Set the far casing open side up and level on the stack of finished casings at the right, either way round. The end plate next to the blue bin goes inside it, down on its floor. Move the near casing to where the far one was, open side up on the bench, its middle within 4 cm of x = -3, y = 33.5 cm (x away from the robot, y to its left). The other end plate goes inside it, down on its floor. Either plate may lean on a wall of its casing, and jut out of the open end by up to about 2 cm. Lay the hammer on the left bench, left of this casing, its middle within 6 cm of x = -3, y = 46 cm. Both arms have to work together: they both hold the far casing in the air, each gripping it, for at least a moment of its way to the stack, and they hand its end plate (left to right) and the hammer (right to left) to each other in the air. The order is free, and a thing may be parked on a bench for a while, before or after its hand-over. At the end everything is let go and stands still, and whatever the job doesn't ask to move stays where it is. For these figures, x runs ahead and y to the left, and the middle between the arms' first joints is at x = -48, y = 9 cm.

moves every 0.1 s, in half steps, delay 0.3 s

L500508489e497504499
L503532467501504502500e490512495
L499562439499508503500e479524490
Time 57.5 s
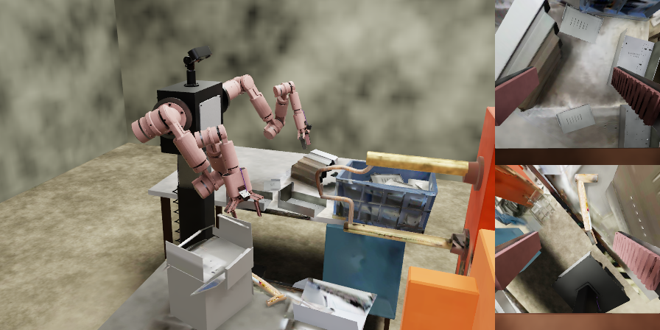C520 R499682595527596491413520456081e471654638 L577680800528595487464498407081e539656839

L492586415501512502500e469532486
L483602406502516499500e465536481
L473602403502520495500e460536483
L463594411502522495500e462532484
L463574428501520496500e468524488
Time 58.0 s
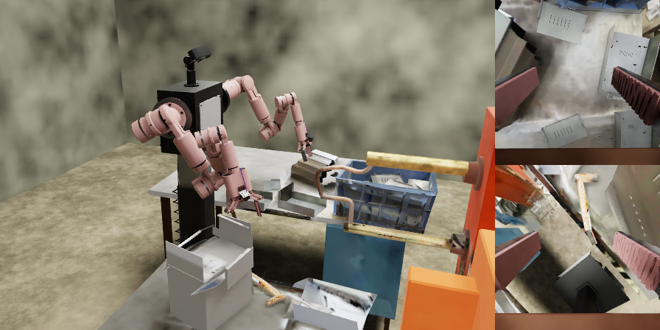C520 R499682595527596491413520456081e471654638 L576697780527595484456497410081e534661837

L476544458501512496500e478516493
L491514488e491506499
hold
hold
hold
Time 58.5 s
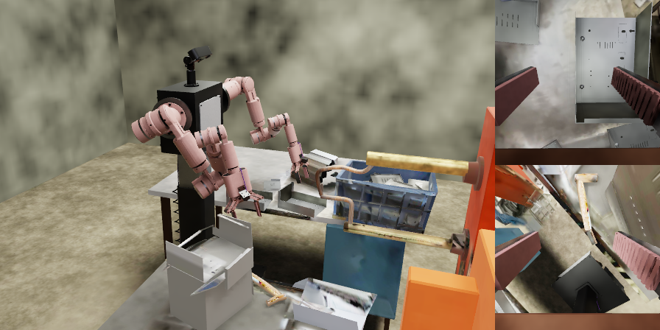C520 R499682595527596491413520456081e471654638 L569713764528594481443500418081e527667833

hold
L504512499e497502503
L510542492e487506505
L514574491500498500500e477512508
L512590493e474514510
L508586499e475512507
L504558505e483508506
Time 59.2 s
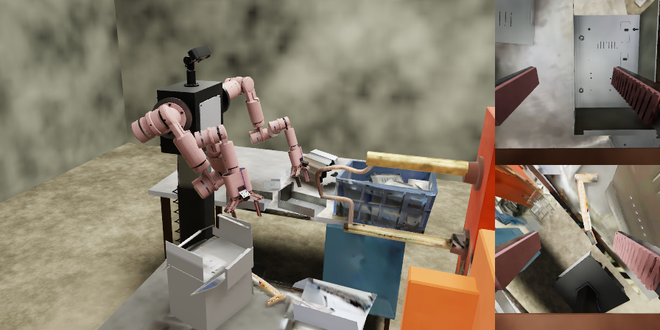C520 R499682595527596491413520456081e471654638 L571722762529594480444500417081e525668834

L499522504e494502502
hold
hold
hold
hold
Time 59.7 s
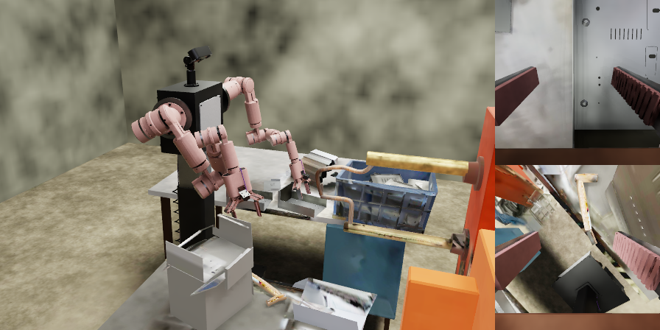C520 R499682595527596491413520456081e471654638 L572735762528594481444500417081e521670836

L502500499500500500460
L502500499500500500460
L500500500500500500460
L500500500500500500460
L500500500500500500463
L500500500500500500477
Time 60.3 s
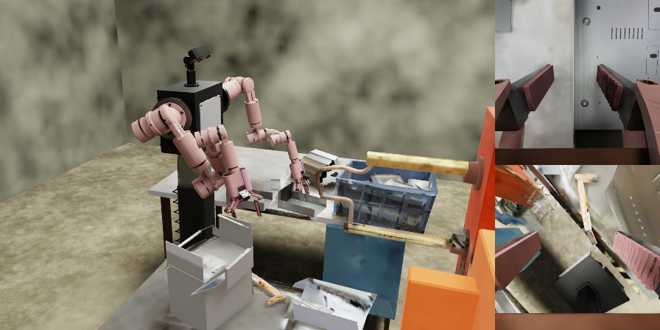C520 R499682595527596491413520456081e471654638 L572735762528594481444500417037e521670836

hold
hold
hold
hold
L500488500
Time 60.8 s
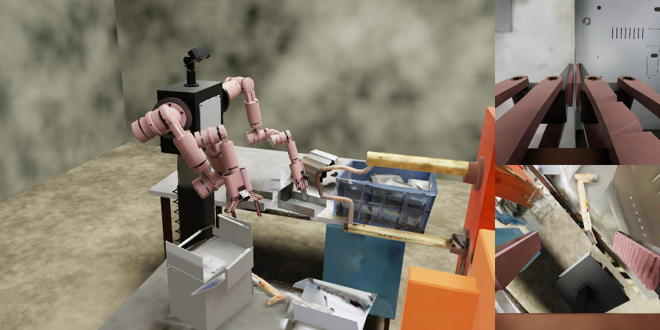C520 R499682595527596491413520456081e471654638 L572735762528594481444500417002e521670836

L500476500
L501472497
L501480497
L502480499
L500474500
L499472498
L501480497
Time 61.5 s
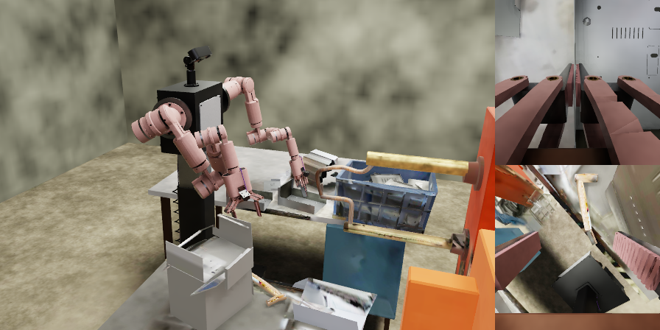C520 R499682595527596491413520456081e471654638 L572729763528594482444501417002e523669835

L501492497
hold
hold
hold
L498498490e504498492
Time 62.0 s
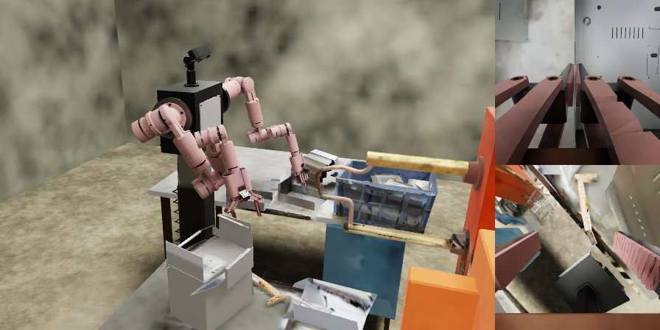C520 R499682595527596491413520456081e471654638 L572725762528594481444500417002e524668832

L492496460498498505498e510496469
L481490420495498508498e517490436
L472476382493498509498e523480406
L461460359493500511498e526466384
L451444343495500510498e524450368
L440426337496502508498e517432360
L432410342e508416359
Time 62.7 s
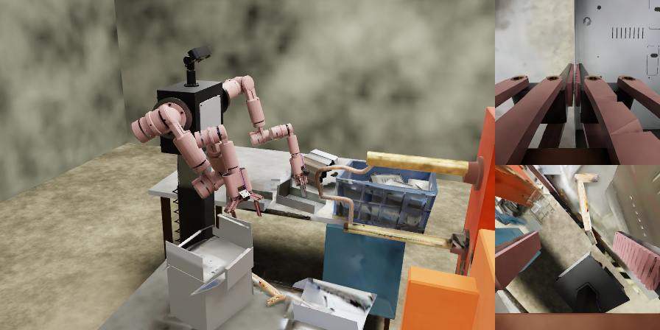C520 R499682595527596491413520456081e471654638 L565721739521595478446493416002e528662814

L429400358501502497498e495402365
L430394379504502492498e483394376
L434396401504502488498e470396394
L440406424504502488498e465404415
L450420446504500488498e464418437
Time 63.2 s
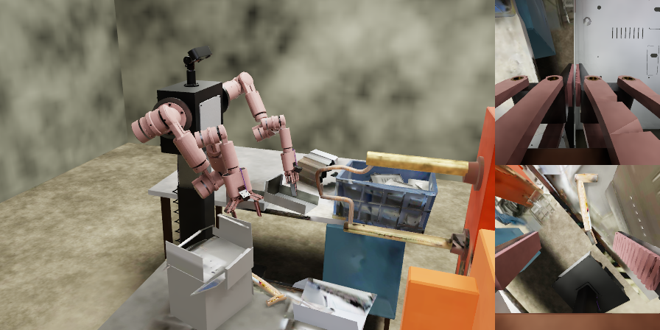C520 R499682595527596491413520456081e471654638 L547698701519596479446493416002e529642780

L463440462502498489498e469438456
L480464480499498492498e481466477
L493486494e493490494
hold
hold
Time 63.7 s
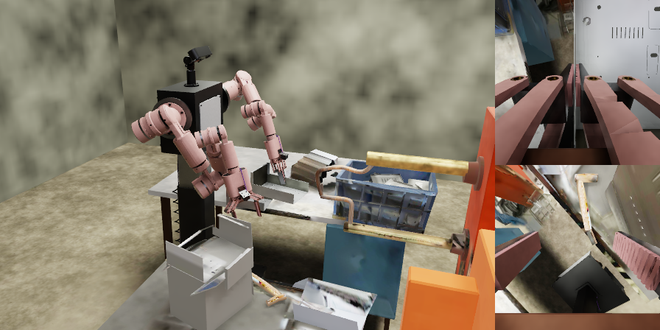C520 R499682595527596491413520456081e471654638 L535680687529594482447500415002e521623763

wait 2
R508500510502498499500e501498504
R527498539507490502500e507490514
R548492574514482503500e514478527
R564486606517474505500e518468538
R564478630515468507500e519462546
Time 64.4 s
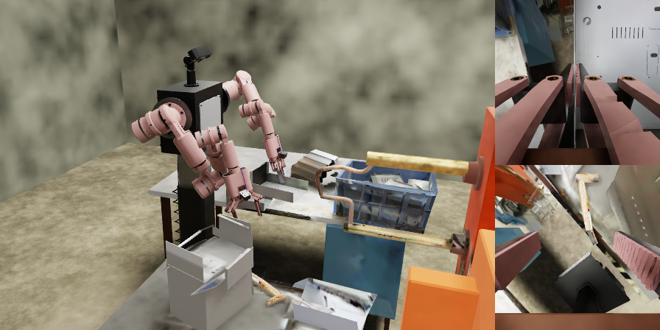C520 R501682598527596493414520453081e472652641 L535680688529594482447500415002e521622763

R554470642513464512500e519456551
R541464642506462517500e517452551
R526460635497464516500e510454552
R509462618488466515500e505458549
R499464596484472514500e503460544
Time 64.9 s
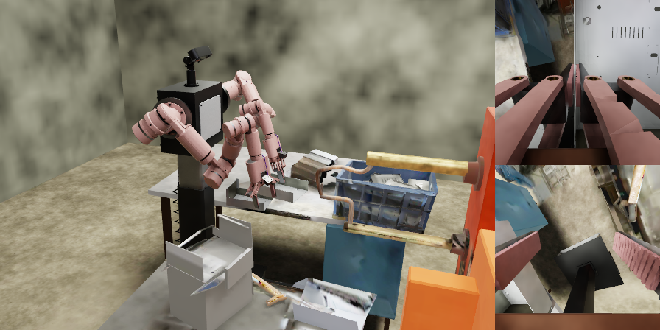C520 R517675632515598512429519432081e476643652 L535680688529594482447500415002e521622763

R494470572483478511500e500466536
R492476548484484508500e499476526
R494486525489492504500e499484515
R499494509e500496506
hold
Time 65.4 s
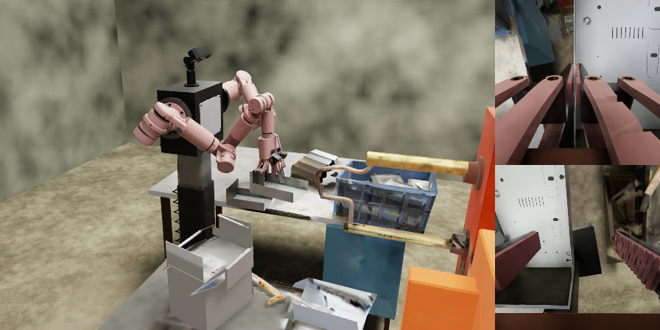C520 R517667656501600500445501416081e477634662 L535680688529594482447500415002e521622763

hold
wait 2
R500528500e490520497
R499580504e472556493
R496588508e466560493
R493542505e484528497
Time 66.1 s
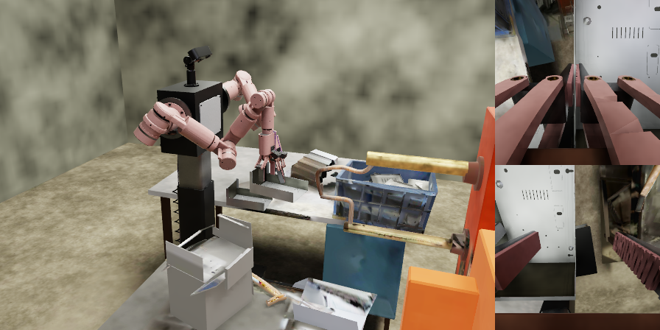C520 R516668658501600499446499416081e476634663 L535680688529594482447500415002e521622763

R496508499
hold
hold
hold
R500500500500500500460
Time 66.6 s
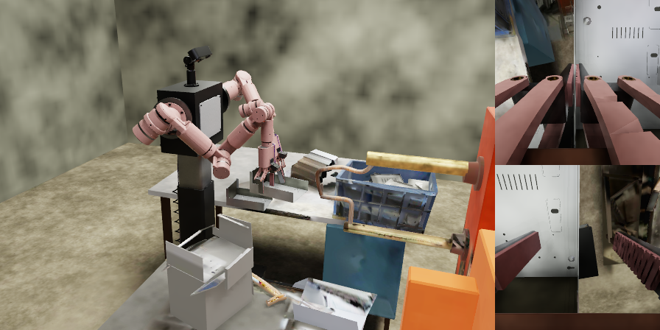C520 R516679659501600499446499416081e472642662 L535680688529594482447500415002e521622763

R500500500500500500460
R500500500500500500460
R500500500500500500460
R500500500500500500463
R500500500500500500477
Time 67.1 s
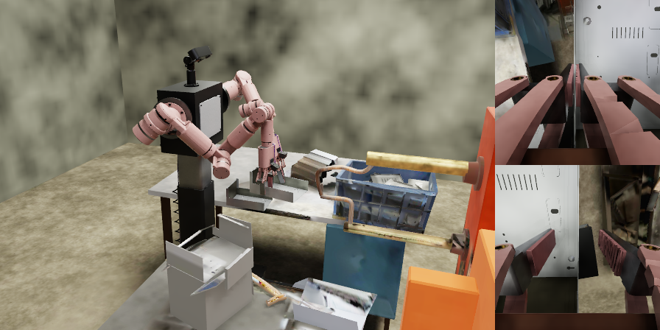C520 R516679659501600499446499416037e472642662 L535680688529594482447500415002e521622763

hold
hold
hold
hold
hold
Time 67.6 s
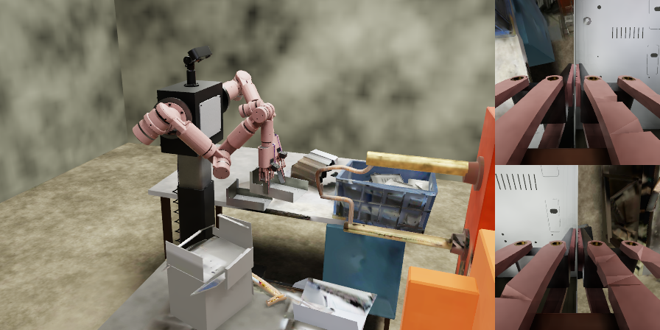C520 R516679659501600499447499415002e472641662 L535680688529594483447501415002e521621762

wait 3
R499488496 L498488494
R497478491 L497478491
R498474488 L496474489
R499482492 L497482492
R501494497 L499492496
Re499496509
Re497496510
hold
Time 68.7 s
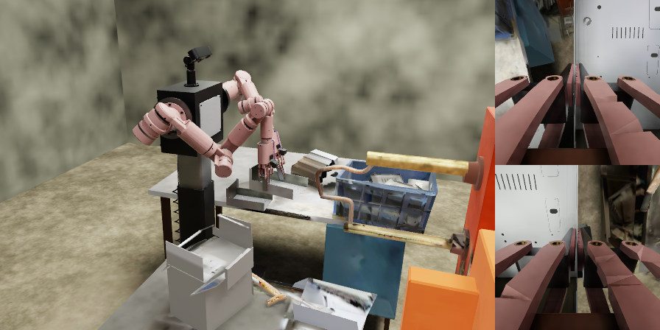C520 R515675657501600499446499416002e474640661 L535676686529594483447501415002e519618761

hold
hold
hold
L500500500500502500534
L500500500500500500534
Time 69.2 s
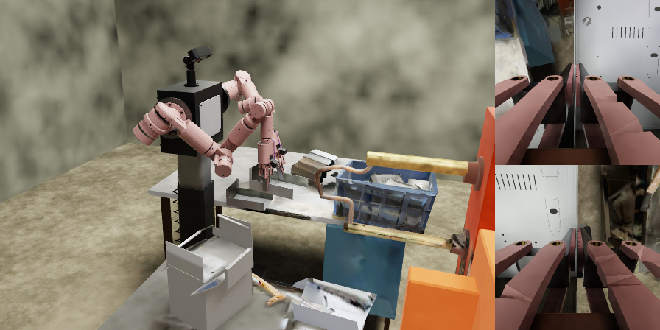C520 R515675657500600499447499415002e474639662 L535676686529594483447501415002e519618761

L503488503500500500525
L502476506500500500507
L501478504
L501478502
L503474503
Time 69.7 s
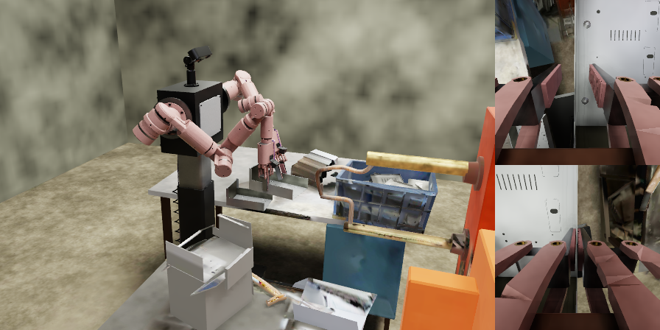C520 R515675656500600498446499416002e474639662 L535673686529594482447500415034e520617761

L503478503
L501478504
L501474504
L501478504
L501490502
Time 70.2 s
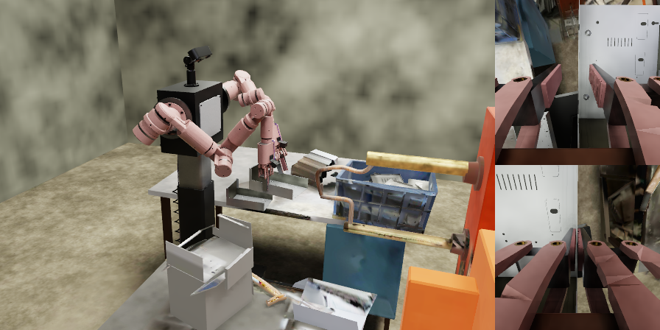C520 R515675656500600498446499416002e474639662 L535667687529594482447500415034e520614760

hold
hold
hold
L508508504501502502500e506504504
L529528511501502508500e523520517
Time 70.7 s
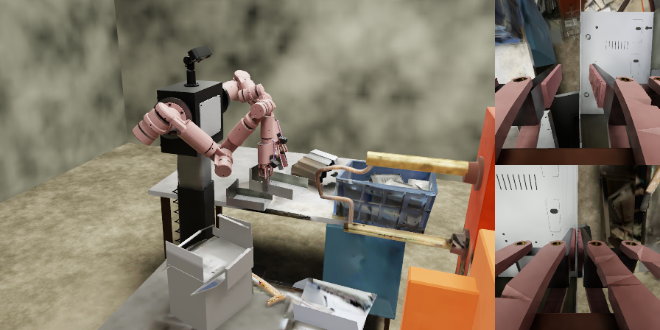C520 R515675656500600498446499416002e474639662 L535664687530594482447500415034e522614762

L556556524498502513500e545544537
L582580543497504516500e562566558
L603598567497504516500e567580580
L618610591495500515500e568590603
L631620618495500510500e562594624
L633616643497500503500e549588640
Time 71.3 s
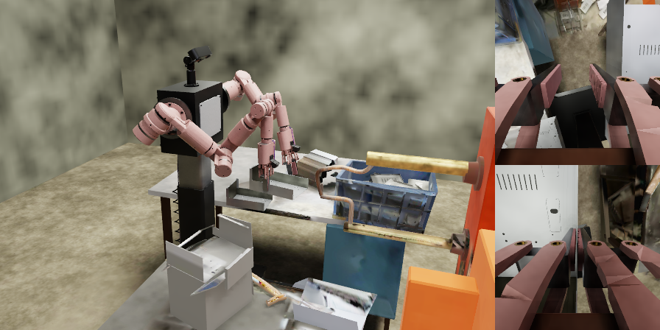C520 R515675656500600498446499416002e474639662 L553680696518596479443492418035e532625775

L629606666499500498500e534578651
L618592678501502491500e520564654
L605572677503504486500e507548647
L587550668507504485500e499528630
L567532644508504486500e495514608
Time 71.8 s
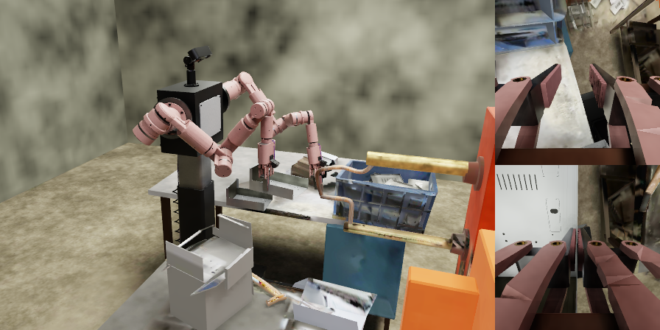C520 R515675656500600498446499416002e474639662 L587708734516595474441489420035e544645808

L548520608507504489500e495506579
L525508561504504492500e496502546
L506504523e497500516
L502502506
hold
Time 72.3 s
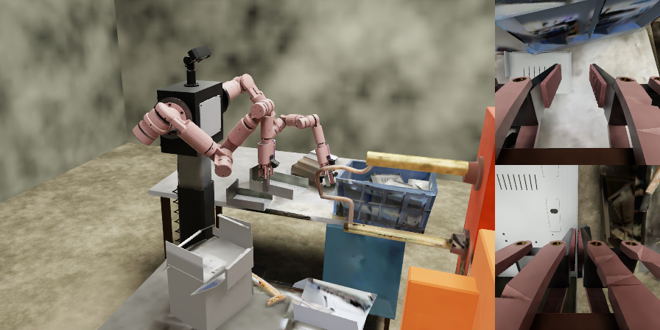C520 R515675656500600498446499416002e474639662 L604715766526594478436500423035e545651834

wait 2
R499500498e501500497
R501500491500498500498e502500495
R502500482498494501498e505498492
R504500475497494503498e508498486
R507500466497492503498e510498481
R506500457496490501498e511498479
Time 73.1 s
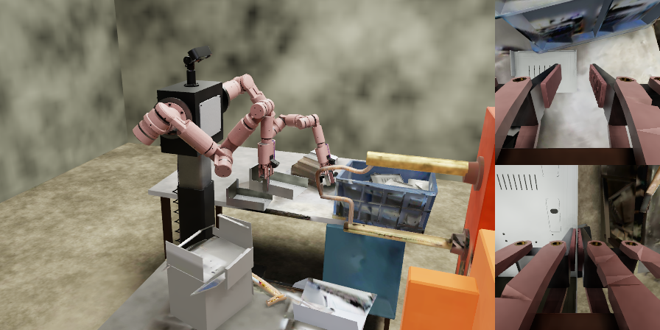C520 R515675655500600498449499414002e474639660 L604716767527594478436500423035e544651836

R505500449494490502498e512498474
R505498443495486504498e515496471
R505496438495486504498e515494467
R505494432495486504498e517494464
R503492427496484506498e517490460
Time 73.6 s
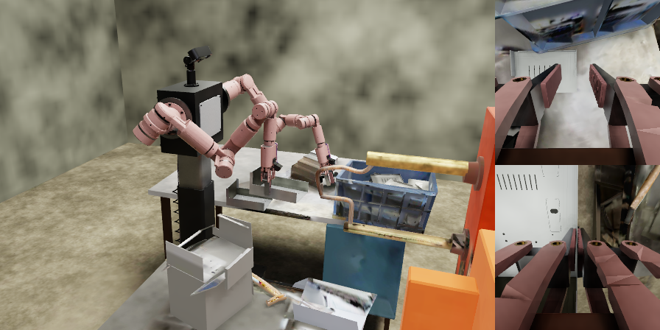C520 R517675643497600494459494409002e477638654 L604716767527594478436500423035e544651836

R502488423496482506498e516490458
R500486417496482506498e516488456
R497484416496482506498e516486451
R494482415498480505498e516484450
R491478412498480507498e513482448
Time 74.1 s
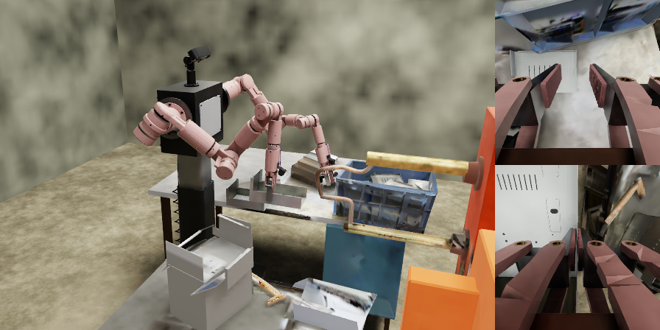C520 R517672622494599489475488404002e482636644 L604716767527594478436500423035e544651836

R487474411500480506498e512478446
R485472412500480506498e510478445
R481472413500480506498e510476445
R477470413502478506498e505474445
R474468416503478503498e505472443
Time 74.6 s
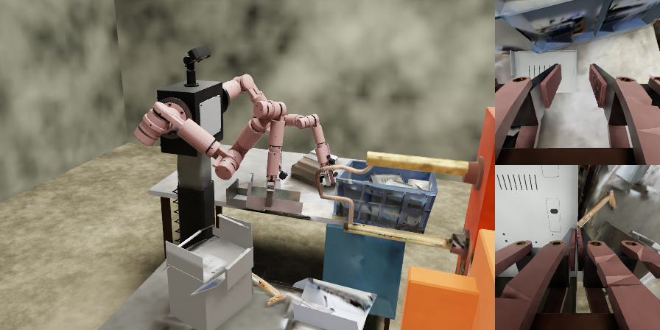C520 R514666599490599486497486401002e485630630 L604716767527594478436500423035e544651836

R470466419505478502498e503470444
R469464422506478504498e501466444
R466464425505478502498e497466446
R464464430504478501498e495468446
R463464435507478502498e492466448
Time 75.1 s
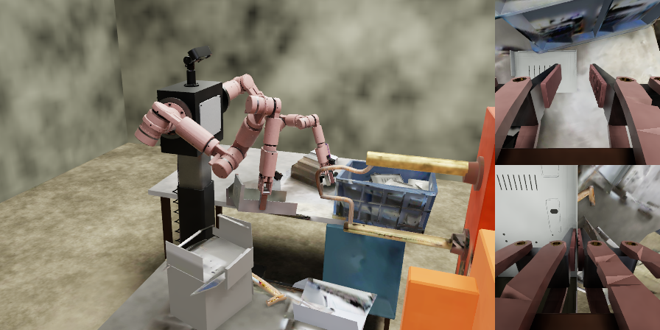C520 R507657576488599488521491403002e486623615 L604716767527594478436500423035e544651836

R462466437506478500498e490464450
R460466442506476500500e489466453
R460468449508476499495e487466454
R459468453508476497494e484466457
R461470457507476495492e484468461
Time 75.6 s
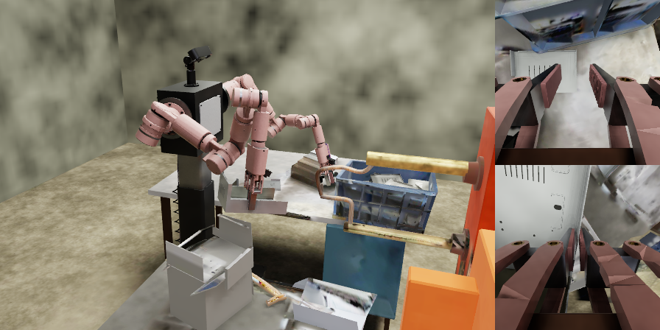C520 R497648558489599491542496409007e484614601 L604716767527594478436500423035e544651836

R461472459507476495490e483470464
R462474465505476496488e483472466
R466476470505476496486e482474468
R469478473505476496484e483474470
R470480477505476496482e484476474
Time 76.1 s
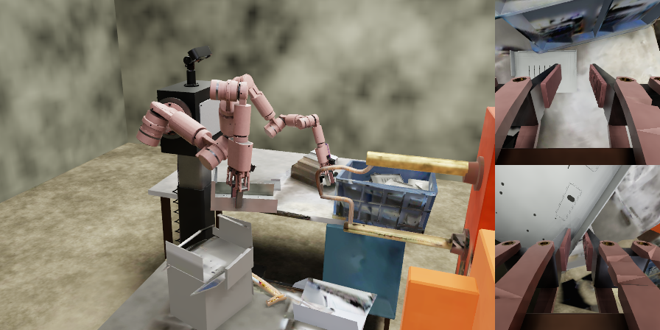C520 R486640546494600495558499419017e480605591 L604716767527594478436500423035e544651836

R472482481503478497480e485480478
R475484484503478497479e487484481
R481488488503472497478e488486485
R484492491503470497477e491490488
R486492492503468497490e492490490
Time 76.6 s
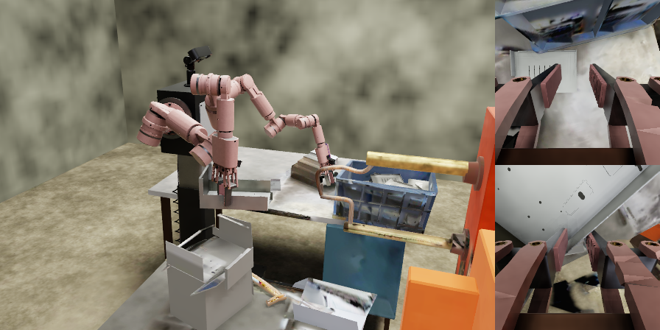C520 R479635540498600498564499423024e476600585 L604716767527594478436500423035e544651836

R486492492503468497490e492490490
R486492492503468497490e492490490
R486492492501468497490
R486492492501468497490
R486492492501468497490
R486492492501468497490
R487494494501468497490
R487494494501468497490
R487494494501468497490
R487494494501468497490
R487494494501468497490
R487494494501468497490
R487494494501468497490
R487494494501468497490
R487494494501468497490
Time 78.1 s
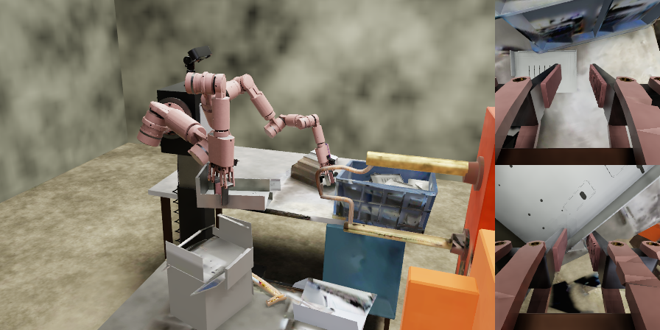C520 R478635539499600498564499423024e475598583 L604716767527594478436500423035e544651836

R487494494501470497490e490494489
R487494494501476497490e491494488
R489494493501488497490e491494488
R490494495501500497490e492494490
R500500500
R500500500500500500490
R506502500
R517508500
R513506500
R503500501500498500478
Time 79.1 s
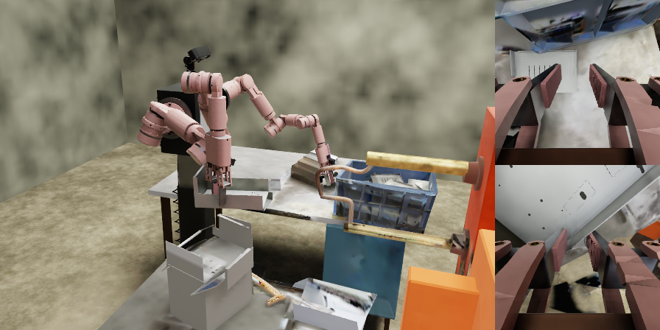C520 R477634539499600499562499421024e474598582 L604716767527594478436500423035e544651836

R500500500500498500479
R500500500500498500479
hold
Re499500498
R500500500500508500490e499500498
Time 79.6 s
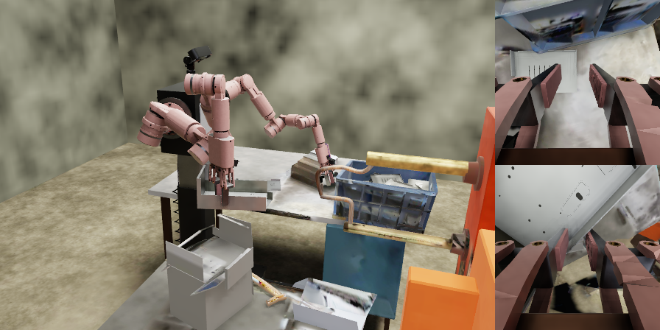C520 R478635539499600499562499421021e475598583 L604716767527594478436500423035e544651836

R497500499500520500490e500500500
R498498501500530500481e499498498
R498498501500538500482e499498498
R497500499500542500485e499498498
R498498501502544499488e499498498
R498498501502548499500e497498499
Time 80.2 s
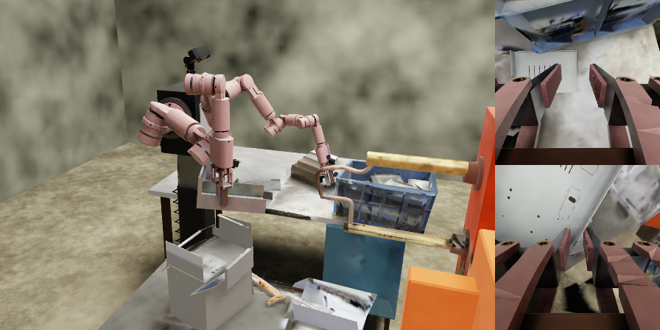C520 R478635539499600499543499410013e475598583 L604716767527594478436500423035e544651836

R497498499500550500500e499500498
R498498501500548500500e499502498
R498498501500546500500e499502498
R496500499500542500500e500500500
R498500501500536500495e500500500
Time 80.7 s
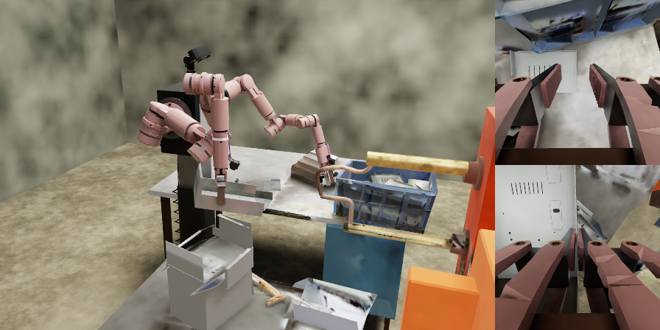C520 R477634539499600499502499400004e474597583 L604716767527594478436500423035e544651836

R501498502500528500494e500500500
R498498501500520500493e499500498
R500500500500512500492e500500500
R500500500500506500492
hold
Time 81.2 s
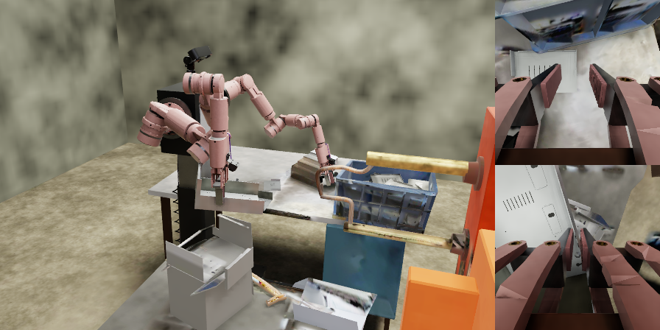C520 R477634539499600499477499403008e474597583 L604716767527594478436500423035e544651836

hold
hold
Re500500500
R500502500502496499492e500500500
R497504499501486497492e499500498
R497504499501476497492e500500500
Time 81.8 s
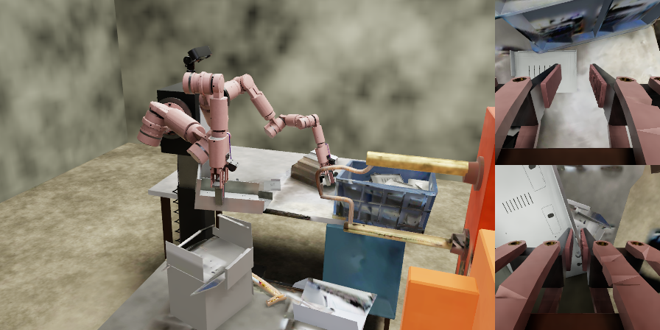C520 R477634539499600499475499403009e474597582 L604716767527594478436500423035e544651836

R497504499502470499493e499498498
R497506497501466497495e499498498
R497506497502462495500e499498498
R497506497503458497500e497496497
R497508497501456497500e499498498
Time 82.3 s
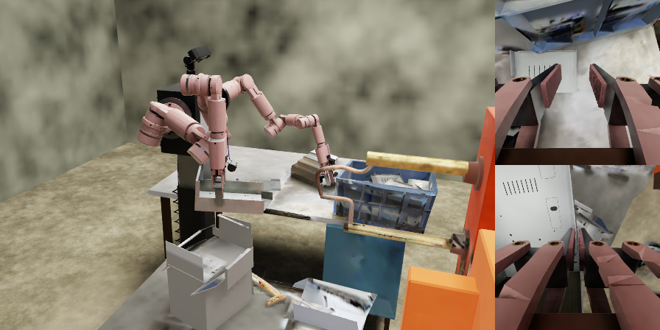C520 R476635538501600501497501400002e474597582 L604716767527594478436500423035e544651836

R495510498502454495500e499498498
R495510498502454495498e499498498
R497508499500456494498e499498498
R497508499500458494498e499498498
R497508497501460496498e497496497
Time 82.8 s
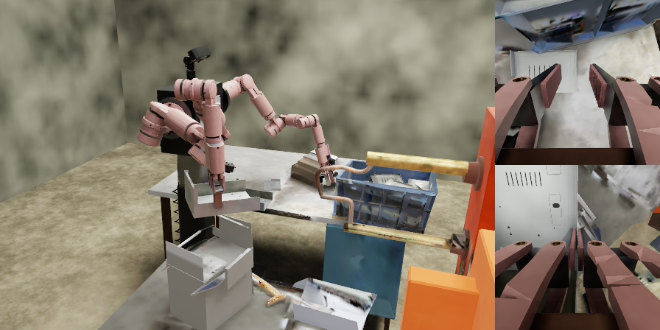C520 R475638537504600504538503408002e474596582 L604716767527594478436500423035e544651836

R497508499501464496498e497496497
R497506499501468496498e497498497
R497504499501474496498e497496497
R497504499501482497498e499498498
R500502500500488500498e499498498
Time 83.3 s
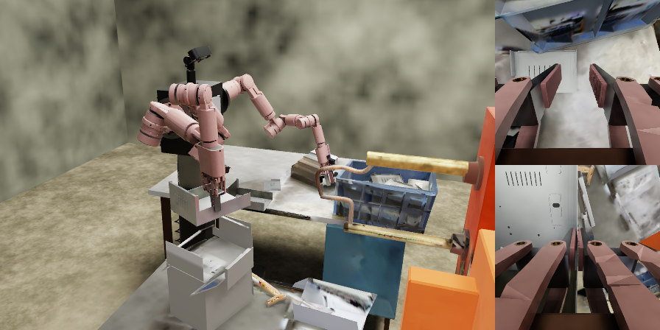C520 R474640537506600507568501427002e473596581 L604716767527594478436500423035e544651836

R500500500500494500498e500500500
hold
hold
hold
hold
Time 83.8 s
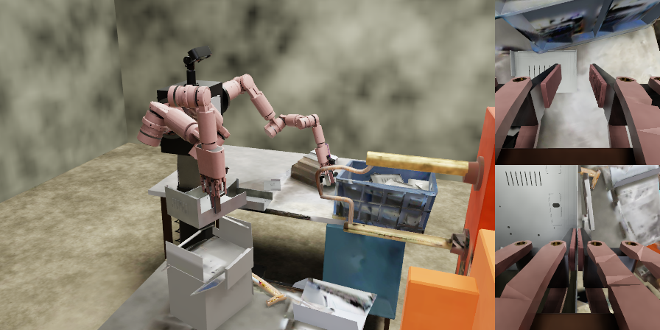C520 R474640537506599508574501433002e473596581 L604716767527594478436500423035e544651836

R502508499e500510500
R507530495497500499498e499538498
R512558493e497568497
R511580494497500503498e490590495
R502592495496500506498e480604497
R491592499498500505498e471604498
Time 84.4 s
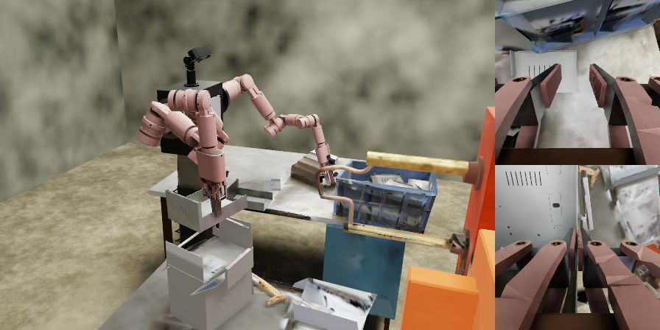C520 R476647536508599507574499433002e472604580 L604716767527594478436500423035e544651836

R484584502498498505498e465592498
R482568502e466574500
R486542503e477544500
R492516503e492516501
hold
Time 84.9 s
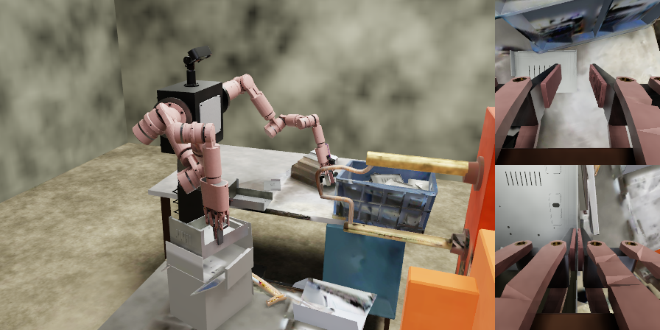C520 R475669536504600504575500434002e466626580 L604716767527594478436500423035e544651836

hold
hold
hold
R500500500500500500534
R500498500500500500534
R500498500500500500526
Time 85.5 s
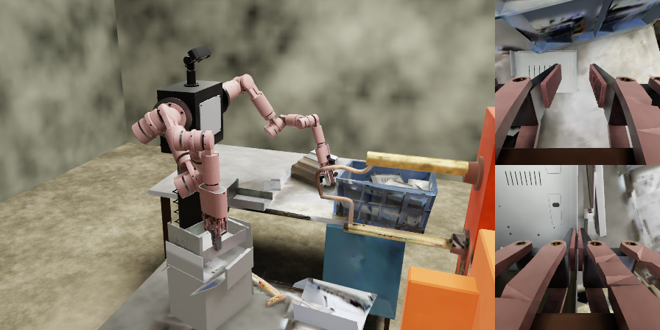C520 R474671536504600504575500434002e464630580 L604716767527594478436500423035e544651836

R500500500500500500508
hold
hold
R504484499e505486496
R509442497500498500500e516452490
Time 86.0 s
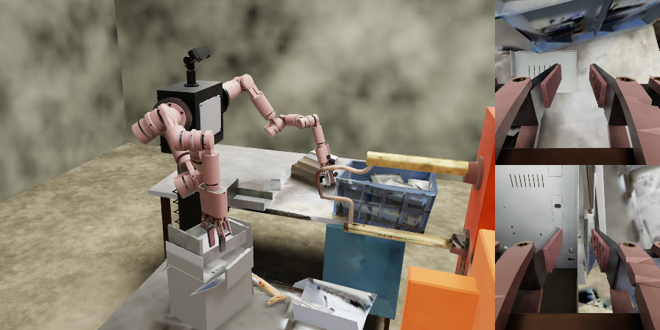C520 R474671536504600504575500434035e465627579 L604716767527594478436500423035e544651836

R509400497e520416484
R503382497e515402482
R494392500e507410485
R492428501e501440491
R497472499e501476496
R500496500
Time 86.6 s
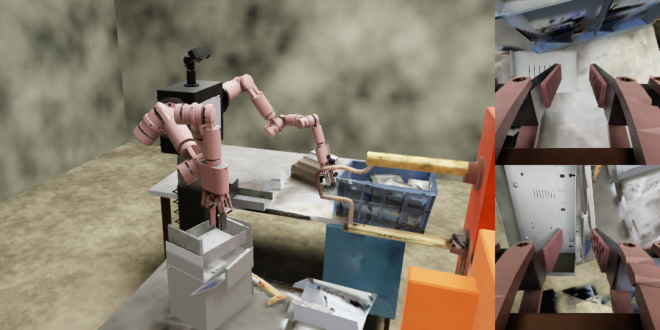C520 R474647536504600504576500434035e468613577 L604716767527594478436500423035e544651836

hold
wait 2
L501512497e501500496
L505542490501498502500e500502494
L509574488e500502489
L508588493e497504492
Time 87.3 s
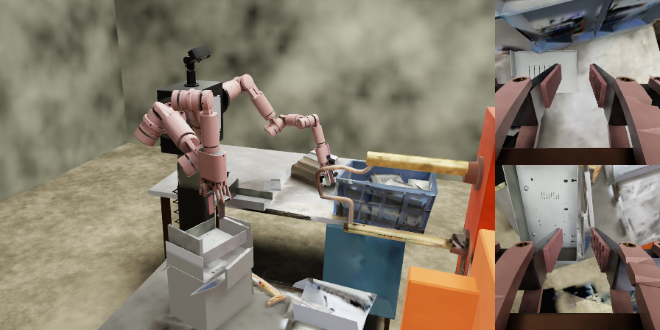C520 R474644536504600504575500434035e468607576 L604716766527594478436500423035e544651836

L506580498e497506492
L503552501e498504494
L501520502e500502500
hold
hold
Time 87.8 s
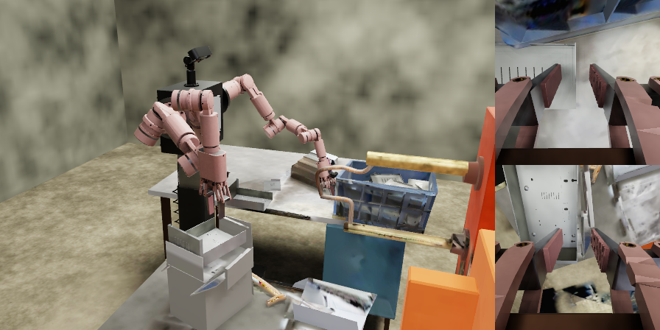C520 R474644536504600504575500434035e468607576 L606735765526594478437500423035e544652834

hold
hold
L500500500499500498465
L500500500499500498465
L498502501500500500478
hold
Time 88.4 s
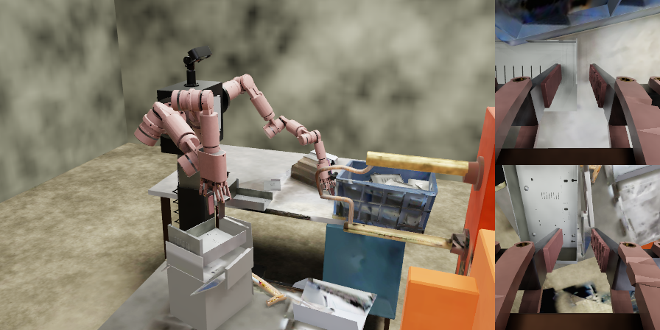C520 R474644536504600504575500434035e468607576 L606736764526594478437500423022e544652834

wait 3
L492490496
L485482495
L485484495
L485484495
L485480495
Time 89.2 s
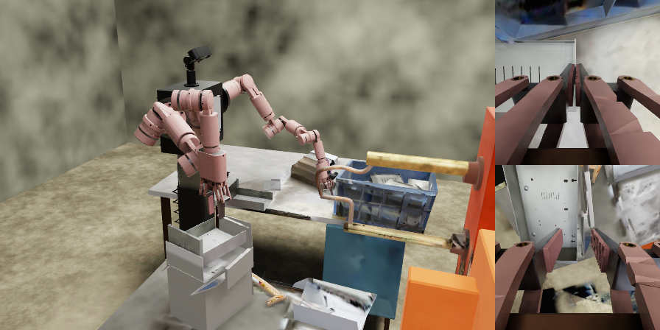C520 R474644536504600504575500434035e468607576 L605734764526594478437500423002e543653834

L487484494
L485484495
L483480495
L485484495
L495492498
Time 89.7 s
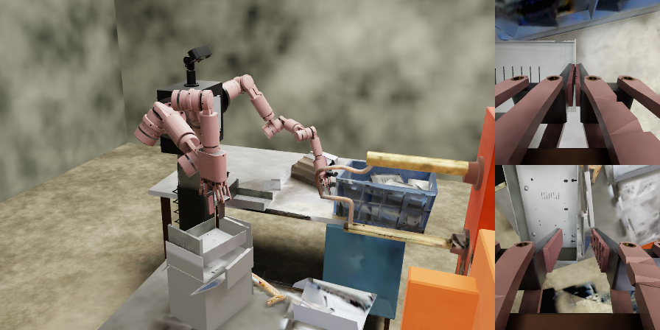C520 R474644536504600504575500434035e468607576 L600729762526594478437500423002e543653836

hold
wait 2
L483496476499502503498e498504484
L440486418495508510498e490514444
L391466353489516517498e478520399
L358442316486524520498e468514371
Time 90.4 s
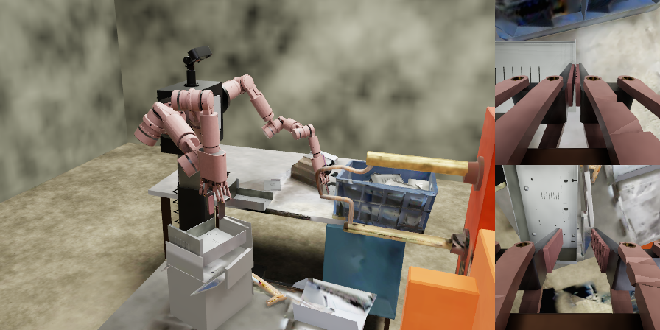C520 R474644536504600504575500434035e468607576 L597728761525594478436500423002e542654831

L345426320486526520498e462504367
L361422353488524515498e461494387
L409446410492516507498e472492429
L466478466496506501498e489496474
L493496494
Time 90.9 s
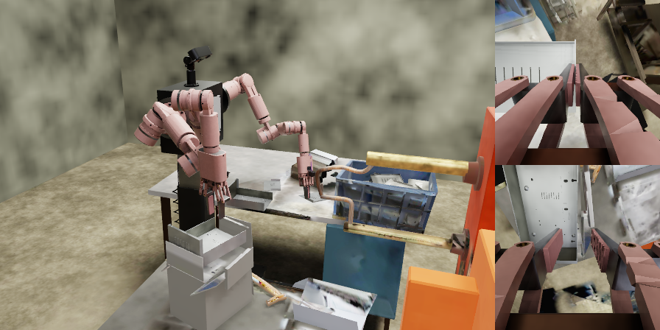C520 R474644536504600504575500434035e468607576 L561713719504594466424481438002e536656808

hold
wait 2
L477488472497508499498e494496483
L411454409493530492498e476486441
L337406347484552480498e451470396
L285364321477564472498e431452376
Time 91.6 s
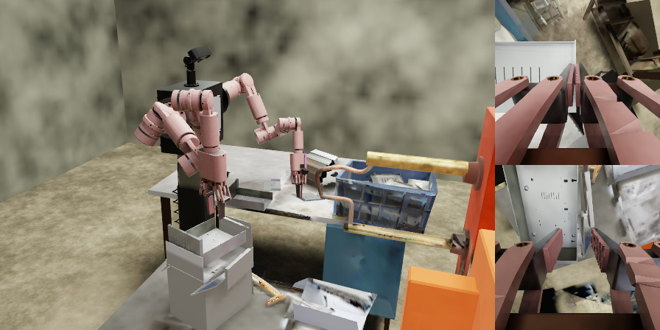C520 R474644536504600504575500434035e468607576 L555709713502593464421479442002e530653795

L266342338473566467498e419438378
L295350383474556469498e424440404
L367400434482534481498e449458442
L449460476493512492498e480484480
L492494496
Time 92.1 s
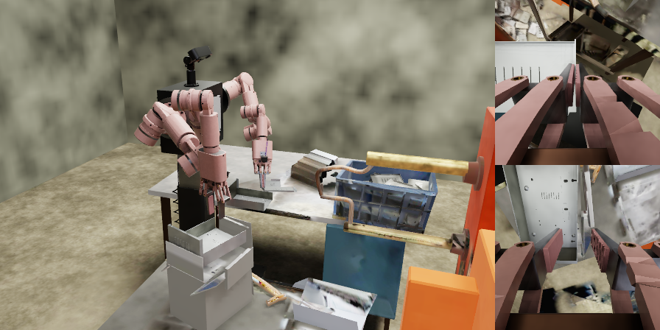C520 R474644536504600504575500434035e468607576 L502675673500584446400497495002e517644773

hold
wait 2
R500500500500502500500e500500500
R503500501501504502500e503500501
R506502504501504502500e504500505
R509506507500506500500e507504506
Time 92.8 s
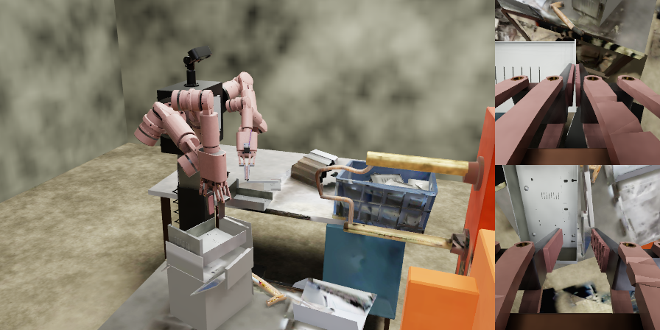C520 R474644536504600504575500434035e468607576 L496670670500582443400500500002e512640767

R512508510501510502500e507506508
R515508512503512503500e508504510
R517508513503512503500e510504511
R521510516501514502500e511508513
R524512519501516504500e513510517
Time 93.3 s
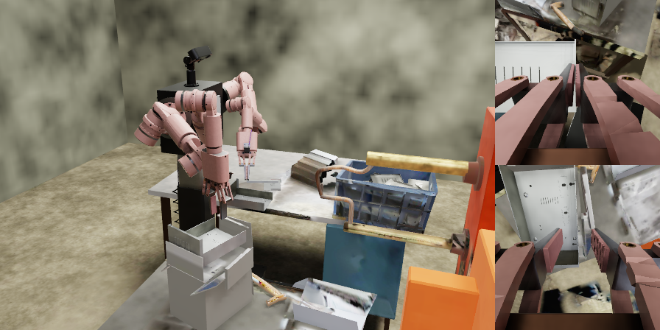C520 R476645538503600505570502428035e470608578 L496670670500582443400500500002e512640767

R525514521503518503500e515506518
R527514522503518503500e516508520
R529514526502520506500e516508520
R530514530502522506500e517510524
R533514531501522504500e518510525
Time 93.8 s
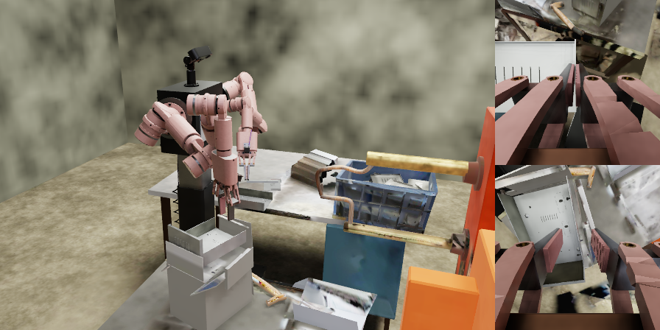C520 R483648543501600507557505418035e473610582 L496670670500582443400500500002e512640767

R533516533501522504500e519510527
R535516536502524506500e519510527
R538514539502526506500e517508530
R538514539500526506500e518508532
R537516544500526506500e519510534
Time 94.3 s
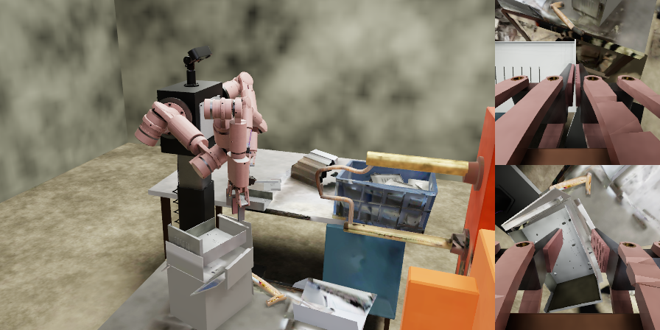C520 R491652552498600508537508407035e478613589 L496670670500582443400500500002e512640767

R536514546501528504500e517508536
R537514548499528504500e518508538
R538514552500528506500e516508539
R539512554500530506500e516504539
R537512555498530505500e515504541
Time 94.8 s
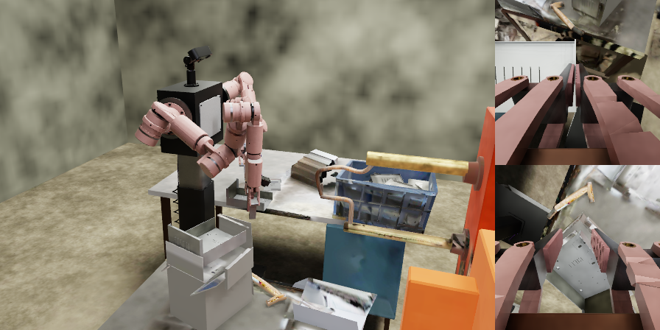C520 R501656564496599509510510401035e482615598 L496670670500582443400500500002e512640767

R536510557498528505500e514506544
R537510559499530504500e513502542
R535508562499530504500e511502543
R533508562498530505500e511502543
R532506563498530505500e510502545
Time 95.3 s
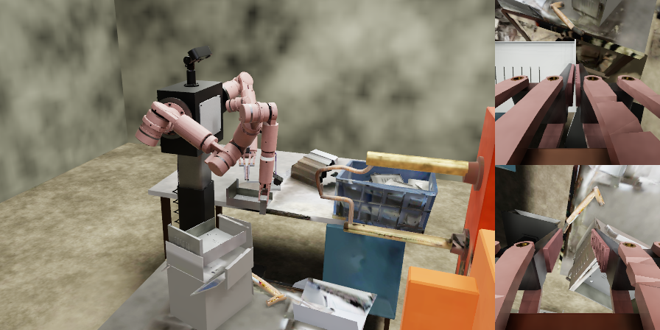C520 R512659579494599510480508402035e486617609 L496670670500582443400500500002e512640767

R531504567498530505500e508500546
R531504567497530503500e506500547
R529504568497530503500e506500547
R525502569497530503500e504500545
R523500568497530503500e502498546
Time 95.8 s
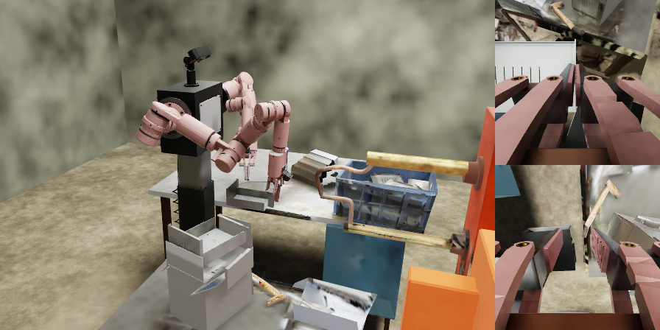C520 R520661596493599509452505413035e489618621 L496670670500582443400500500002e512640767

R521500569497530503500e502498546
R519498570498528501500e499498545
R519498570498528501500e499498545
R517496568497528503500e499496543
R514494567498526501500e496494542
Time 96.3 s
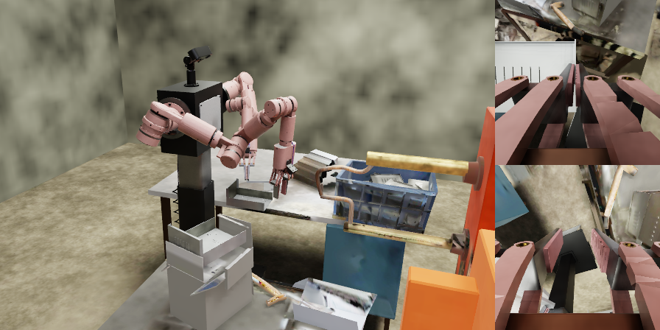C520 R527661615494599509428501431035e490618634 L496670670500582443400500500002e512640767

R511494566498526501500e494498543
R509496565498526501500e494496541
R508494563498526501500e493496539
R506492562498524501500e492494537
R504492558498522501500e492496537
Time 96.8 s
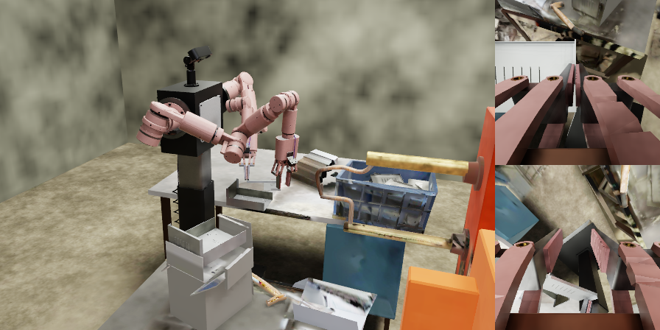C520 R530660633495600508412499453035e489616645 L496670670500582443400500500002e512640767

R504494558498522501500e492496535
R503492554499522498500e491498533
R500492551499520498500e490498531
R499494549500520500500e491496527
R499492545500518500500e492494524
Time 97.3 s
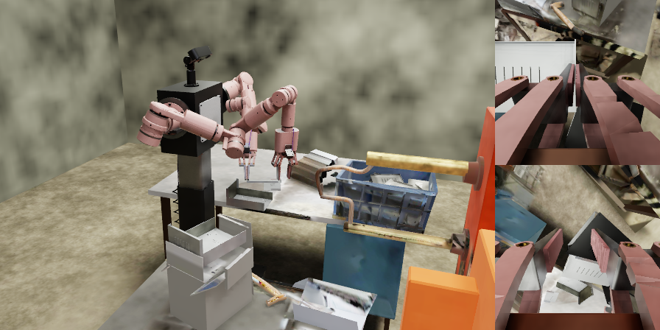C520 R532658649497600508403499474035e487615654 L496670670500582443400500500002e512640767

R498492541500516500500e492494524
R497494539500514500500e491496522
R498494535500514500500e492496520
R498494530500512500500e494496517
R499494526499510498500e494498513
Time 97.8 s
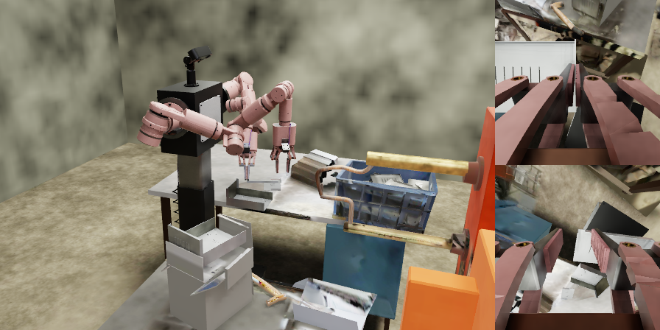C520 R531657661499600508400500491035e484614661 L496670670500582443400500500002e512640767

R497496520497510499500e493500511
R497498516498506501500e497498510
R500498513500504500500e498496507
R500498506e499498504
Re500500500
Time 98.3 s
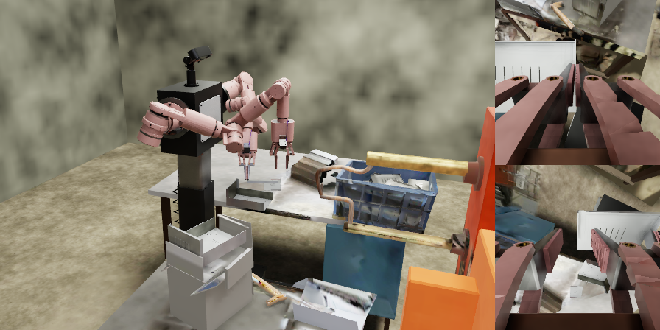C520 R531655667500600508400500499035e483614665 L496670670500582443400500500002e512640767

hold
hold
hold
hold
R501530504e493520505
R501584508e479556512
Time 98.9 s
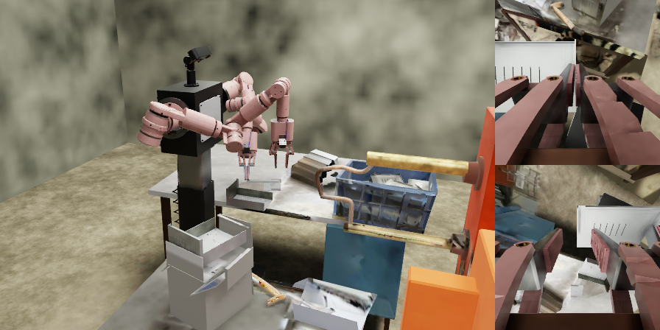C520 R531655668501600508400501500035e482615666 L496670670500582443400500500002e512640767

R493590511e475562513
R492544507e488530507
R498510501
hold
hold
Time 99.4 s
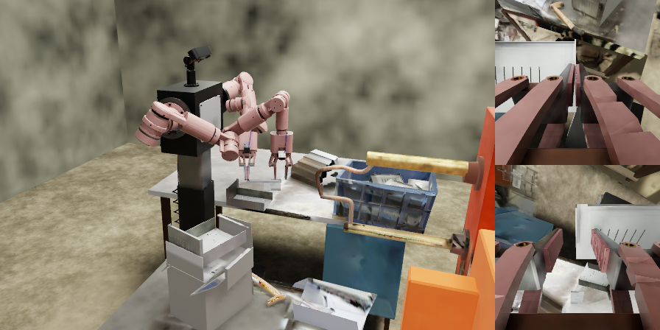C520 R530669669500600508400500501035e479623667 L496670670500582443400500500002e512640767

hold
R500498500500498500465
R500500500500498500465
R500500500500500500477
hold
hold
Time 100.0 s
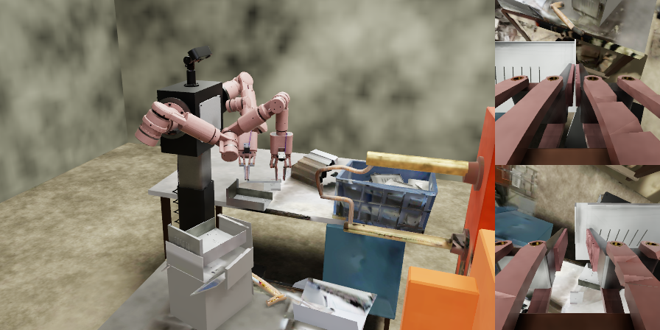C520 R531669670501600508400501500004e479623667 L496670670500582443400500500002e512640767

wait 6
L500498500500500500534
L500498500501500502534
L498490507501500502525
L499480515500500500507e529486502
L499478515e534480505
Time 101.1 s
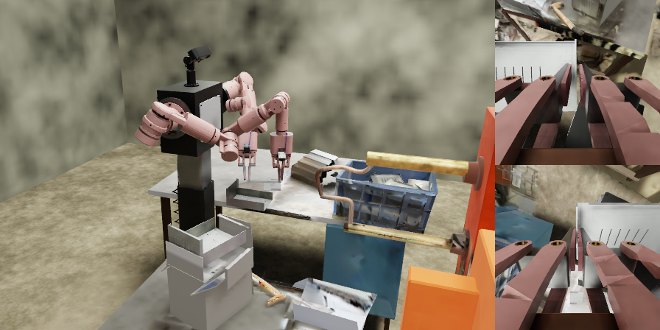C520 R531669669501600508400501500002e479623667 L496670670500582443400500500028e513639767

L505478513
L501476515
L499476515
L500488506e516490503
L500498500e516492503
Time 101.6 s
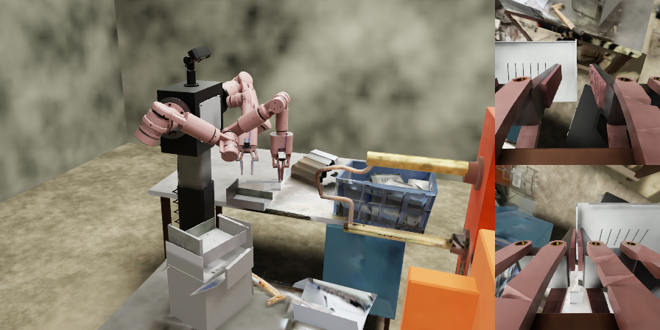C520 R531669669501600508400501500002e479623667 L496664674500582443400501501034e517636767

hold
hold
hold
L502504506501496502500e501504504
L505522519505488509500e501514508
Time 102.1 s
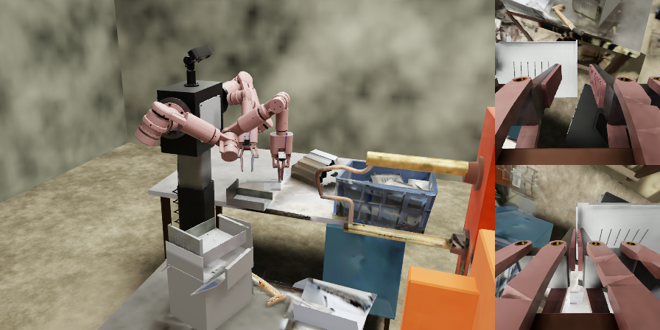C520 R531669669501600508400501500002e479623667 L496663675500582443400501500034e518636768

L506546538513480517500e498526513
L509566559518470521500e497536520
L506580574524462525500e494542525
L503590589529458528500e492548531
L498594601532454529500e488554536
L494594611533448526500e485556542
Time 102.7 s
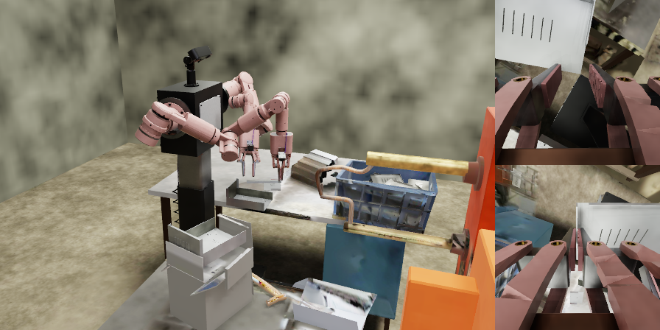C520 R531669669501600508400501500002e479623667 L498676688499589455404486475034e518643772

L488590617534448524500e482556545
L483582621535450521500e479552546
L477572619537452519500e478548544
L475560611533458515500e477542542
L477548600529462511500e478536540
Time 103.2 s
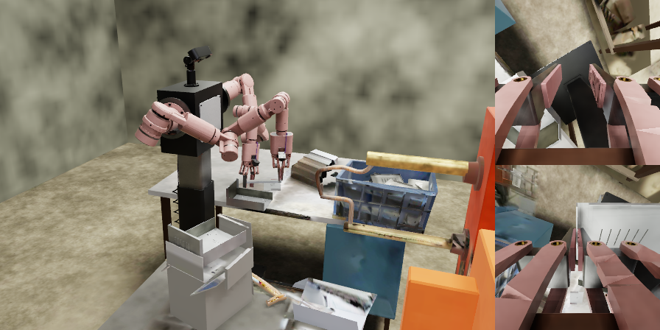C520 R531669669501600508400501500002e479623667 L496701719492598483434482427034e514656782

L480536584524470506500e480528533
L484524561517478505500e484520525
L491514533510488503500e490512514
L496504512e497502503
hold
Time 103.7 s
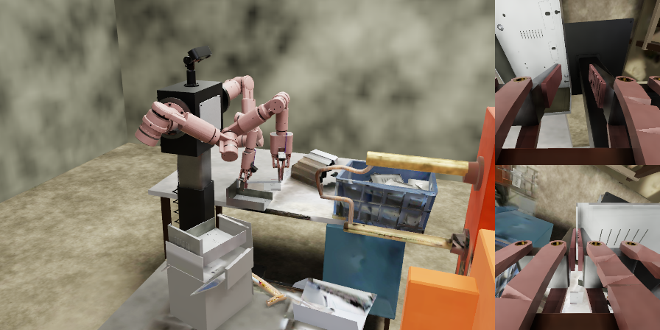C520 R531669669501600508400501500002e479623667 L491713743484599505463499407034e509665791

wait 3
R501500497e501500497
R502502487498498501499e504500494
R501502474497496503499e507500489
R500504460497494503498e509500484
R500504447496492501498e510502479
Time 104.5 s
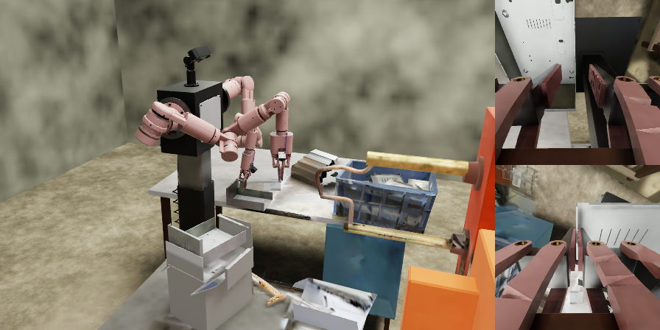C520 R531669669501600507400501499002e479623666 L491713745484599506464500407034e508666793

R498504437495492504498e513500472
R497502427494490507498e515498467
R496500419494488507498e516496462
R493500411494488507498e516496458
R487498407495486508498e518496455
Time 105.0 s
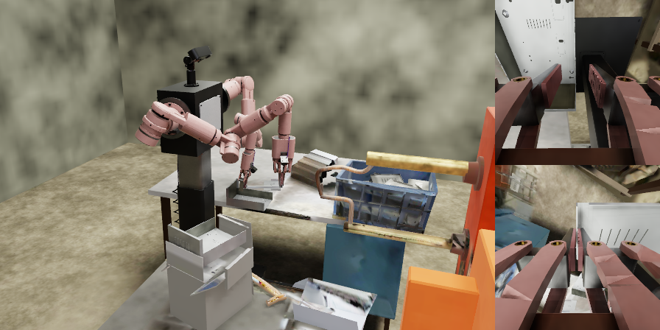C520 R530670653496600503401496490002e482623660 L491713745484599506464500407034e508666793

R483494402497486510498e516494451
R478492399499486509498e517492447
R473488397499486509498e514492446
R469486397500486511498e513488442
R464482400502484510498e512486440
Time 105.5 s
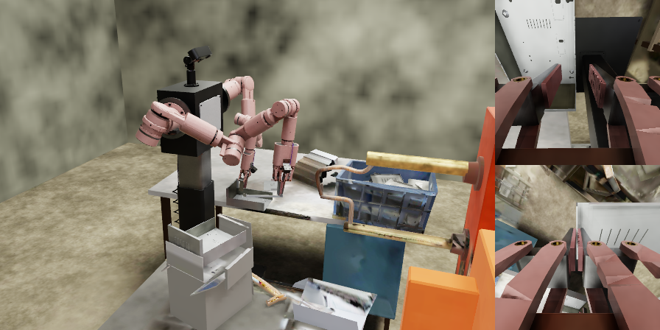C520 R526669628487599498404487476002e487621648 L491713745484599506464500407034e508666793

R460478402505484509498e510486439
R457478405507484508498e507482438
R453476411507484508498e503482439
R448474417509486507498e501480438
R448472423511486507498e499478439
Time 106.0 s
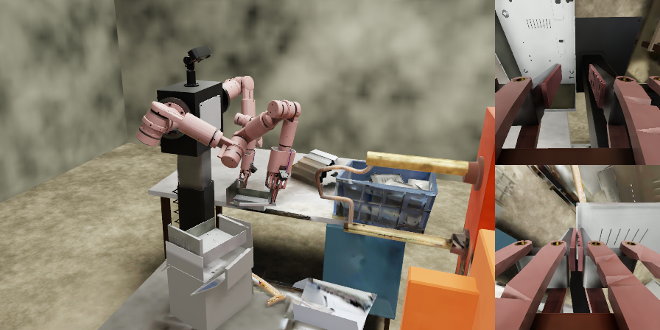C520 R515664600478598498411479459002e490617632 L491713745484599506464500407034e508666793

R449472429512486504498e497476439
R446472434514486503498e494478443
R446472441513486502499e492476443
R447472449513488500499e490478448
R449472455515490499498e488478451
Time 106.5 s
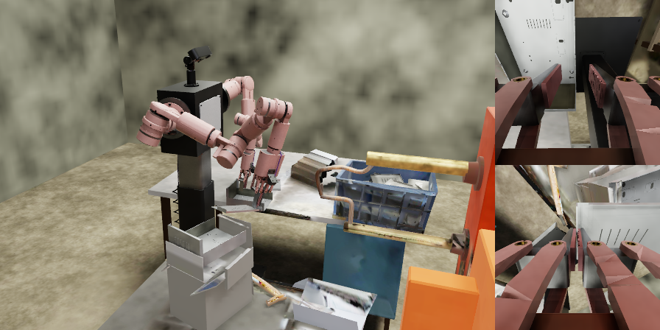C520 R501657580472596505420480444002e489612616 L491713745484599506464500407034e508666793

R453474460515488499499e487476452
R455476465512488498499e487480458
R459478470511490496499e487482464
R464480477511492496499e486482467
R467482480509494497499e487484471
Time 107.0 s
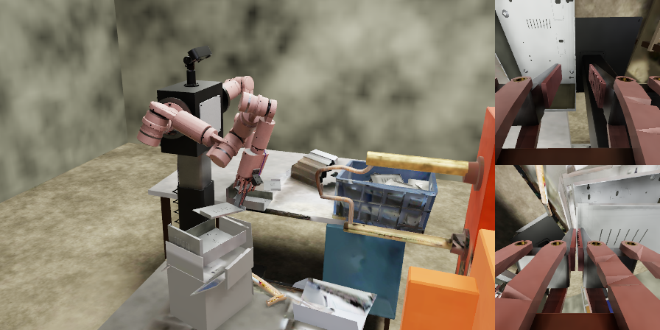C520 R487650568471595514428489431002e486606603 L491713745484599506464500407034e508666793

R472486482507494495499e489486476
R481488488507494495499e491490482
R486492492506496498499e493492486
R492496495e495496493
Re499500498
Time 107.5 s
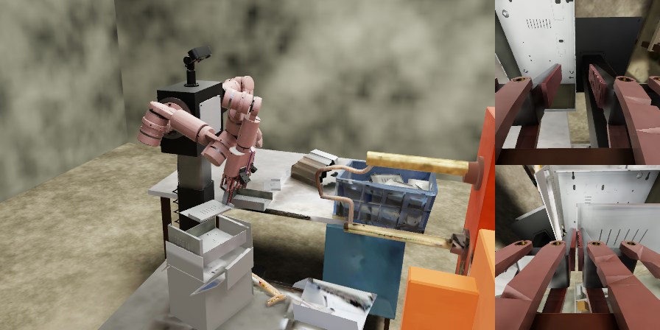C520 R479645563474594521433498426002e483602596 L491713745484599506464500407034e508666793

hold
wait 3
R504538499e502528506
R509622497500498500499e503588520
R501682502e495630532
R488650509501502502499e489608528
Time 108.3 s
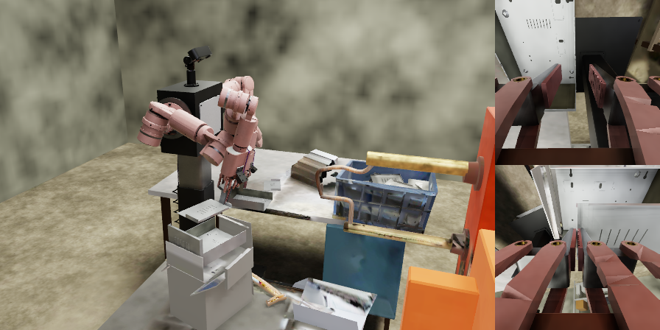C520 R478648562474594522433499425002e482606595 L491713745484599506464500407034e508666793

R489564506e491546512
R499510503
R500500500
hold
hold
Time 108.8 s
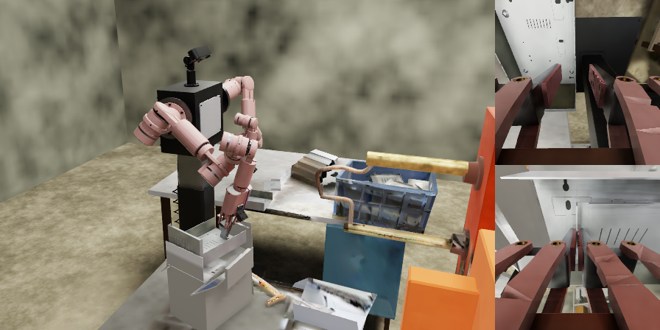C520 R478676563473594522434498425002e481623600 L491713745484599506464500407034e508666793

R500500500500500500540
R500498500500500500540
R500500500500500500537
R500500500500500500518e493506494
R500500500500500500506e495506493
hold
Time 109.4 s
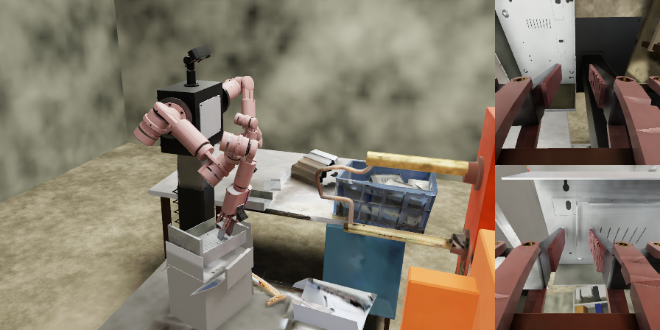C520 R478676563473594522434498425042e481623600 L491713745484599506464500407034e508666793

hold
hold
hold
R504494499e501494496
R511480496502502499500e503474490
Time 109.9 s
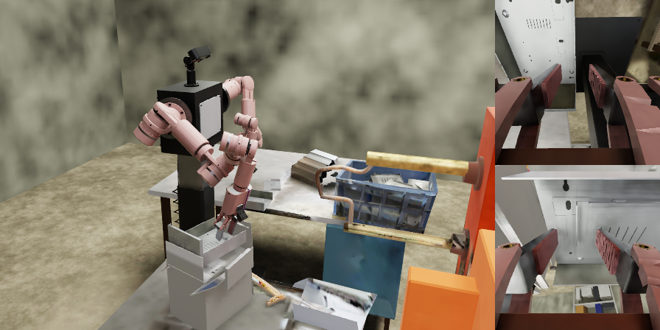C520 R478676563474594522434499425047e481623599 L491713745484599506464500407034e508666793

R520462491e507450485
R525446487e508432480
R528436483502500499500e502416476
R525426482e496404472
R519422482e490404472
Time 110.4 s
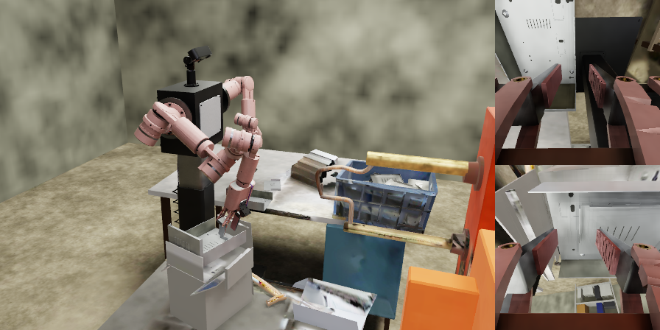C520 R481668561474594523433499426047e481614596 L491713745484599506464500407034e508666793

R515424482e481406473
R509428484e477412477
R504440488497498499500e476428481
R501454491e481448490
R501474496e485468488
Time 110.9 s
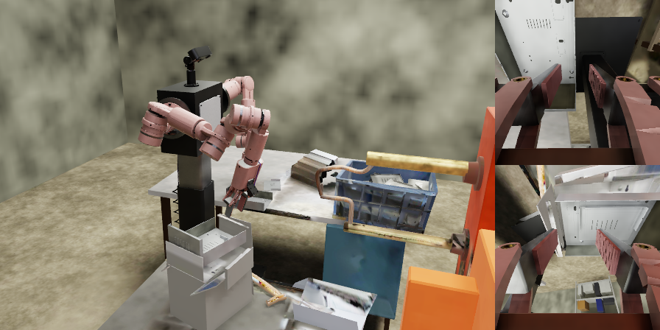C520 R486648556474594523433500426047e480592591 L491713745484599506464500407034e508666793

R499490498e493490494
hold
hold
hold
hold
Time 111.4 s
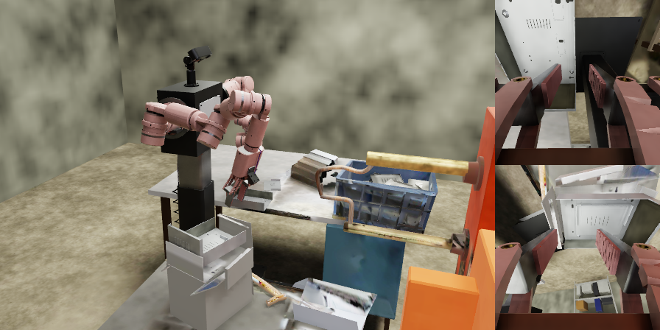C520 R486642555474594522433499425047e476583588 L491713745484599506464500407034e507667794

L497526497501498502500e491508510
L489586498e470526534
L486626509e455536553
L488604519502502499500e461528544
L492544514e483512519
L498508505
hold
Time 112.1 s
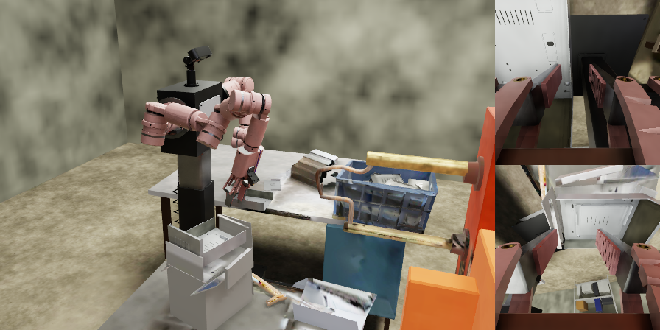C520 R486642555474594522433499425047e476583588 L488734746484598506464499407034e502671800

hold
hold
L500498500500500500465
L500498500500500500465
L500500500500500500478
hold
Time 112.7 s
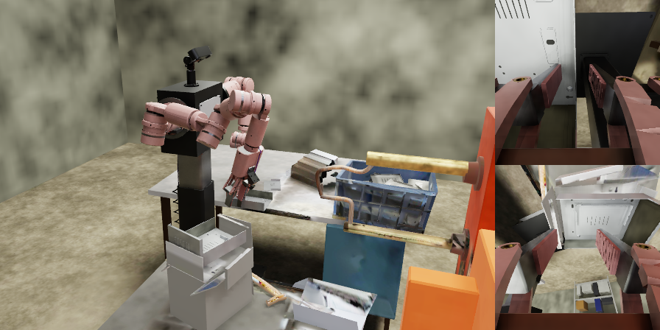C520 R486642555474594522433499425047e476583588 L488735746484598506464500407022e500673802

hold
hold
L500488500
L500476500
L499472498
L499480498e481500490
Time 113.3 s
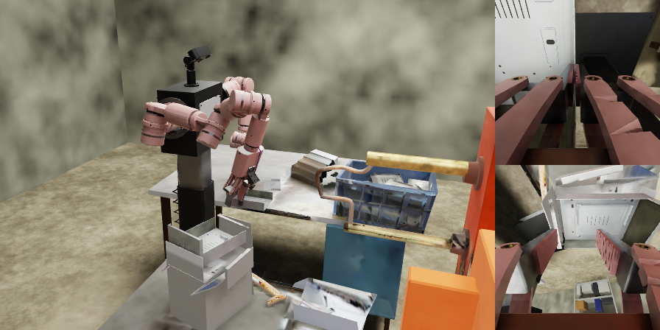C520 R486642555474594522433499425047e476583588 L488734747484598506463500407002e500672802

L499482498e477500489
L498476501
L500472500
L499480498
L499494498
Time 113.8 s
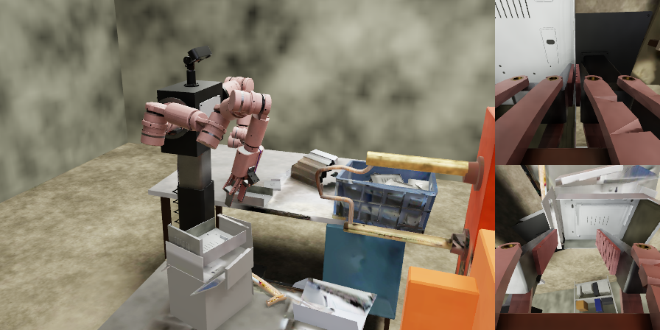C520 R486642555474594522433499425047e476583588 L488727747484598506463500407002e498672799

hold
hold
hold
L510502498e505498496
L538508493503498497498e517492489
L574514488505500492498e534484481
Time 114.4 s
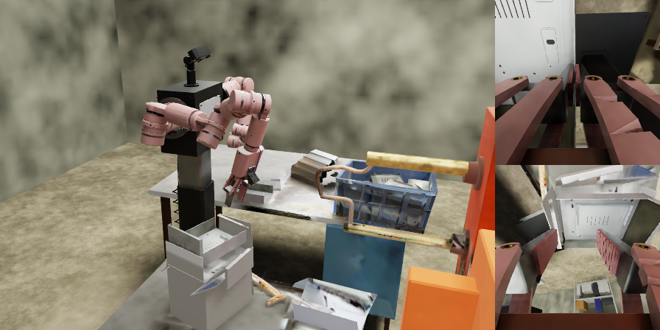C520 R486642555474594522433499425047e476583588 L488725746484598506463500407002e499671798

L606516482507500489498e547476477
L630514482509498488498e557468471
L645508483507496491498e564458466
L649498484506496493498e566450465
L644488486503496497498e563444464
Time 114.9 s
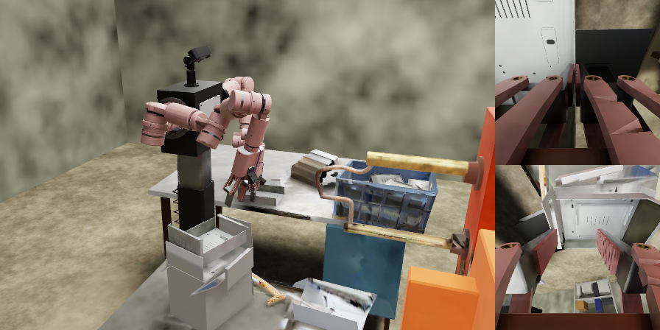C520 R486642555474594522433499425047e476583588 L510729743491599511464507407002e507666793

L631480486499496503498e560438465
L612474487496496506498e554436467
L590470484494496507498e547436470
L567472484492498507498e538442475
L546474485492500507498e529450481
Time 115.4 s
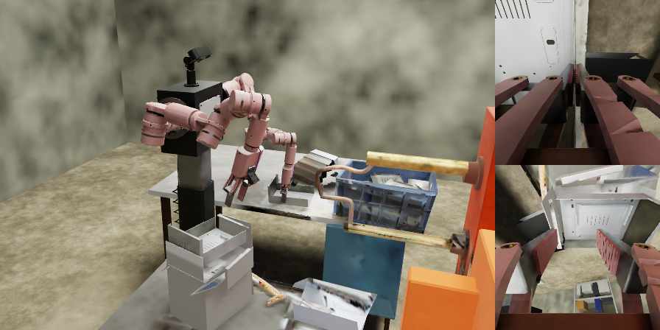C520 R486642555474594522433499425047e476583588 L547726739490599512466508406002e522652785

L527480488494500507498e520460484
L516486490495500504498e511474490
L505494496e505488496
hold
hold
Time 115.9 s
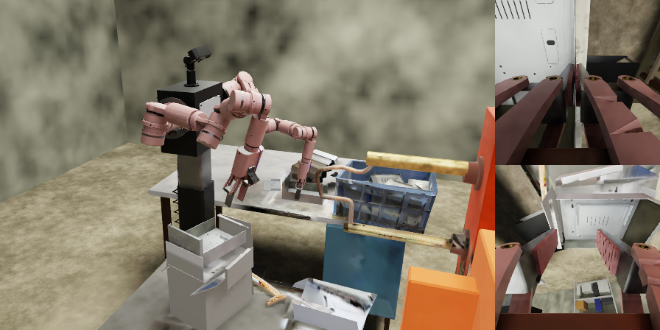C520 R486642555474594522433499425047e476583588 L558721736484599506465500406002e530641780

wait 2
L501518497e503492497
L501556496e504488494
L501580502e505484492
L498564507e505484492
L498524505e504490494
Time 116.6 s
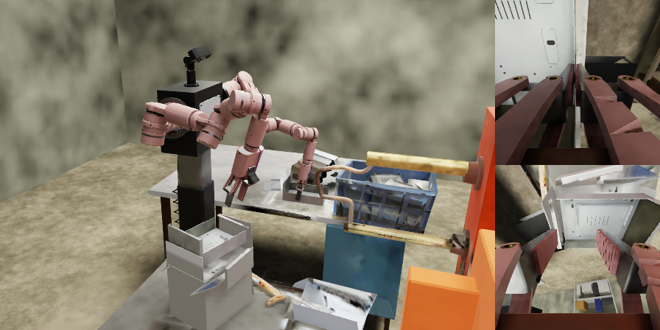C520 R486642555474594522433499425047e476583588 L558727735484599505466500406002e530640780

hold
hold
hold
hold
L500500500500500500534
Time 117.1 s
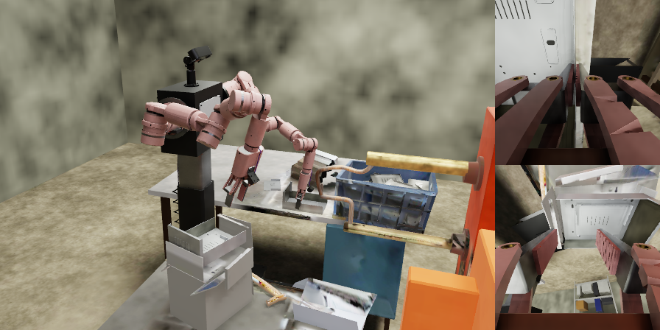C520 R486642555474594522433499425047e476583588 L558734736484599506466500406002e530638779

L500498500500500500534
L500486500500500500526
L500476500500500500507
L500480500
L500480500
L500476500
L499480498
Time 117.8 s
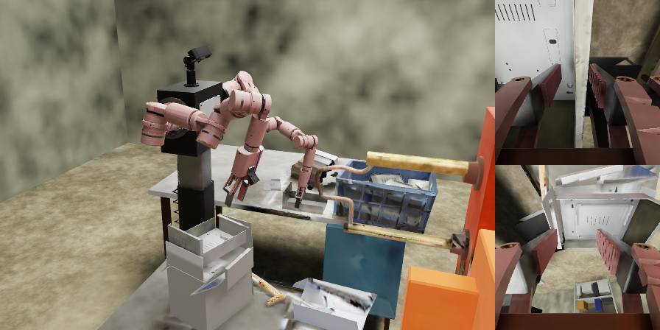C520 R486642555474594522433499425047e476583588 L558730736484599506465500406035e530639779

L499478498
L500474500e508498505
L500480500e511498507
L503492503
hold
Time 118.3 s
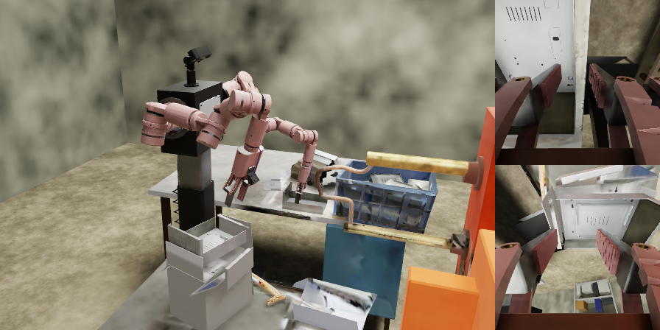C520 R486642555474594522433499425047e476583588 L558724735484599506466500406035e530640780

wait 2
L505500502e505498502
L516502509497492499500e512504515
L533502520495484498500e521516535
L545504530493480498500e530522553
L554502542490478497500e534526569
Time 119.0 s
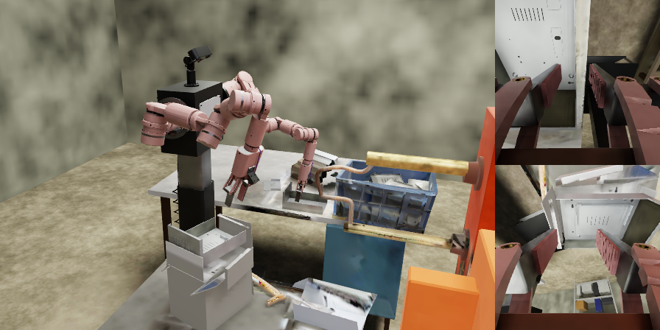C520 R486642555474594522433499425047e476583588 L560723736484599504468499405035e533641784

L554500555490476495500e535532585
L546498566490478497500e534530598
L530496576493482498500e533524607
L514496584496484499500e528516618
L489494591499490503500e523508621
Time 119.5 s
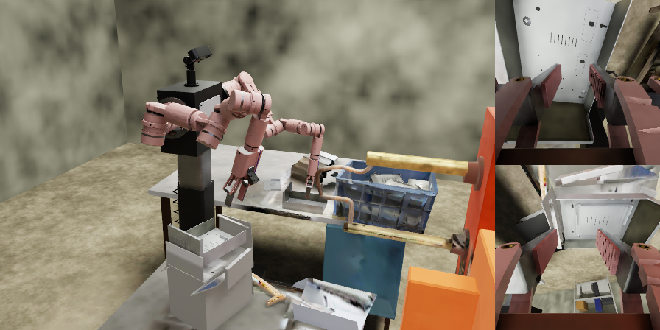C520 R486642555474594522433499425047e476583588 L573722748487599492488490401035e540647803

L465494596502494506500e516500620
L442494598503498509500e511490617
L421492599507502512500e506482611
L409492599512504515500e503474597
L403490597513506517500e501470585
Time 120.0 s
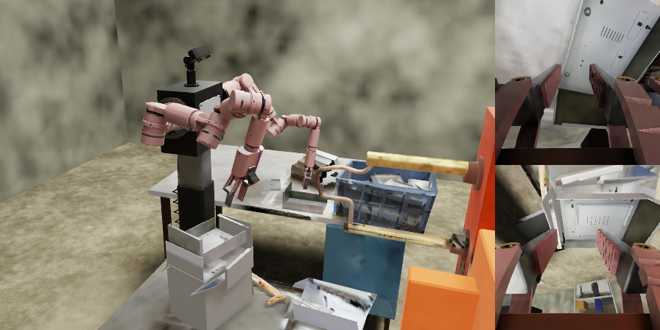C520 R486642555474594522433499425047e476583588 L566720771483598489498488401035e546648833

L408486587512506515500e498470571
L421486574511504513500e499474556
L438488557509504512500e499478539
L466494534507504506500e499488522
L490498512e500496506
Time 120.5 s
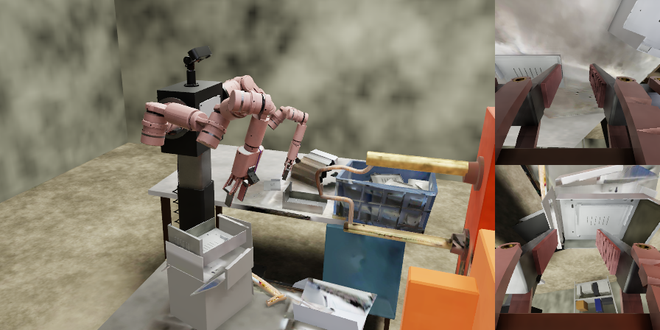C520 R486642555474594522433499425047e476583588 L541716794469595499495498400035e547642854

hold
hold
hold
hold
L497526499498498501500e489516500
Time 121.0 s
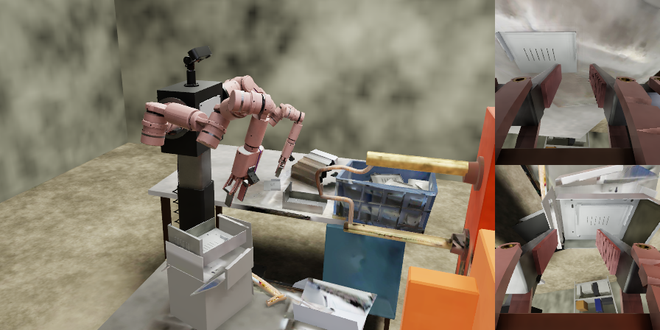C520 R486642555474594522433499425047e476583588 L537716799466594502494500400035e545643858

L492582496e466550495
L479620501e446572488
L472598506e454558489
L482542504e479526495
L494506502
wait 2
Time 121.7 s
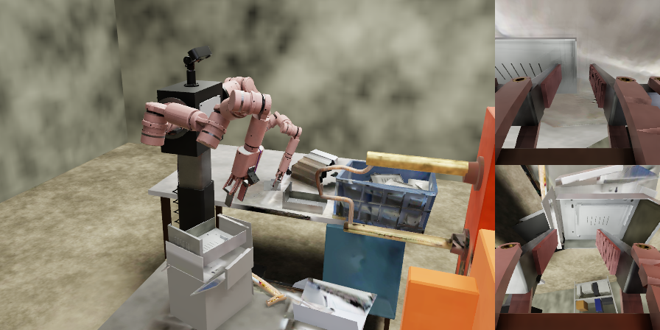C520 R486642555474594522433499425047e476583588 L533736799465594502494500400035e538652857

hold
L500500500500502500465
L500500500502502499465
L500500500500500500478
hold
hold
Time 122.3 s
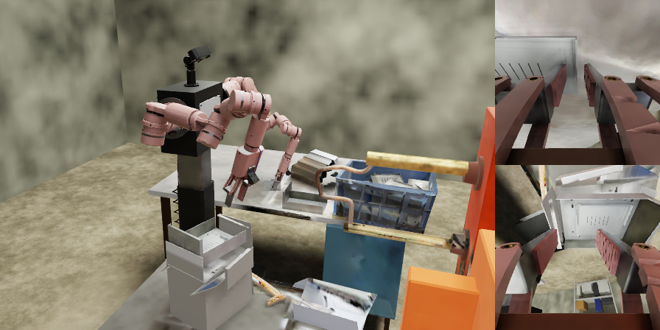C520 R486642555474594522433499425047e476583588 L533736799466594502494500400003e537652857

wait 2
L500488500
L500476500
L502480499
L502478499
L500474500
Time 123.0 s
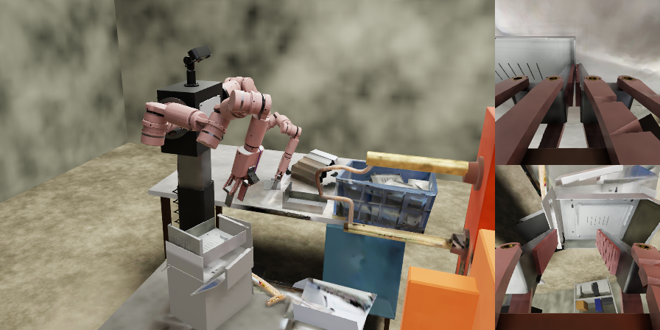C520 R486642555474594522433499425047e476583588 L533734799465594502493500400002e538652857

L502480499
L502478499
L500474500
L500480500
L500490500
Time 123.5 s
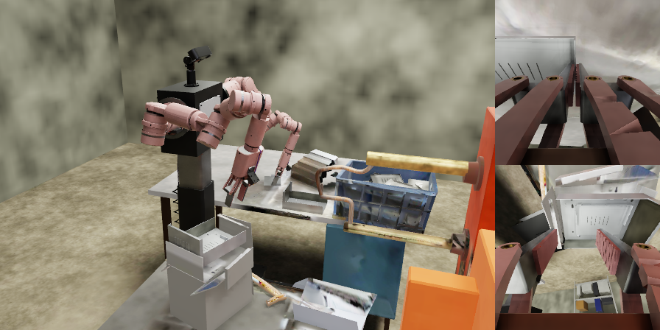C520 R486642555474594522433499425047e476583588 L533728799465594502493500400002e539650858

hold
hold
hold
L518500491501494497498e502502493
L563496464498484488498e504508477
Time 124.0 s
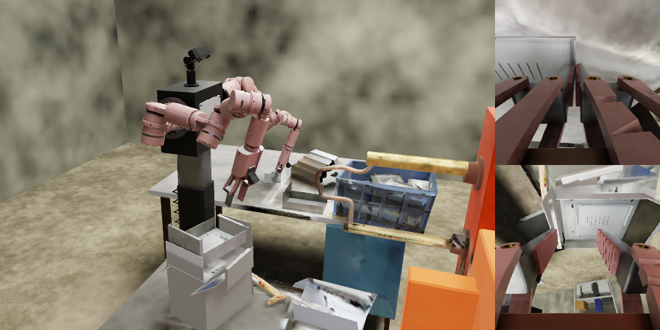C520 R486642555474594522433499425047e476583588 L533725799466594502493500400002e540649856

L618486433491470476498e505512462
L663472415486456469498e505516445
L687454410485444469498e507518425
L691440415482434475498e509514407
L673434426480430482498e506508394
L639438437480428492498e502500384
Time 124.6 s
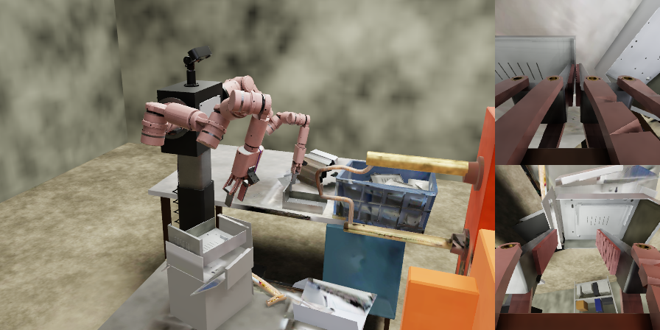C520 R486642555474594522433499425047e476583588 L568720782489599487527490404002e541651844

L595454440481432505498e498490377
L547476436483442517498e491480376
L501492427486452526498e486470380
L465502421492462531498e481466390
L441506421494474530498e476466405
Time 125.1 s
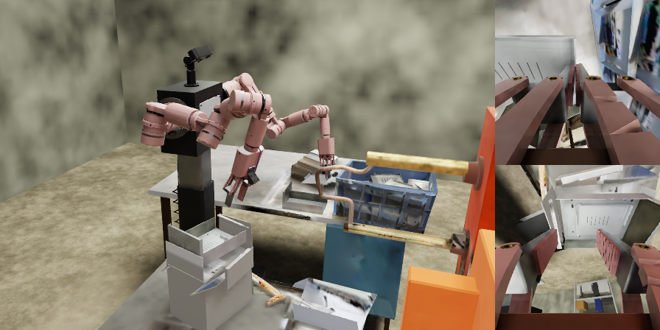C520 R486642555474594522433499425047e476583588 L602707766507596472579478443002e541650815

L433506429497486527498e474470422
L440504441499492520498e479474444
L462500465500496511498e486486467
L484500485e496494489
L499500496
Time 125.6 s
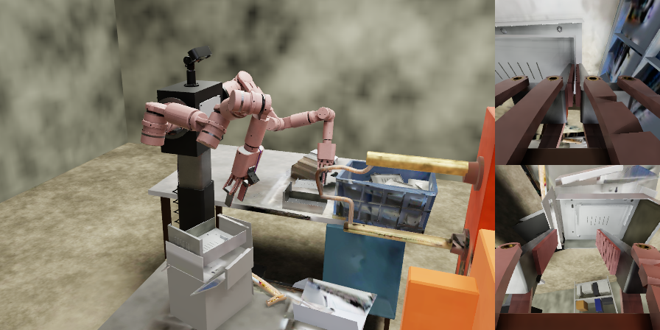C520 R486642555474594522433499425047e476583588 L589708748490594468593498464002e537643792

hold
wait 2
L502514499e501500502
L505554496e503504508
L505594496e502508512
L499612503e503508514
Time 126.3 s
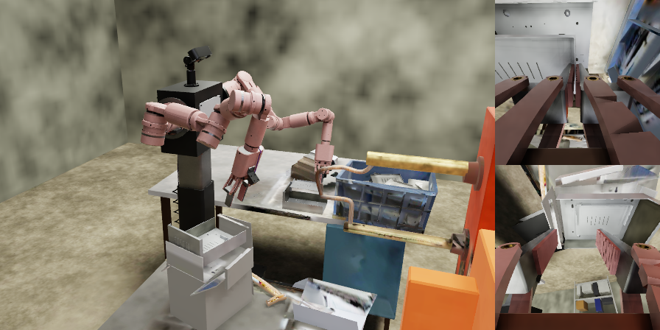C520 R486642555474594522433499425047e476583588 L587710746488594468593500464002e535642789

L490602508e503508514
L488568509e502506510
L495526504e501500504
hold
hold
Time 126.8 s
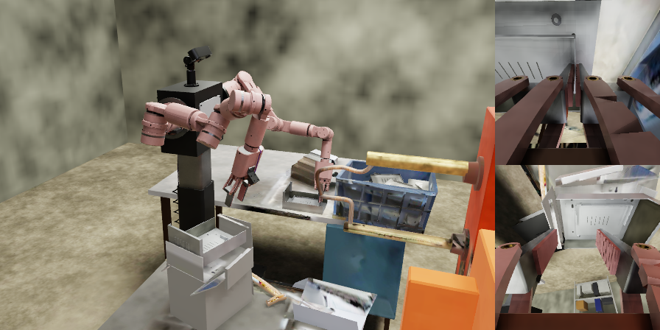C520 R486642555474594522433499425047e476583588 L586734746488594468593500464002e535644792

hold
hold
L500500500500500500540
L500498500500500500540
L500498500500500500540
L500500500500500500521
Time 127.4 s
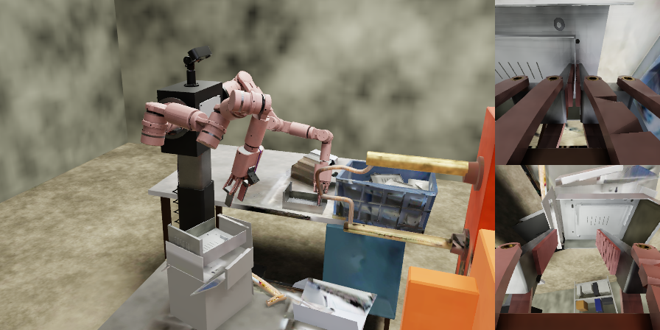C520 R486642555474594522433499425047e476583588 L586735746488594468593500464011e535644792

L500500500500500500508
hold
hold
hold
L500488500e499500498
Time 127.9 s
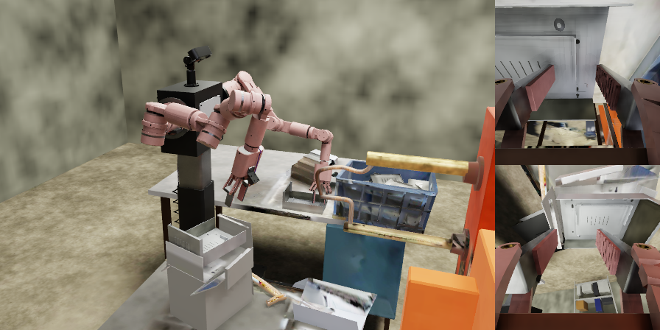C520 R486642555474594522433499425047e476583588 L586735746488594468593500465050e535644792

L499458498e494504496
L497430499e491506493
L492418503e488506490
L487424505e488506491
L490450502e492504495
L496482499e497500497
hold
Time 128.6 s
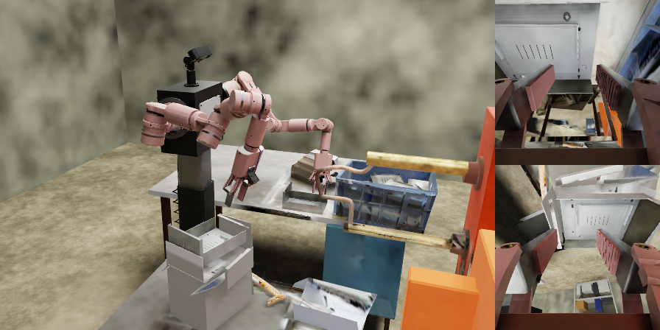C520 R486642555474594522433499425047e476583588 L585717747488594468593500464050e533645790

hold
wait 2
R515518499497500499500e507512506
R550568497489500498500e525546521
R591632503482500496500e540588541
R614682520480502492500e542622557
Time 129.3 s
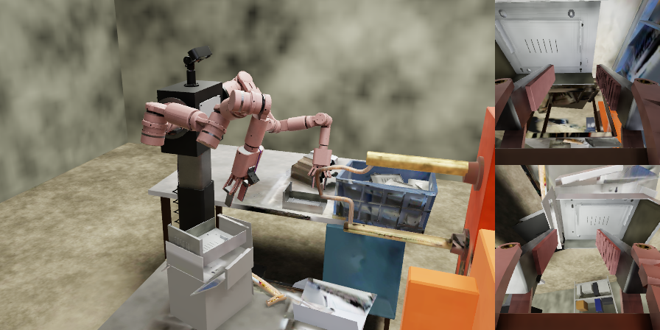C520 R487644554475594521433499426047e478588591 L584714747488594468593500464050e532645790

R616714545483504487500e532644571
R603722567489510483500e516648577
R577706583496514484500e496634572
R547660576500514487500e487606558
R523596551501508491500e488564538
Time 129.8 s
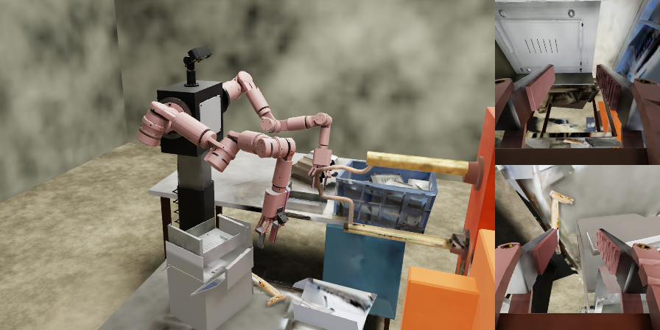C520 R517693562487599505428494431047e485613603 L584714747488594468593500464050e532645790

R506538521e495522515
R499506504
hold
hold
hold
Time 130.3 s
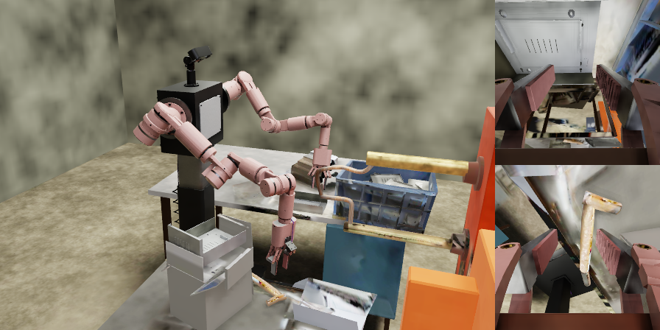C520 R524715573494600506424500435047e483632612 L584714747488594468593500464050e532645790

hold
R495544493e489516487
R477626485e466548466
R462638488501502502500e459554464
R469566496e479526484
R491512499
hold
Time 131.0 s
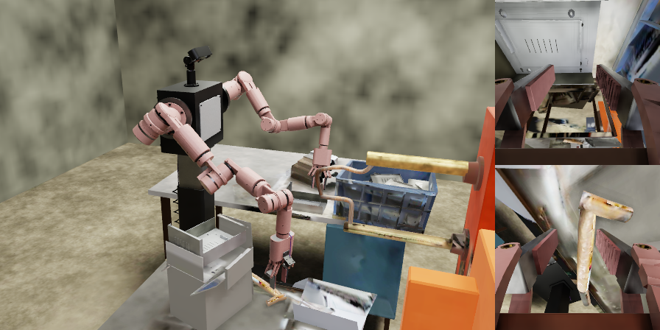C520 R520735571495600506423500436047e479636609 L584714747488594468593500464050e532645790

hold
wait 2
R500500500500500500460
R500500500500500500460
R500500500500500500465
R500500500500500500475
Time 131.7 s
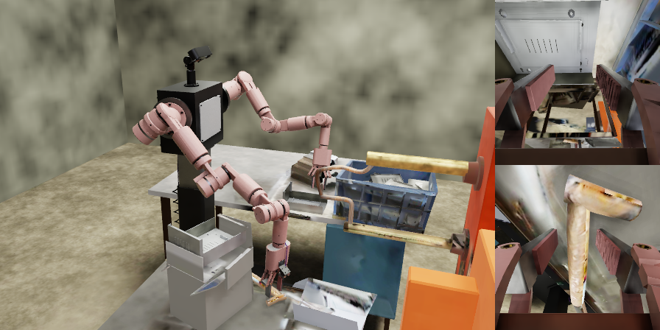C520 R519737571494600506423500436035e477639608 L584714747488594468593500464050e532645790

R500500500500500500475
R500500500500500500475
R503488503
R506478504
R506478504
R506478504
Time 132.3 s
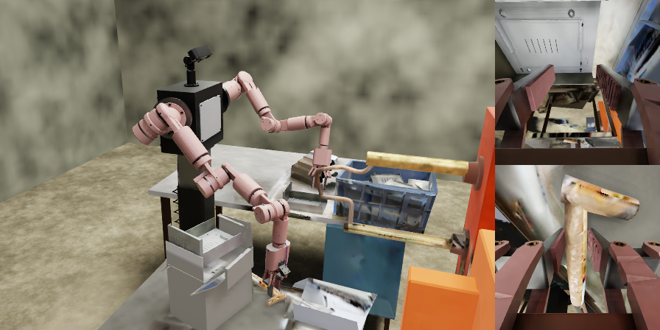C520 R519736571494600506423499436026e477639608 L584714747488594468593500464050e532645790

R508476505e492508496
R508478504e492510495
R501480497
R506476504
R508478505
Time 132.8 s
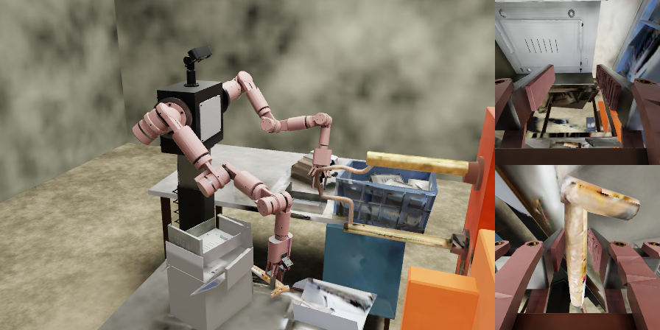C520 R521730573494600506423499436026e478639609 L584714747488594468593500464050e532646790

R505488502
hold
hold
hold
R499500504498502501490e499502504
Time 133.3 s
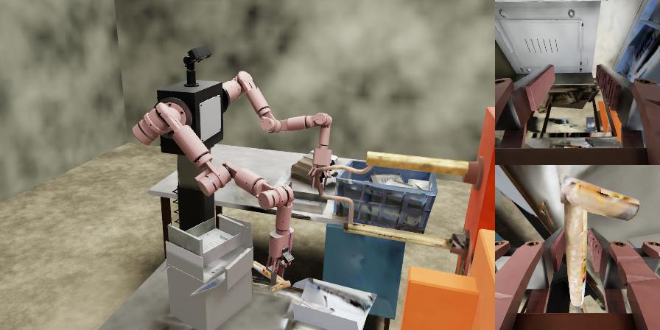C520 R522725573494600506423499436026e478639610 L584714747488594468593500464050e532646790

R499494515497506503490e501506515
R498486530496508506490e504506524
R502478546495512508490e505508537
R504470563491516510490e504510545
R506462574488516509490e502514559
R507454589487518505490e501514566
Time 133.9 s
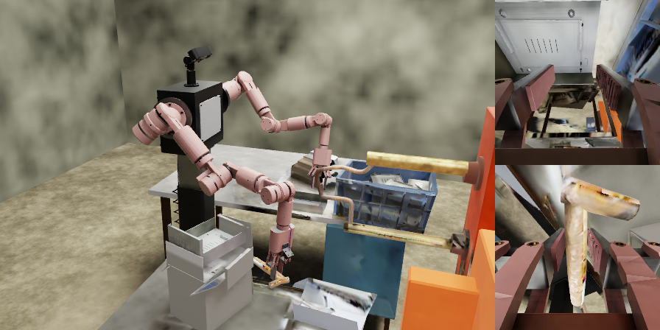C520 R522722579490599503419494442026e479640616 L584714747488594468593500464050e532646790

R508444604486520503490e496514572
R508440616487520498490e494510572
R505434624488522496490e491508574
R499430630489522493490e489504574
R492428631491520488490e484504572
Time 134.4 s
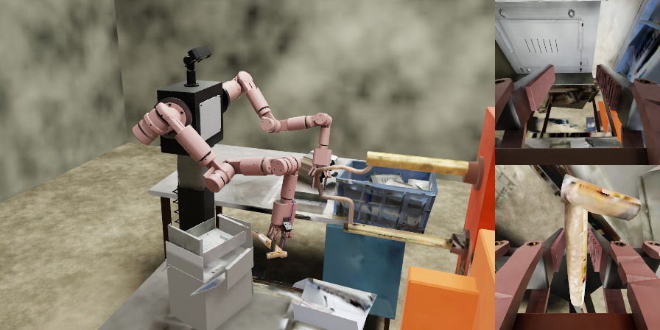C520 R523708605486599493409484462026e478643633 L584714747488594468593500464050e532646790

R483430630493520488490e482502568
R477434623497520486490e482498562
R475438611499516485490e482496556
R473446595500514487490e483494547
R473458578503512490490e486496537
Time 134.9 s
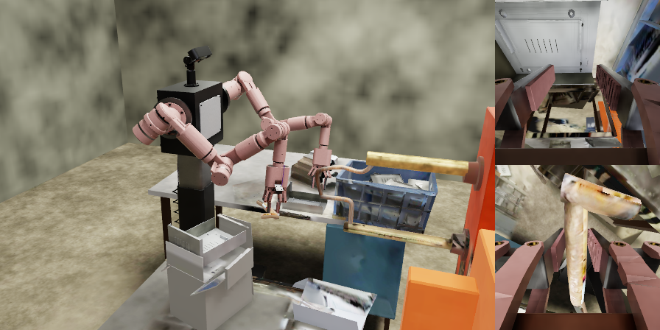C520 R520689640493599489402491484026e475644651 L584714747488594468593500464050e532646790

R478470555504508492490e489496528
R488482530502504495490e493498515
R496494512e498498505
hold
hold
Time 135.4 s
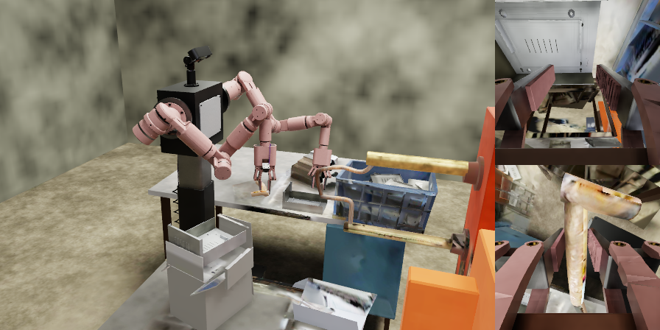C520 R514679659500600491400500494026e471643660 L584714747488594468593500464050e532646790

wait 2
L502498499499502498500e503500501
L504492492500512494500e500500500
L506484481499524485500e501498496
L507472468499534479500e495500493
L503464456501546474500e497500492
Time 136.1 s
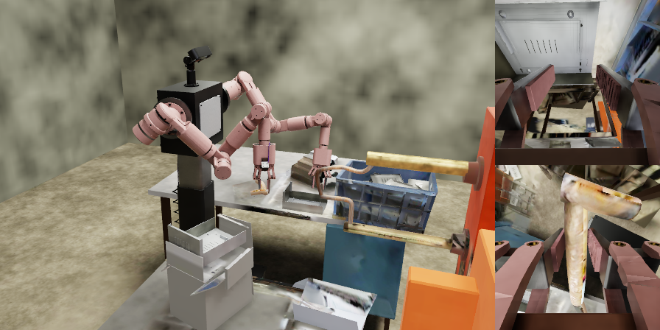C520 R514679659501600491400500494026e471643661 L585714746489594468592498461050e532646789

L499458445501556468500e495500491
L490450433498564465500e491502488
L476446422497570463500e491502486
L461442412498576460500e490500484
L444440405500582460500e489498481
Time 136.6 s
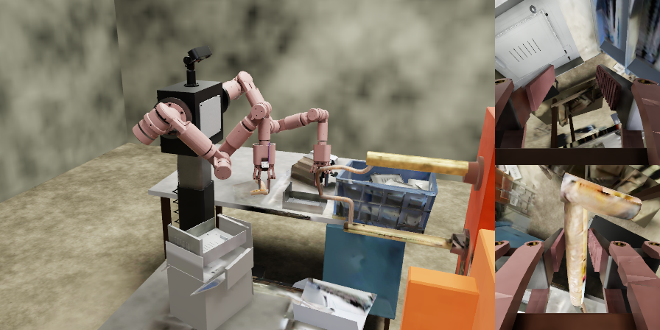C520 R514679659501600491400500494026e471643661 L585703733501595470560476424050e531645787

L426440402500584460500e486498480
L407442402498586460500e484500480
L390446408496588461500e482500481
L378450417496588461500e482500481
L370454430498584465500e482498479
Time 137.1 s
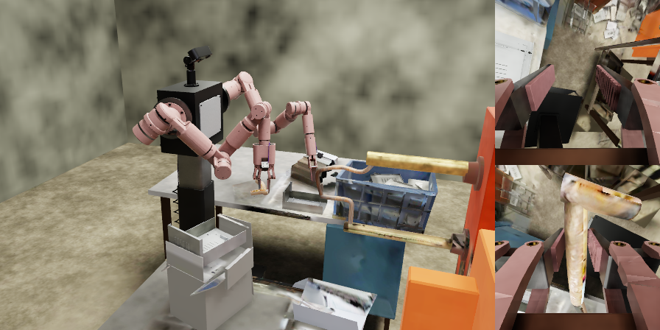C520 R514679659501600491400500494026e471643661 L568686707512592464476467409050e528645782

L368460442498578467500e482496479
L371468456497572469500e483498483
L378474468496566472500e483500487
L392478480496556476500e485502488
L410486488498546482500e488500490
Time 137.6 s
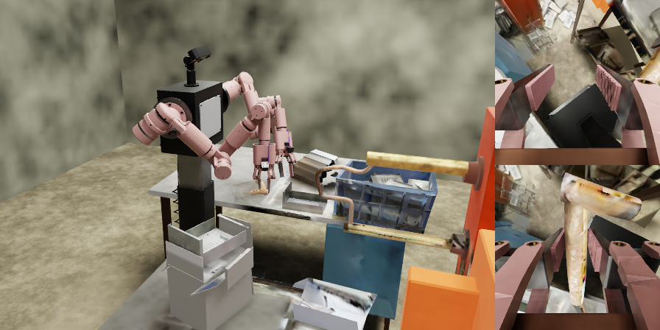C520 R514679659501600491400500494026e471643661 L533675689509587452411486457050e523645777

L436490494498532488500e491500493
L463494499498518494500e494500496
L485498499499508498500e497500499
L496500499
hold
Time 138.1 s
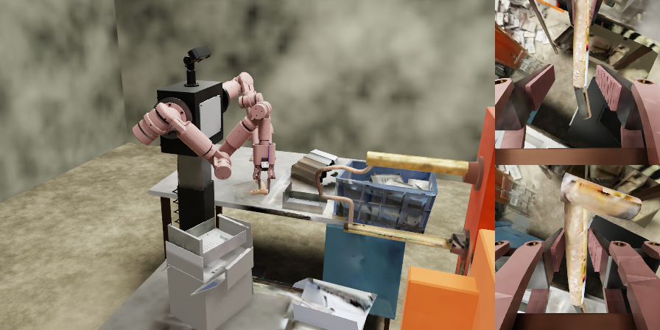C520 R514679659501600491400500495026e471643661 L512671686504585447400500493050e520645775

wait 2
L498514488e496502499
L501550461500498500500e492508501
L503576450e488510502
L504562464502498499500e490508502
L502528487e496502499
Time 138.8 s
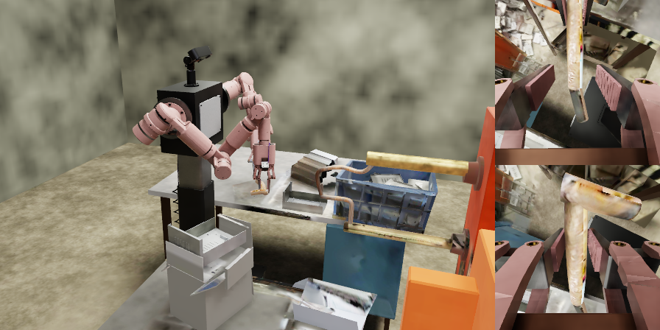C520 R514679659501600491400500495026e471643661 L512676681503585447400500493050e519645775

L499504498
hold
hold
hold
L499500498500500500460
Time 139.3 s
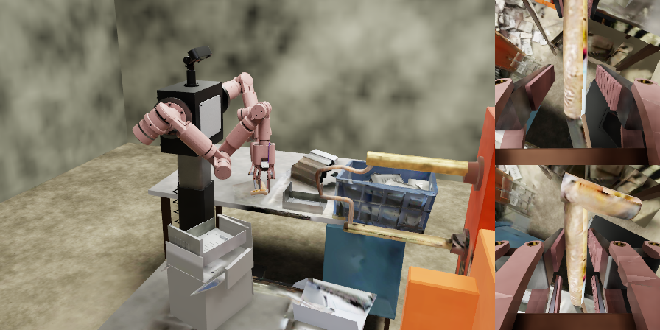C520 R514679659501600491400500495026e471643661 L512684677504585448400500492050e518646775

L500500500500500500460
L500500500500500500461
L500500500500500500473
L500500500500500500473
L500500500500500500473
hold
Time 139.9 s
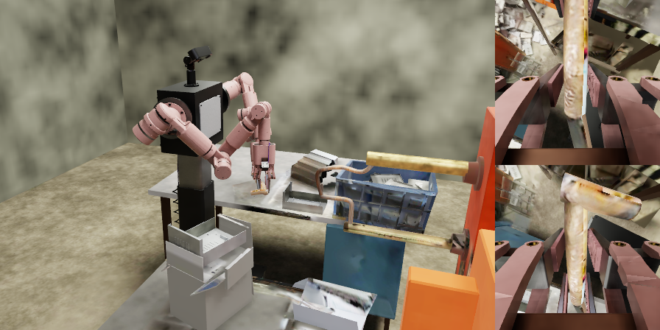C520 R514679659500600491400500494026e471643661 L512684677504585448400500492027e518646775

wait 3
R500500500500500500525
R499498498500500500525
R500498500500500500521
R500500500500500500505
hold
hold
R507480491e510486503
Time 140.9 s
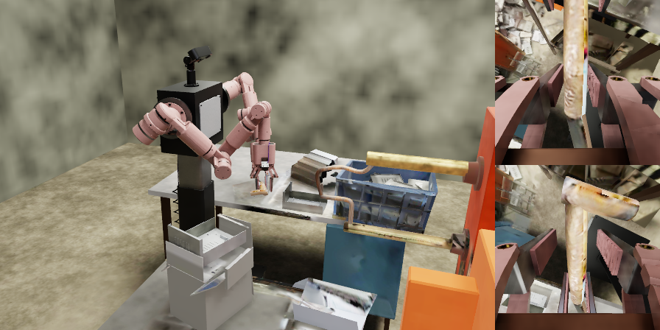C520 R514679659501600491400500495049e472641661 L512684677504585448400500492027e518647775

R517440470497500499500e529454509
R519412463e538432512
R513428476502500499500e529442509
R505470492e512474504
R501494497
R500500500
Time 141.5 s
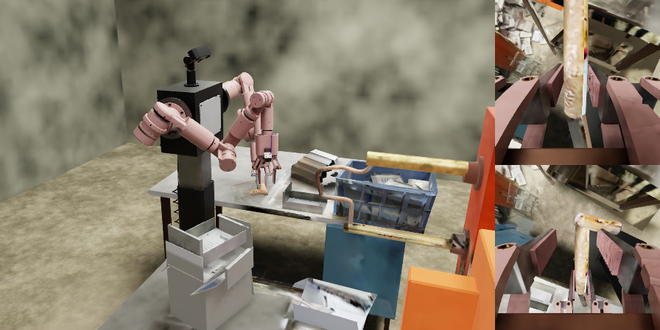C520 R517664653501599490400501494049e476634662 L512684677504585448400500492027e518647775

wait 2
L514508510501494502490e503508509
L551526541503480508490e512526532
L600548587505464515490e521548565
L639568635509450520490e526562595
L662578681511436519490e524568619
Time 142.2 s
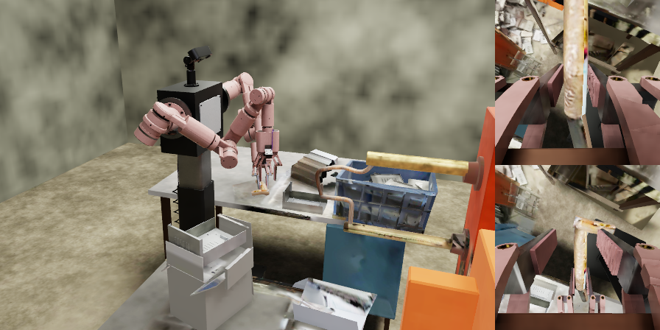C520 R517664652501600490400501494049e478631662 L517686681506586449401498486027e519650781

L669578724512428515490e517566639
L660570757514428510490e506554651
L638546771516430503490e499538649
L611522762516436496490e494522641
L579502729512446493490e489510621
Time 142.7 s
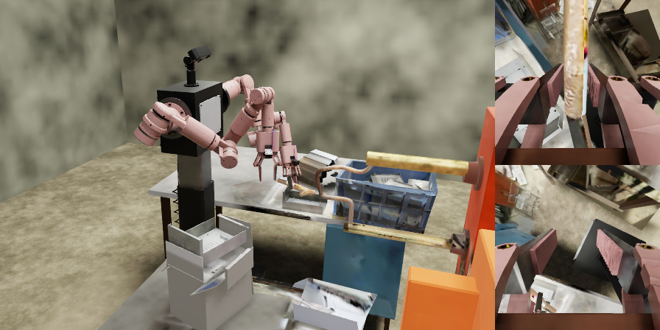C520 R517664652501600490400501494049e478631662 L559705733518592465428488431027e524664809

L552488677510460492490e489502591
L525490604506478493490e491498552
L507496536503492497490e496500518
L500500506
hold
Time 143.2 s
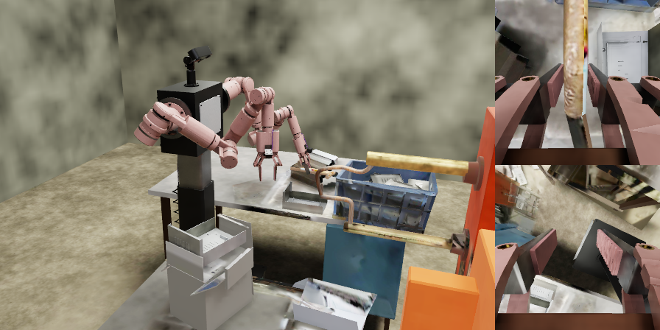C520 R517664652501600490400501494049e478631662 L579705786534593487465500406027e523668837

hold
hold
L503514497e495502504
L506546493e478510510
L505584496499498503490e460516519
L500610500e449518523
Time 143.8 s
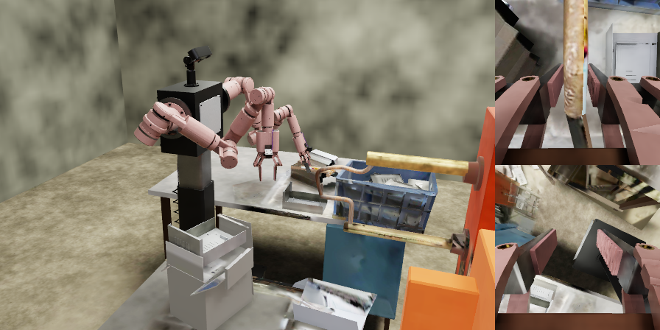C520 R517664652501600490400501494049e478631662 L580706786535593487465500406027e520669840

L495616508e445518524
L488600513503502501490e452514520
L489566510e469508514
L494526507e488502507
L499504503
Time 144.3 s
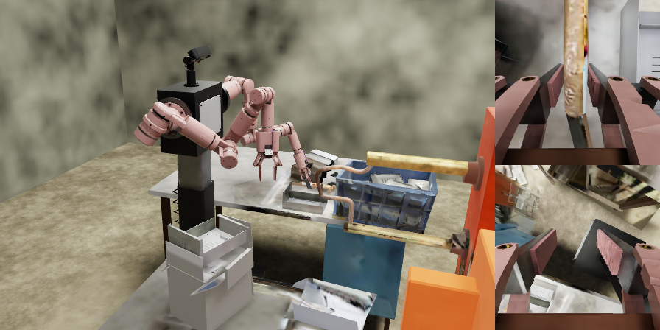C520 R517664652501600490400501494049e478631662 L580733786534593487466499406027e511672844

hold
hold
hold
L500498500500500500526
L500498500500500500526
L500500500500500500522
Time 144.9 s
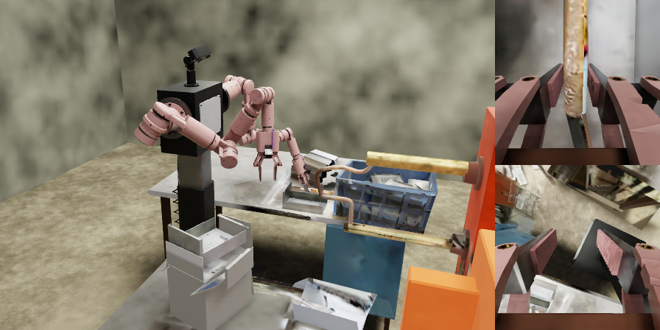C520 R517664652501600490400501494049e478631662 L579736787534593487466500406027e508673845

L498500501500500500505
hold
hold
hold
L497488499e502500499
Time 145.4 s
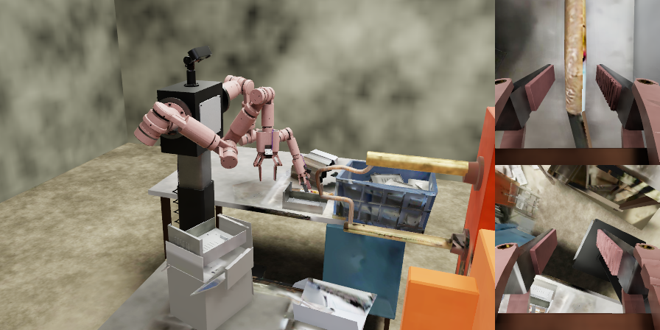C520 R517664652501600490400501494049e478631662 L579735787534593487466499406051e509673845

L493458498e509498497
L487426498e518496496
L479408501e522494496
L475408507e522494496
L477424513e518494496
L484454510e510496498
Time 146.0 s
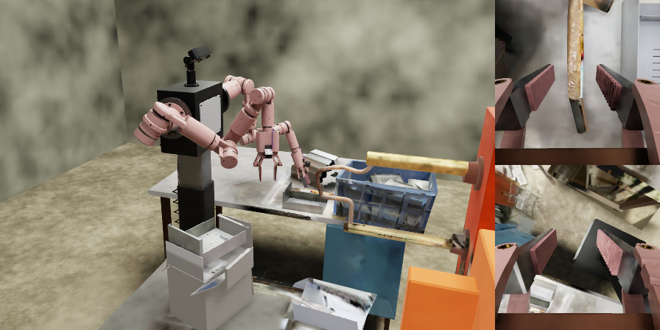C520 R517664652501600490400501494049e478631662 L576721788534593488466500406051e511672844

L494484502e504498501
hold
hold
hold
hold
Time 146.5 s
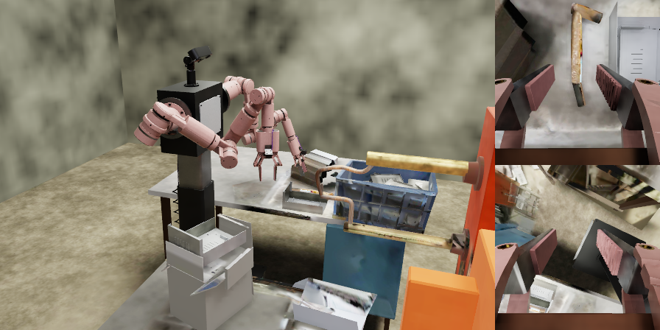C520 R517664652501600490400501494049e478631662 L573711790535593487466500406051e514671843

hold
hold
hold
hold
hold
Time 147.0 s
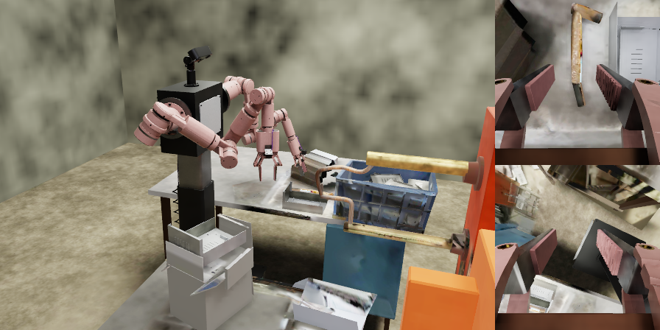C520 R517664652501600490400501494049e478631662 L573711790535593487466500406051e514671843

hold
hold
hold
hold
hold
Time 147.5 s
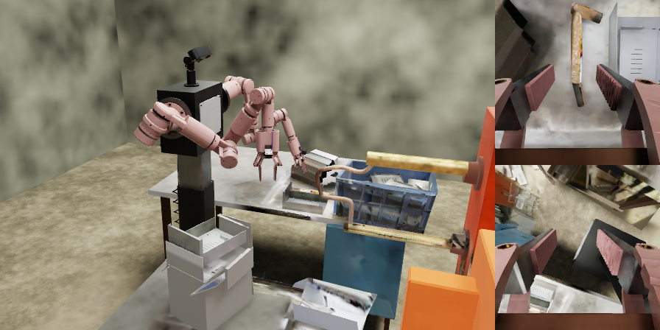C520 R517664652501600490400501494049e478631662 L573711790535593487466500406051e514671843

done
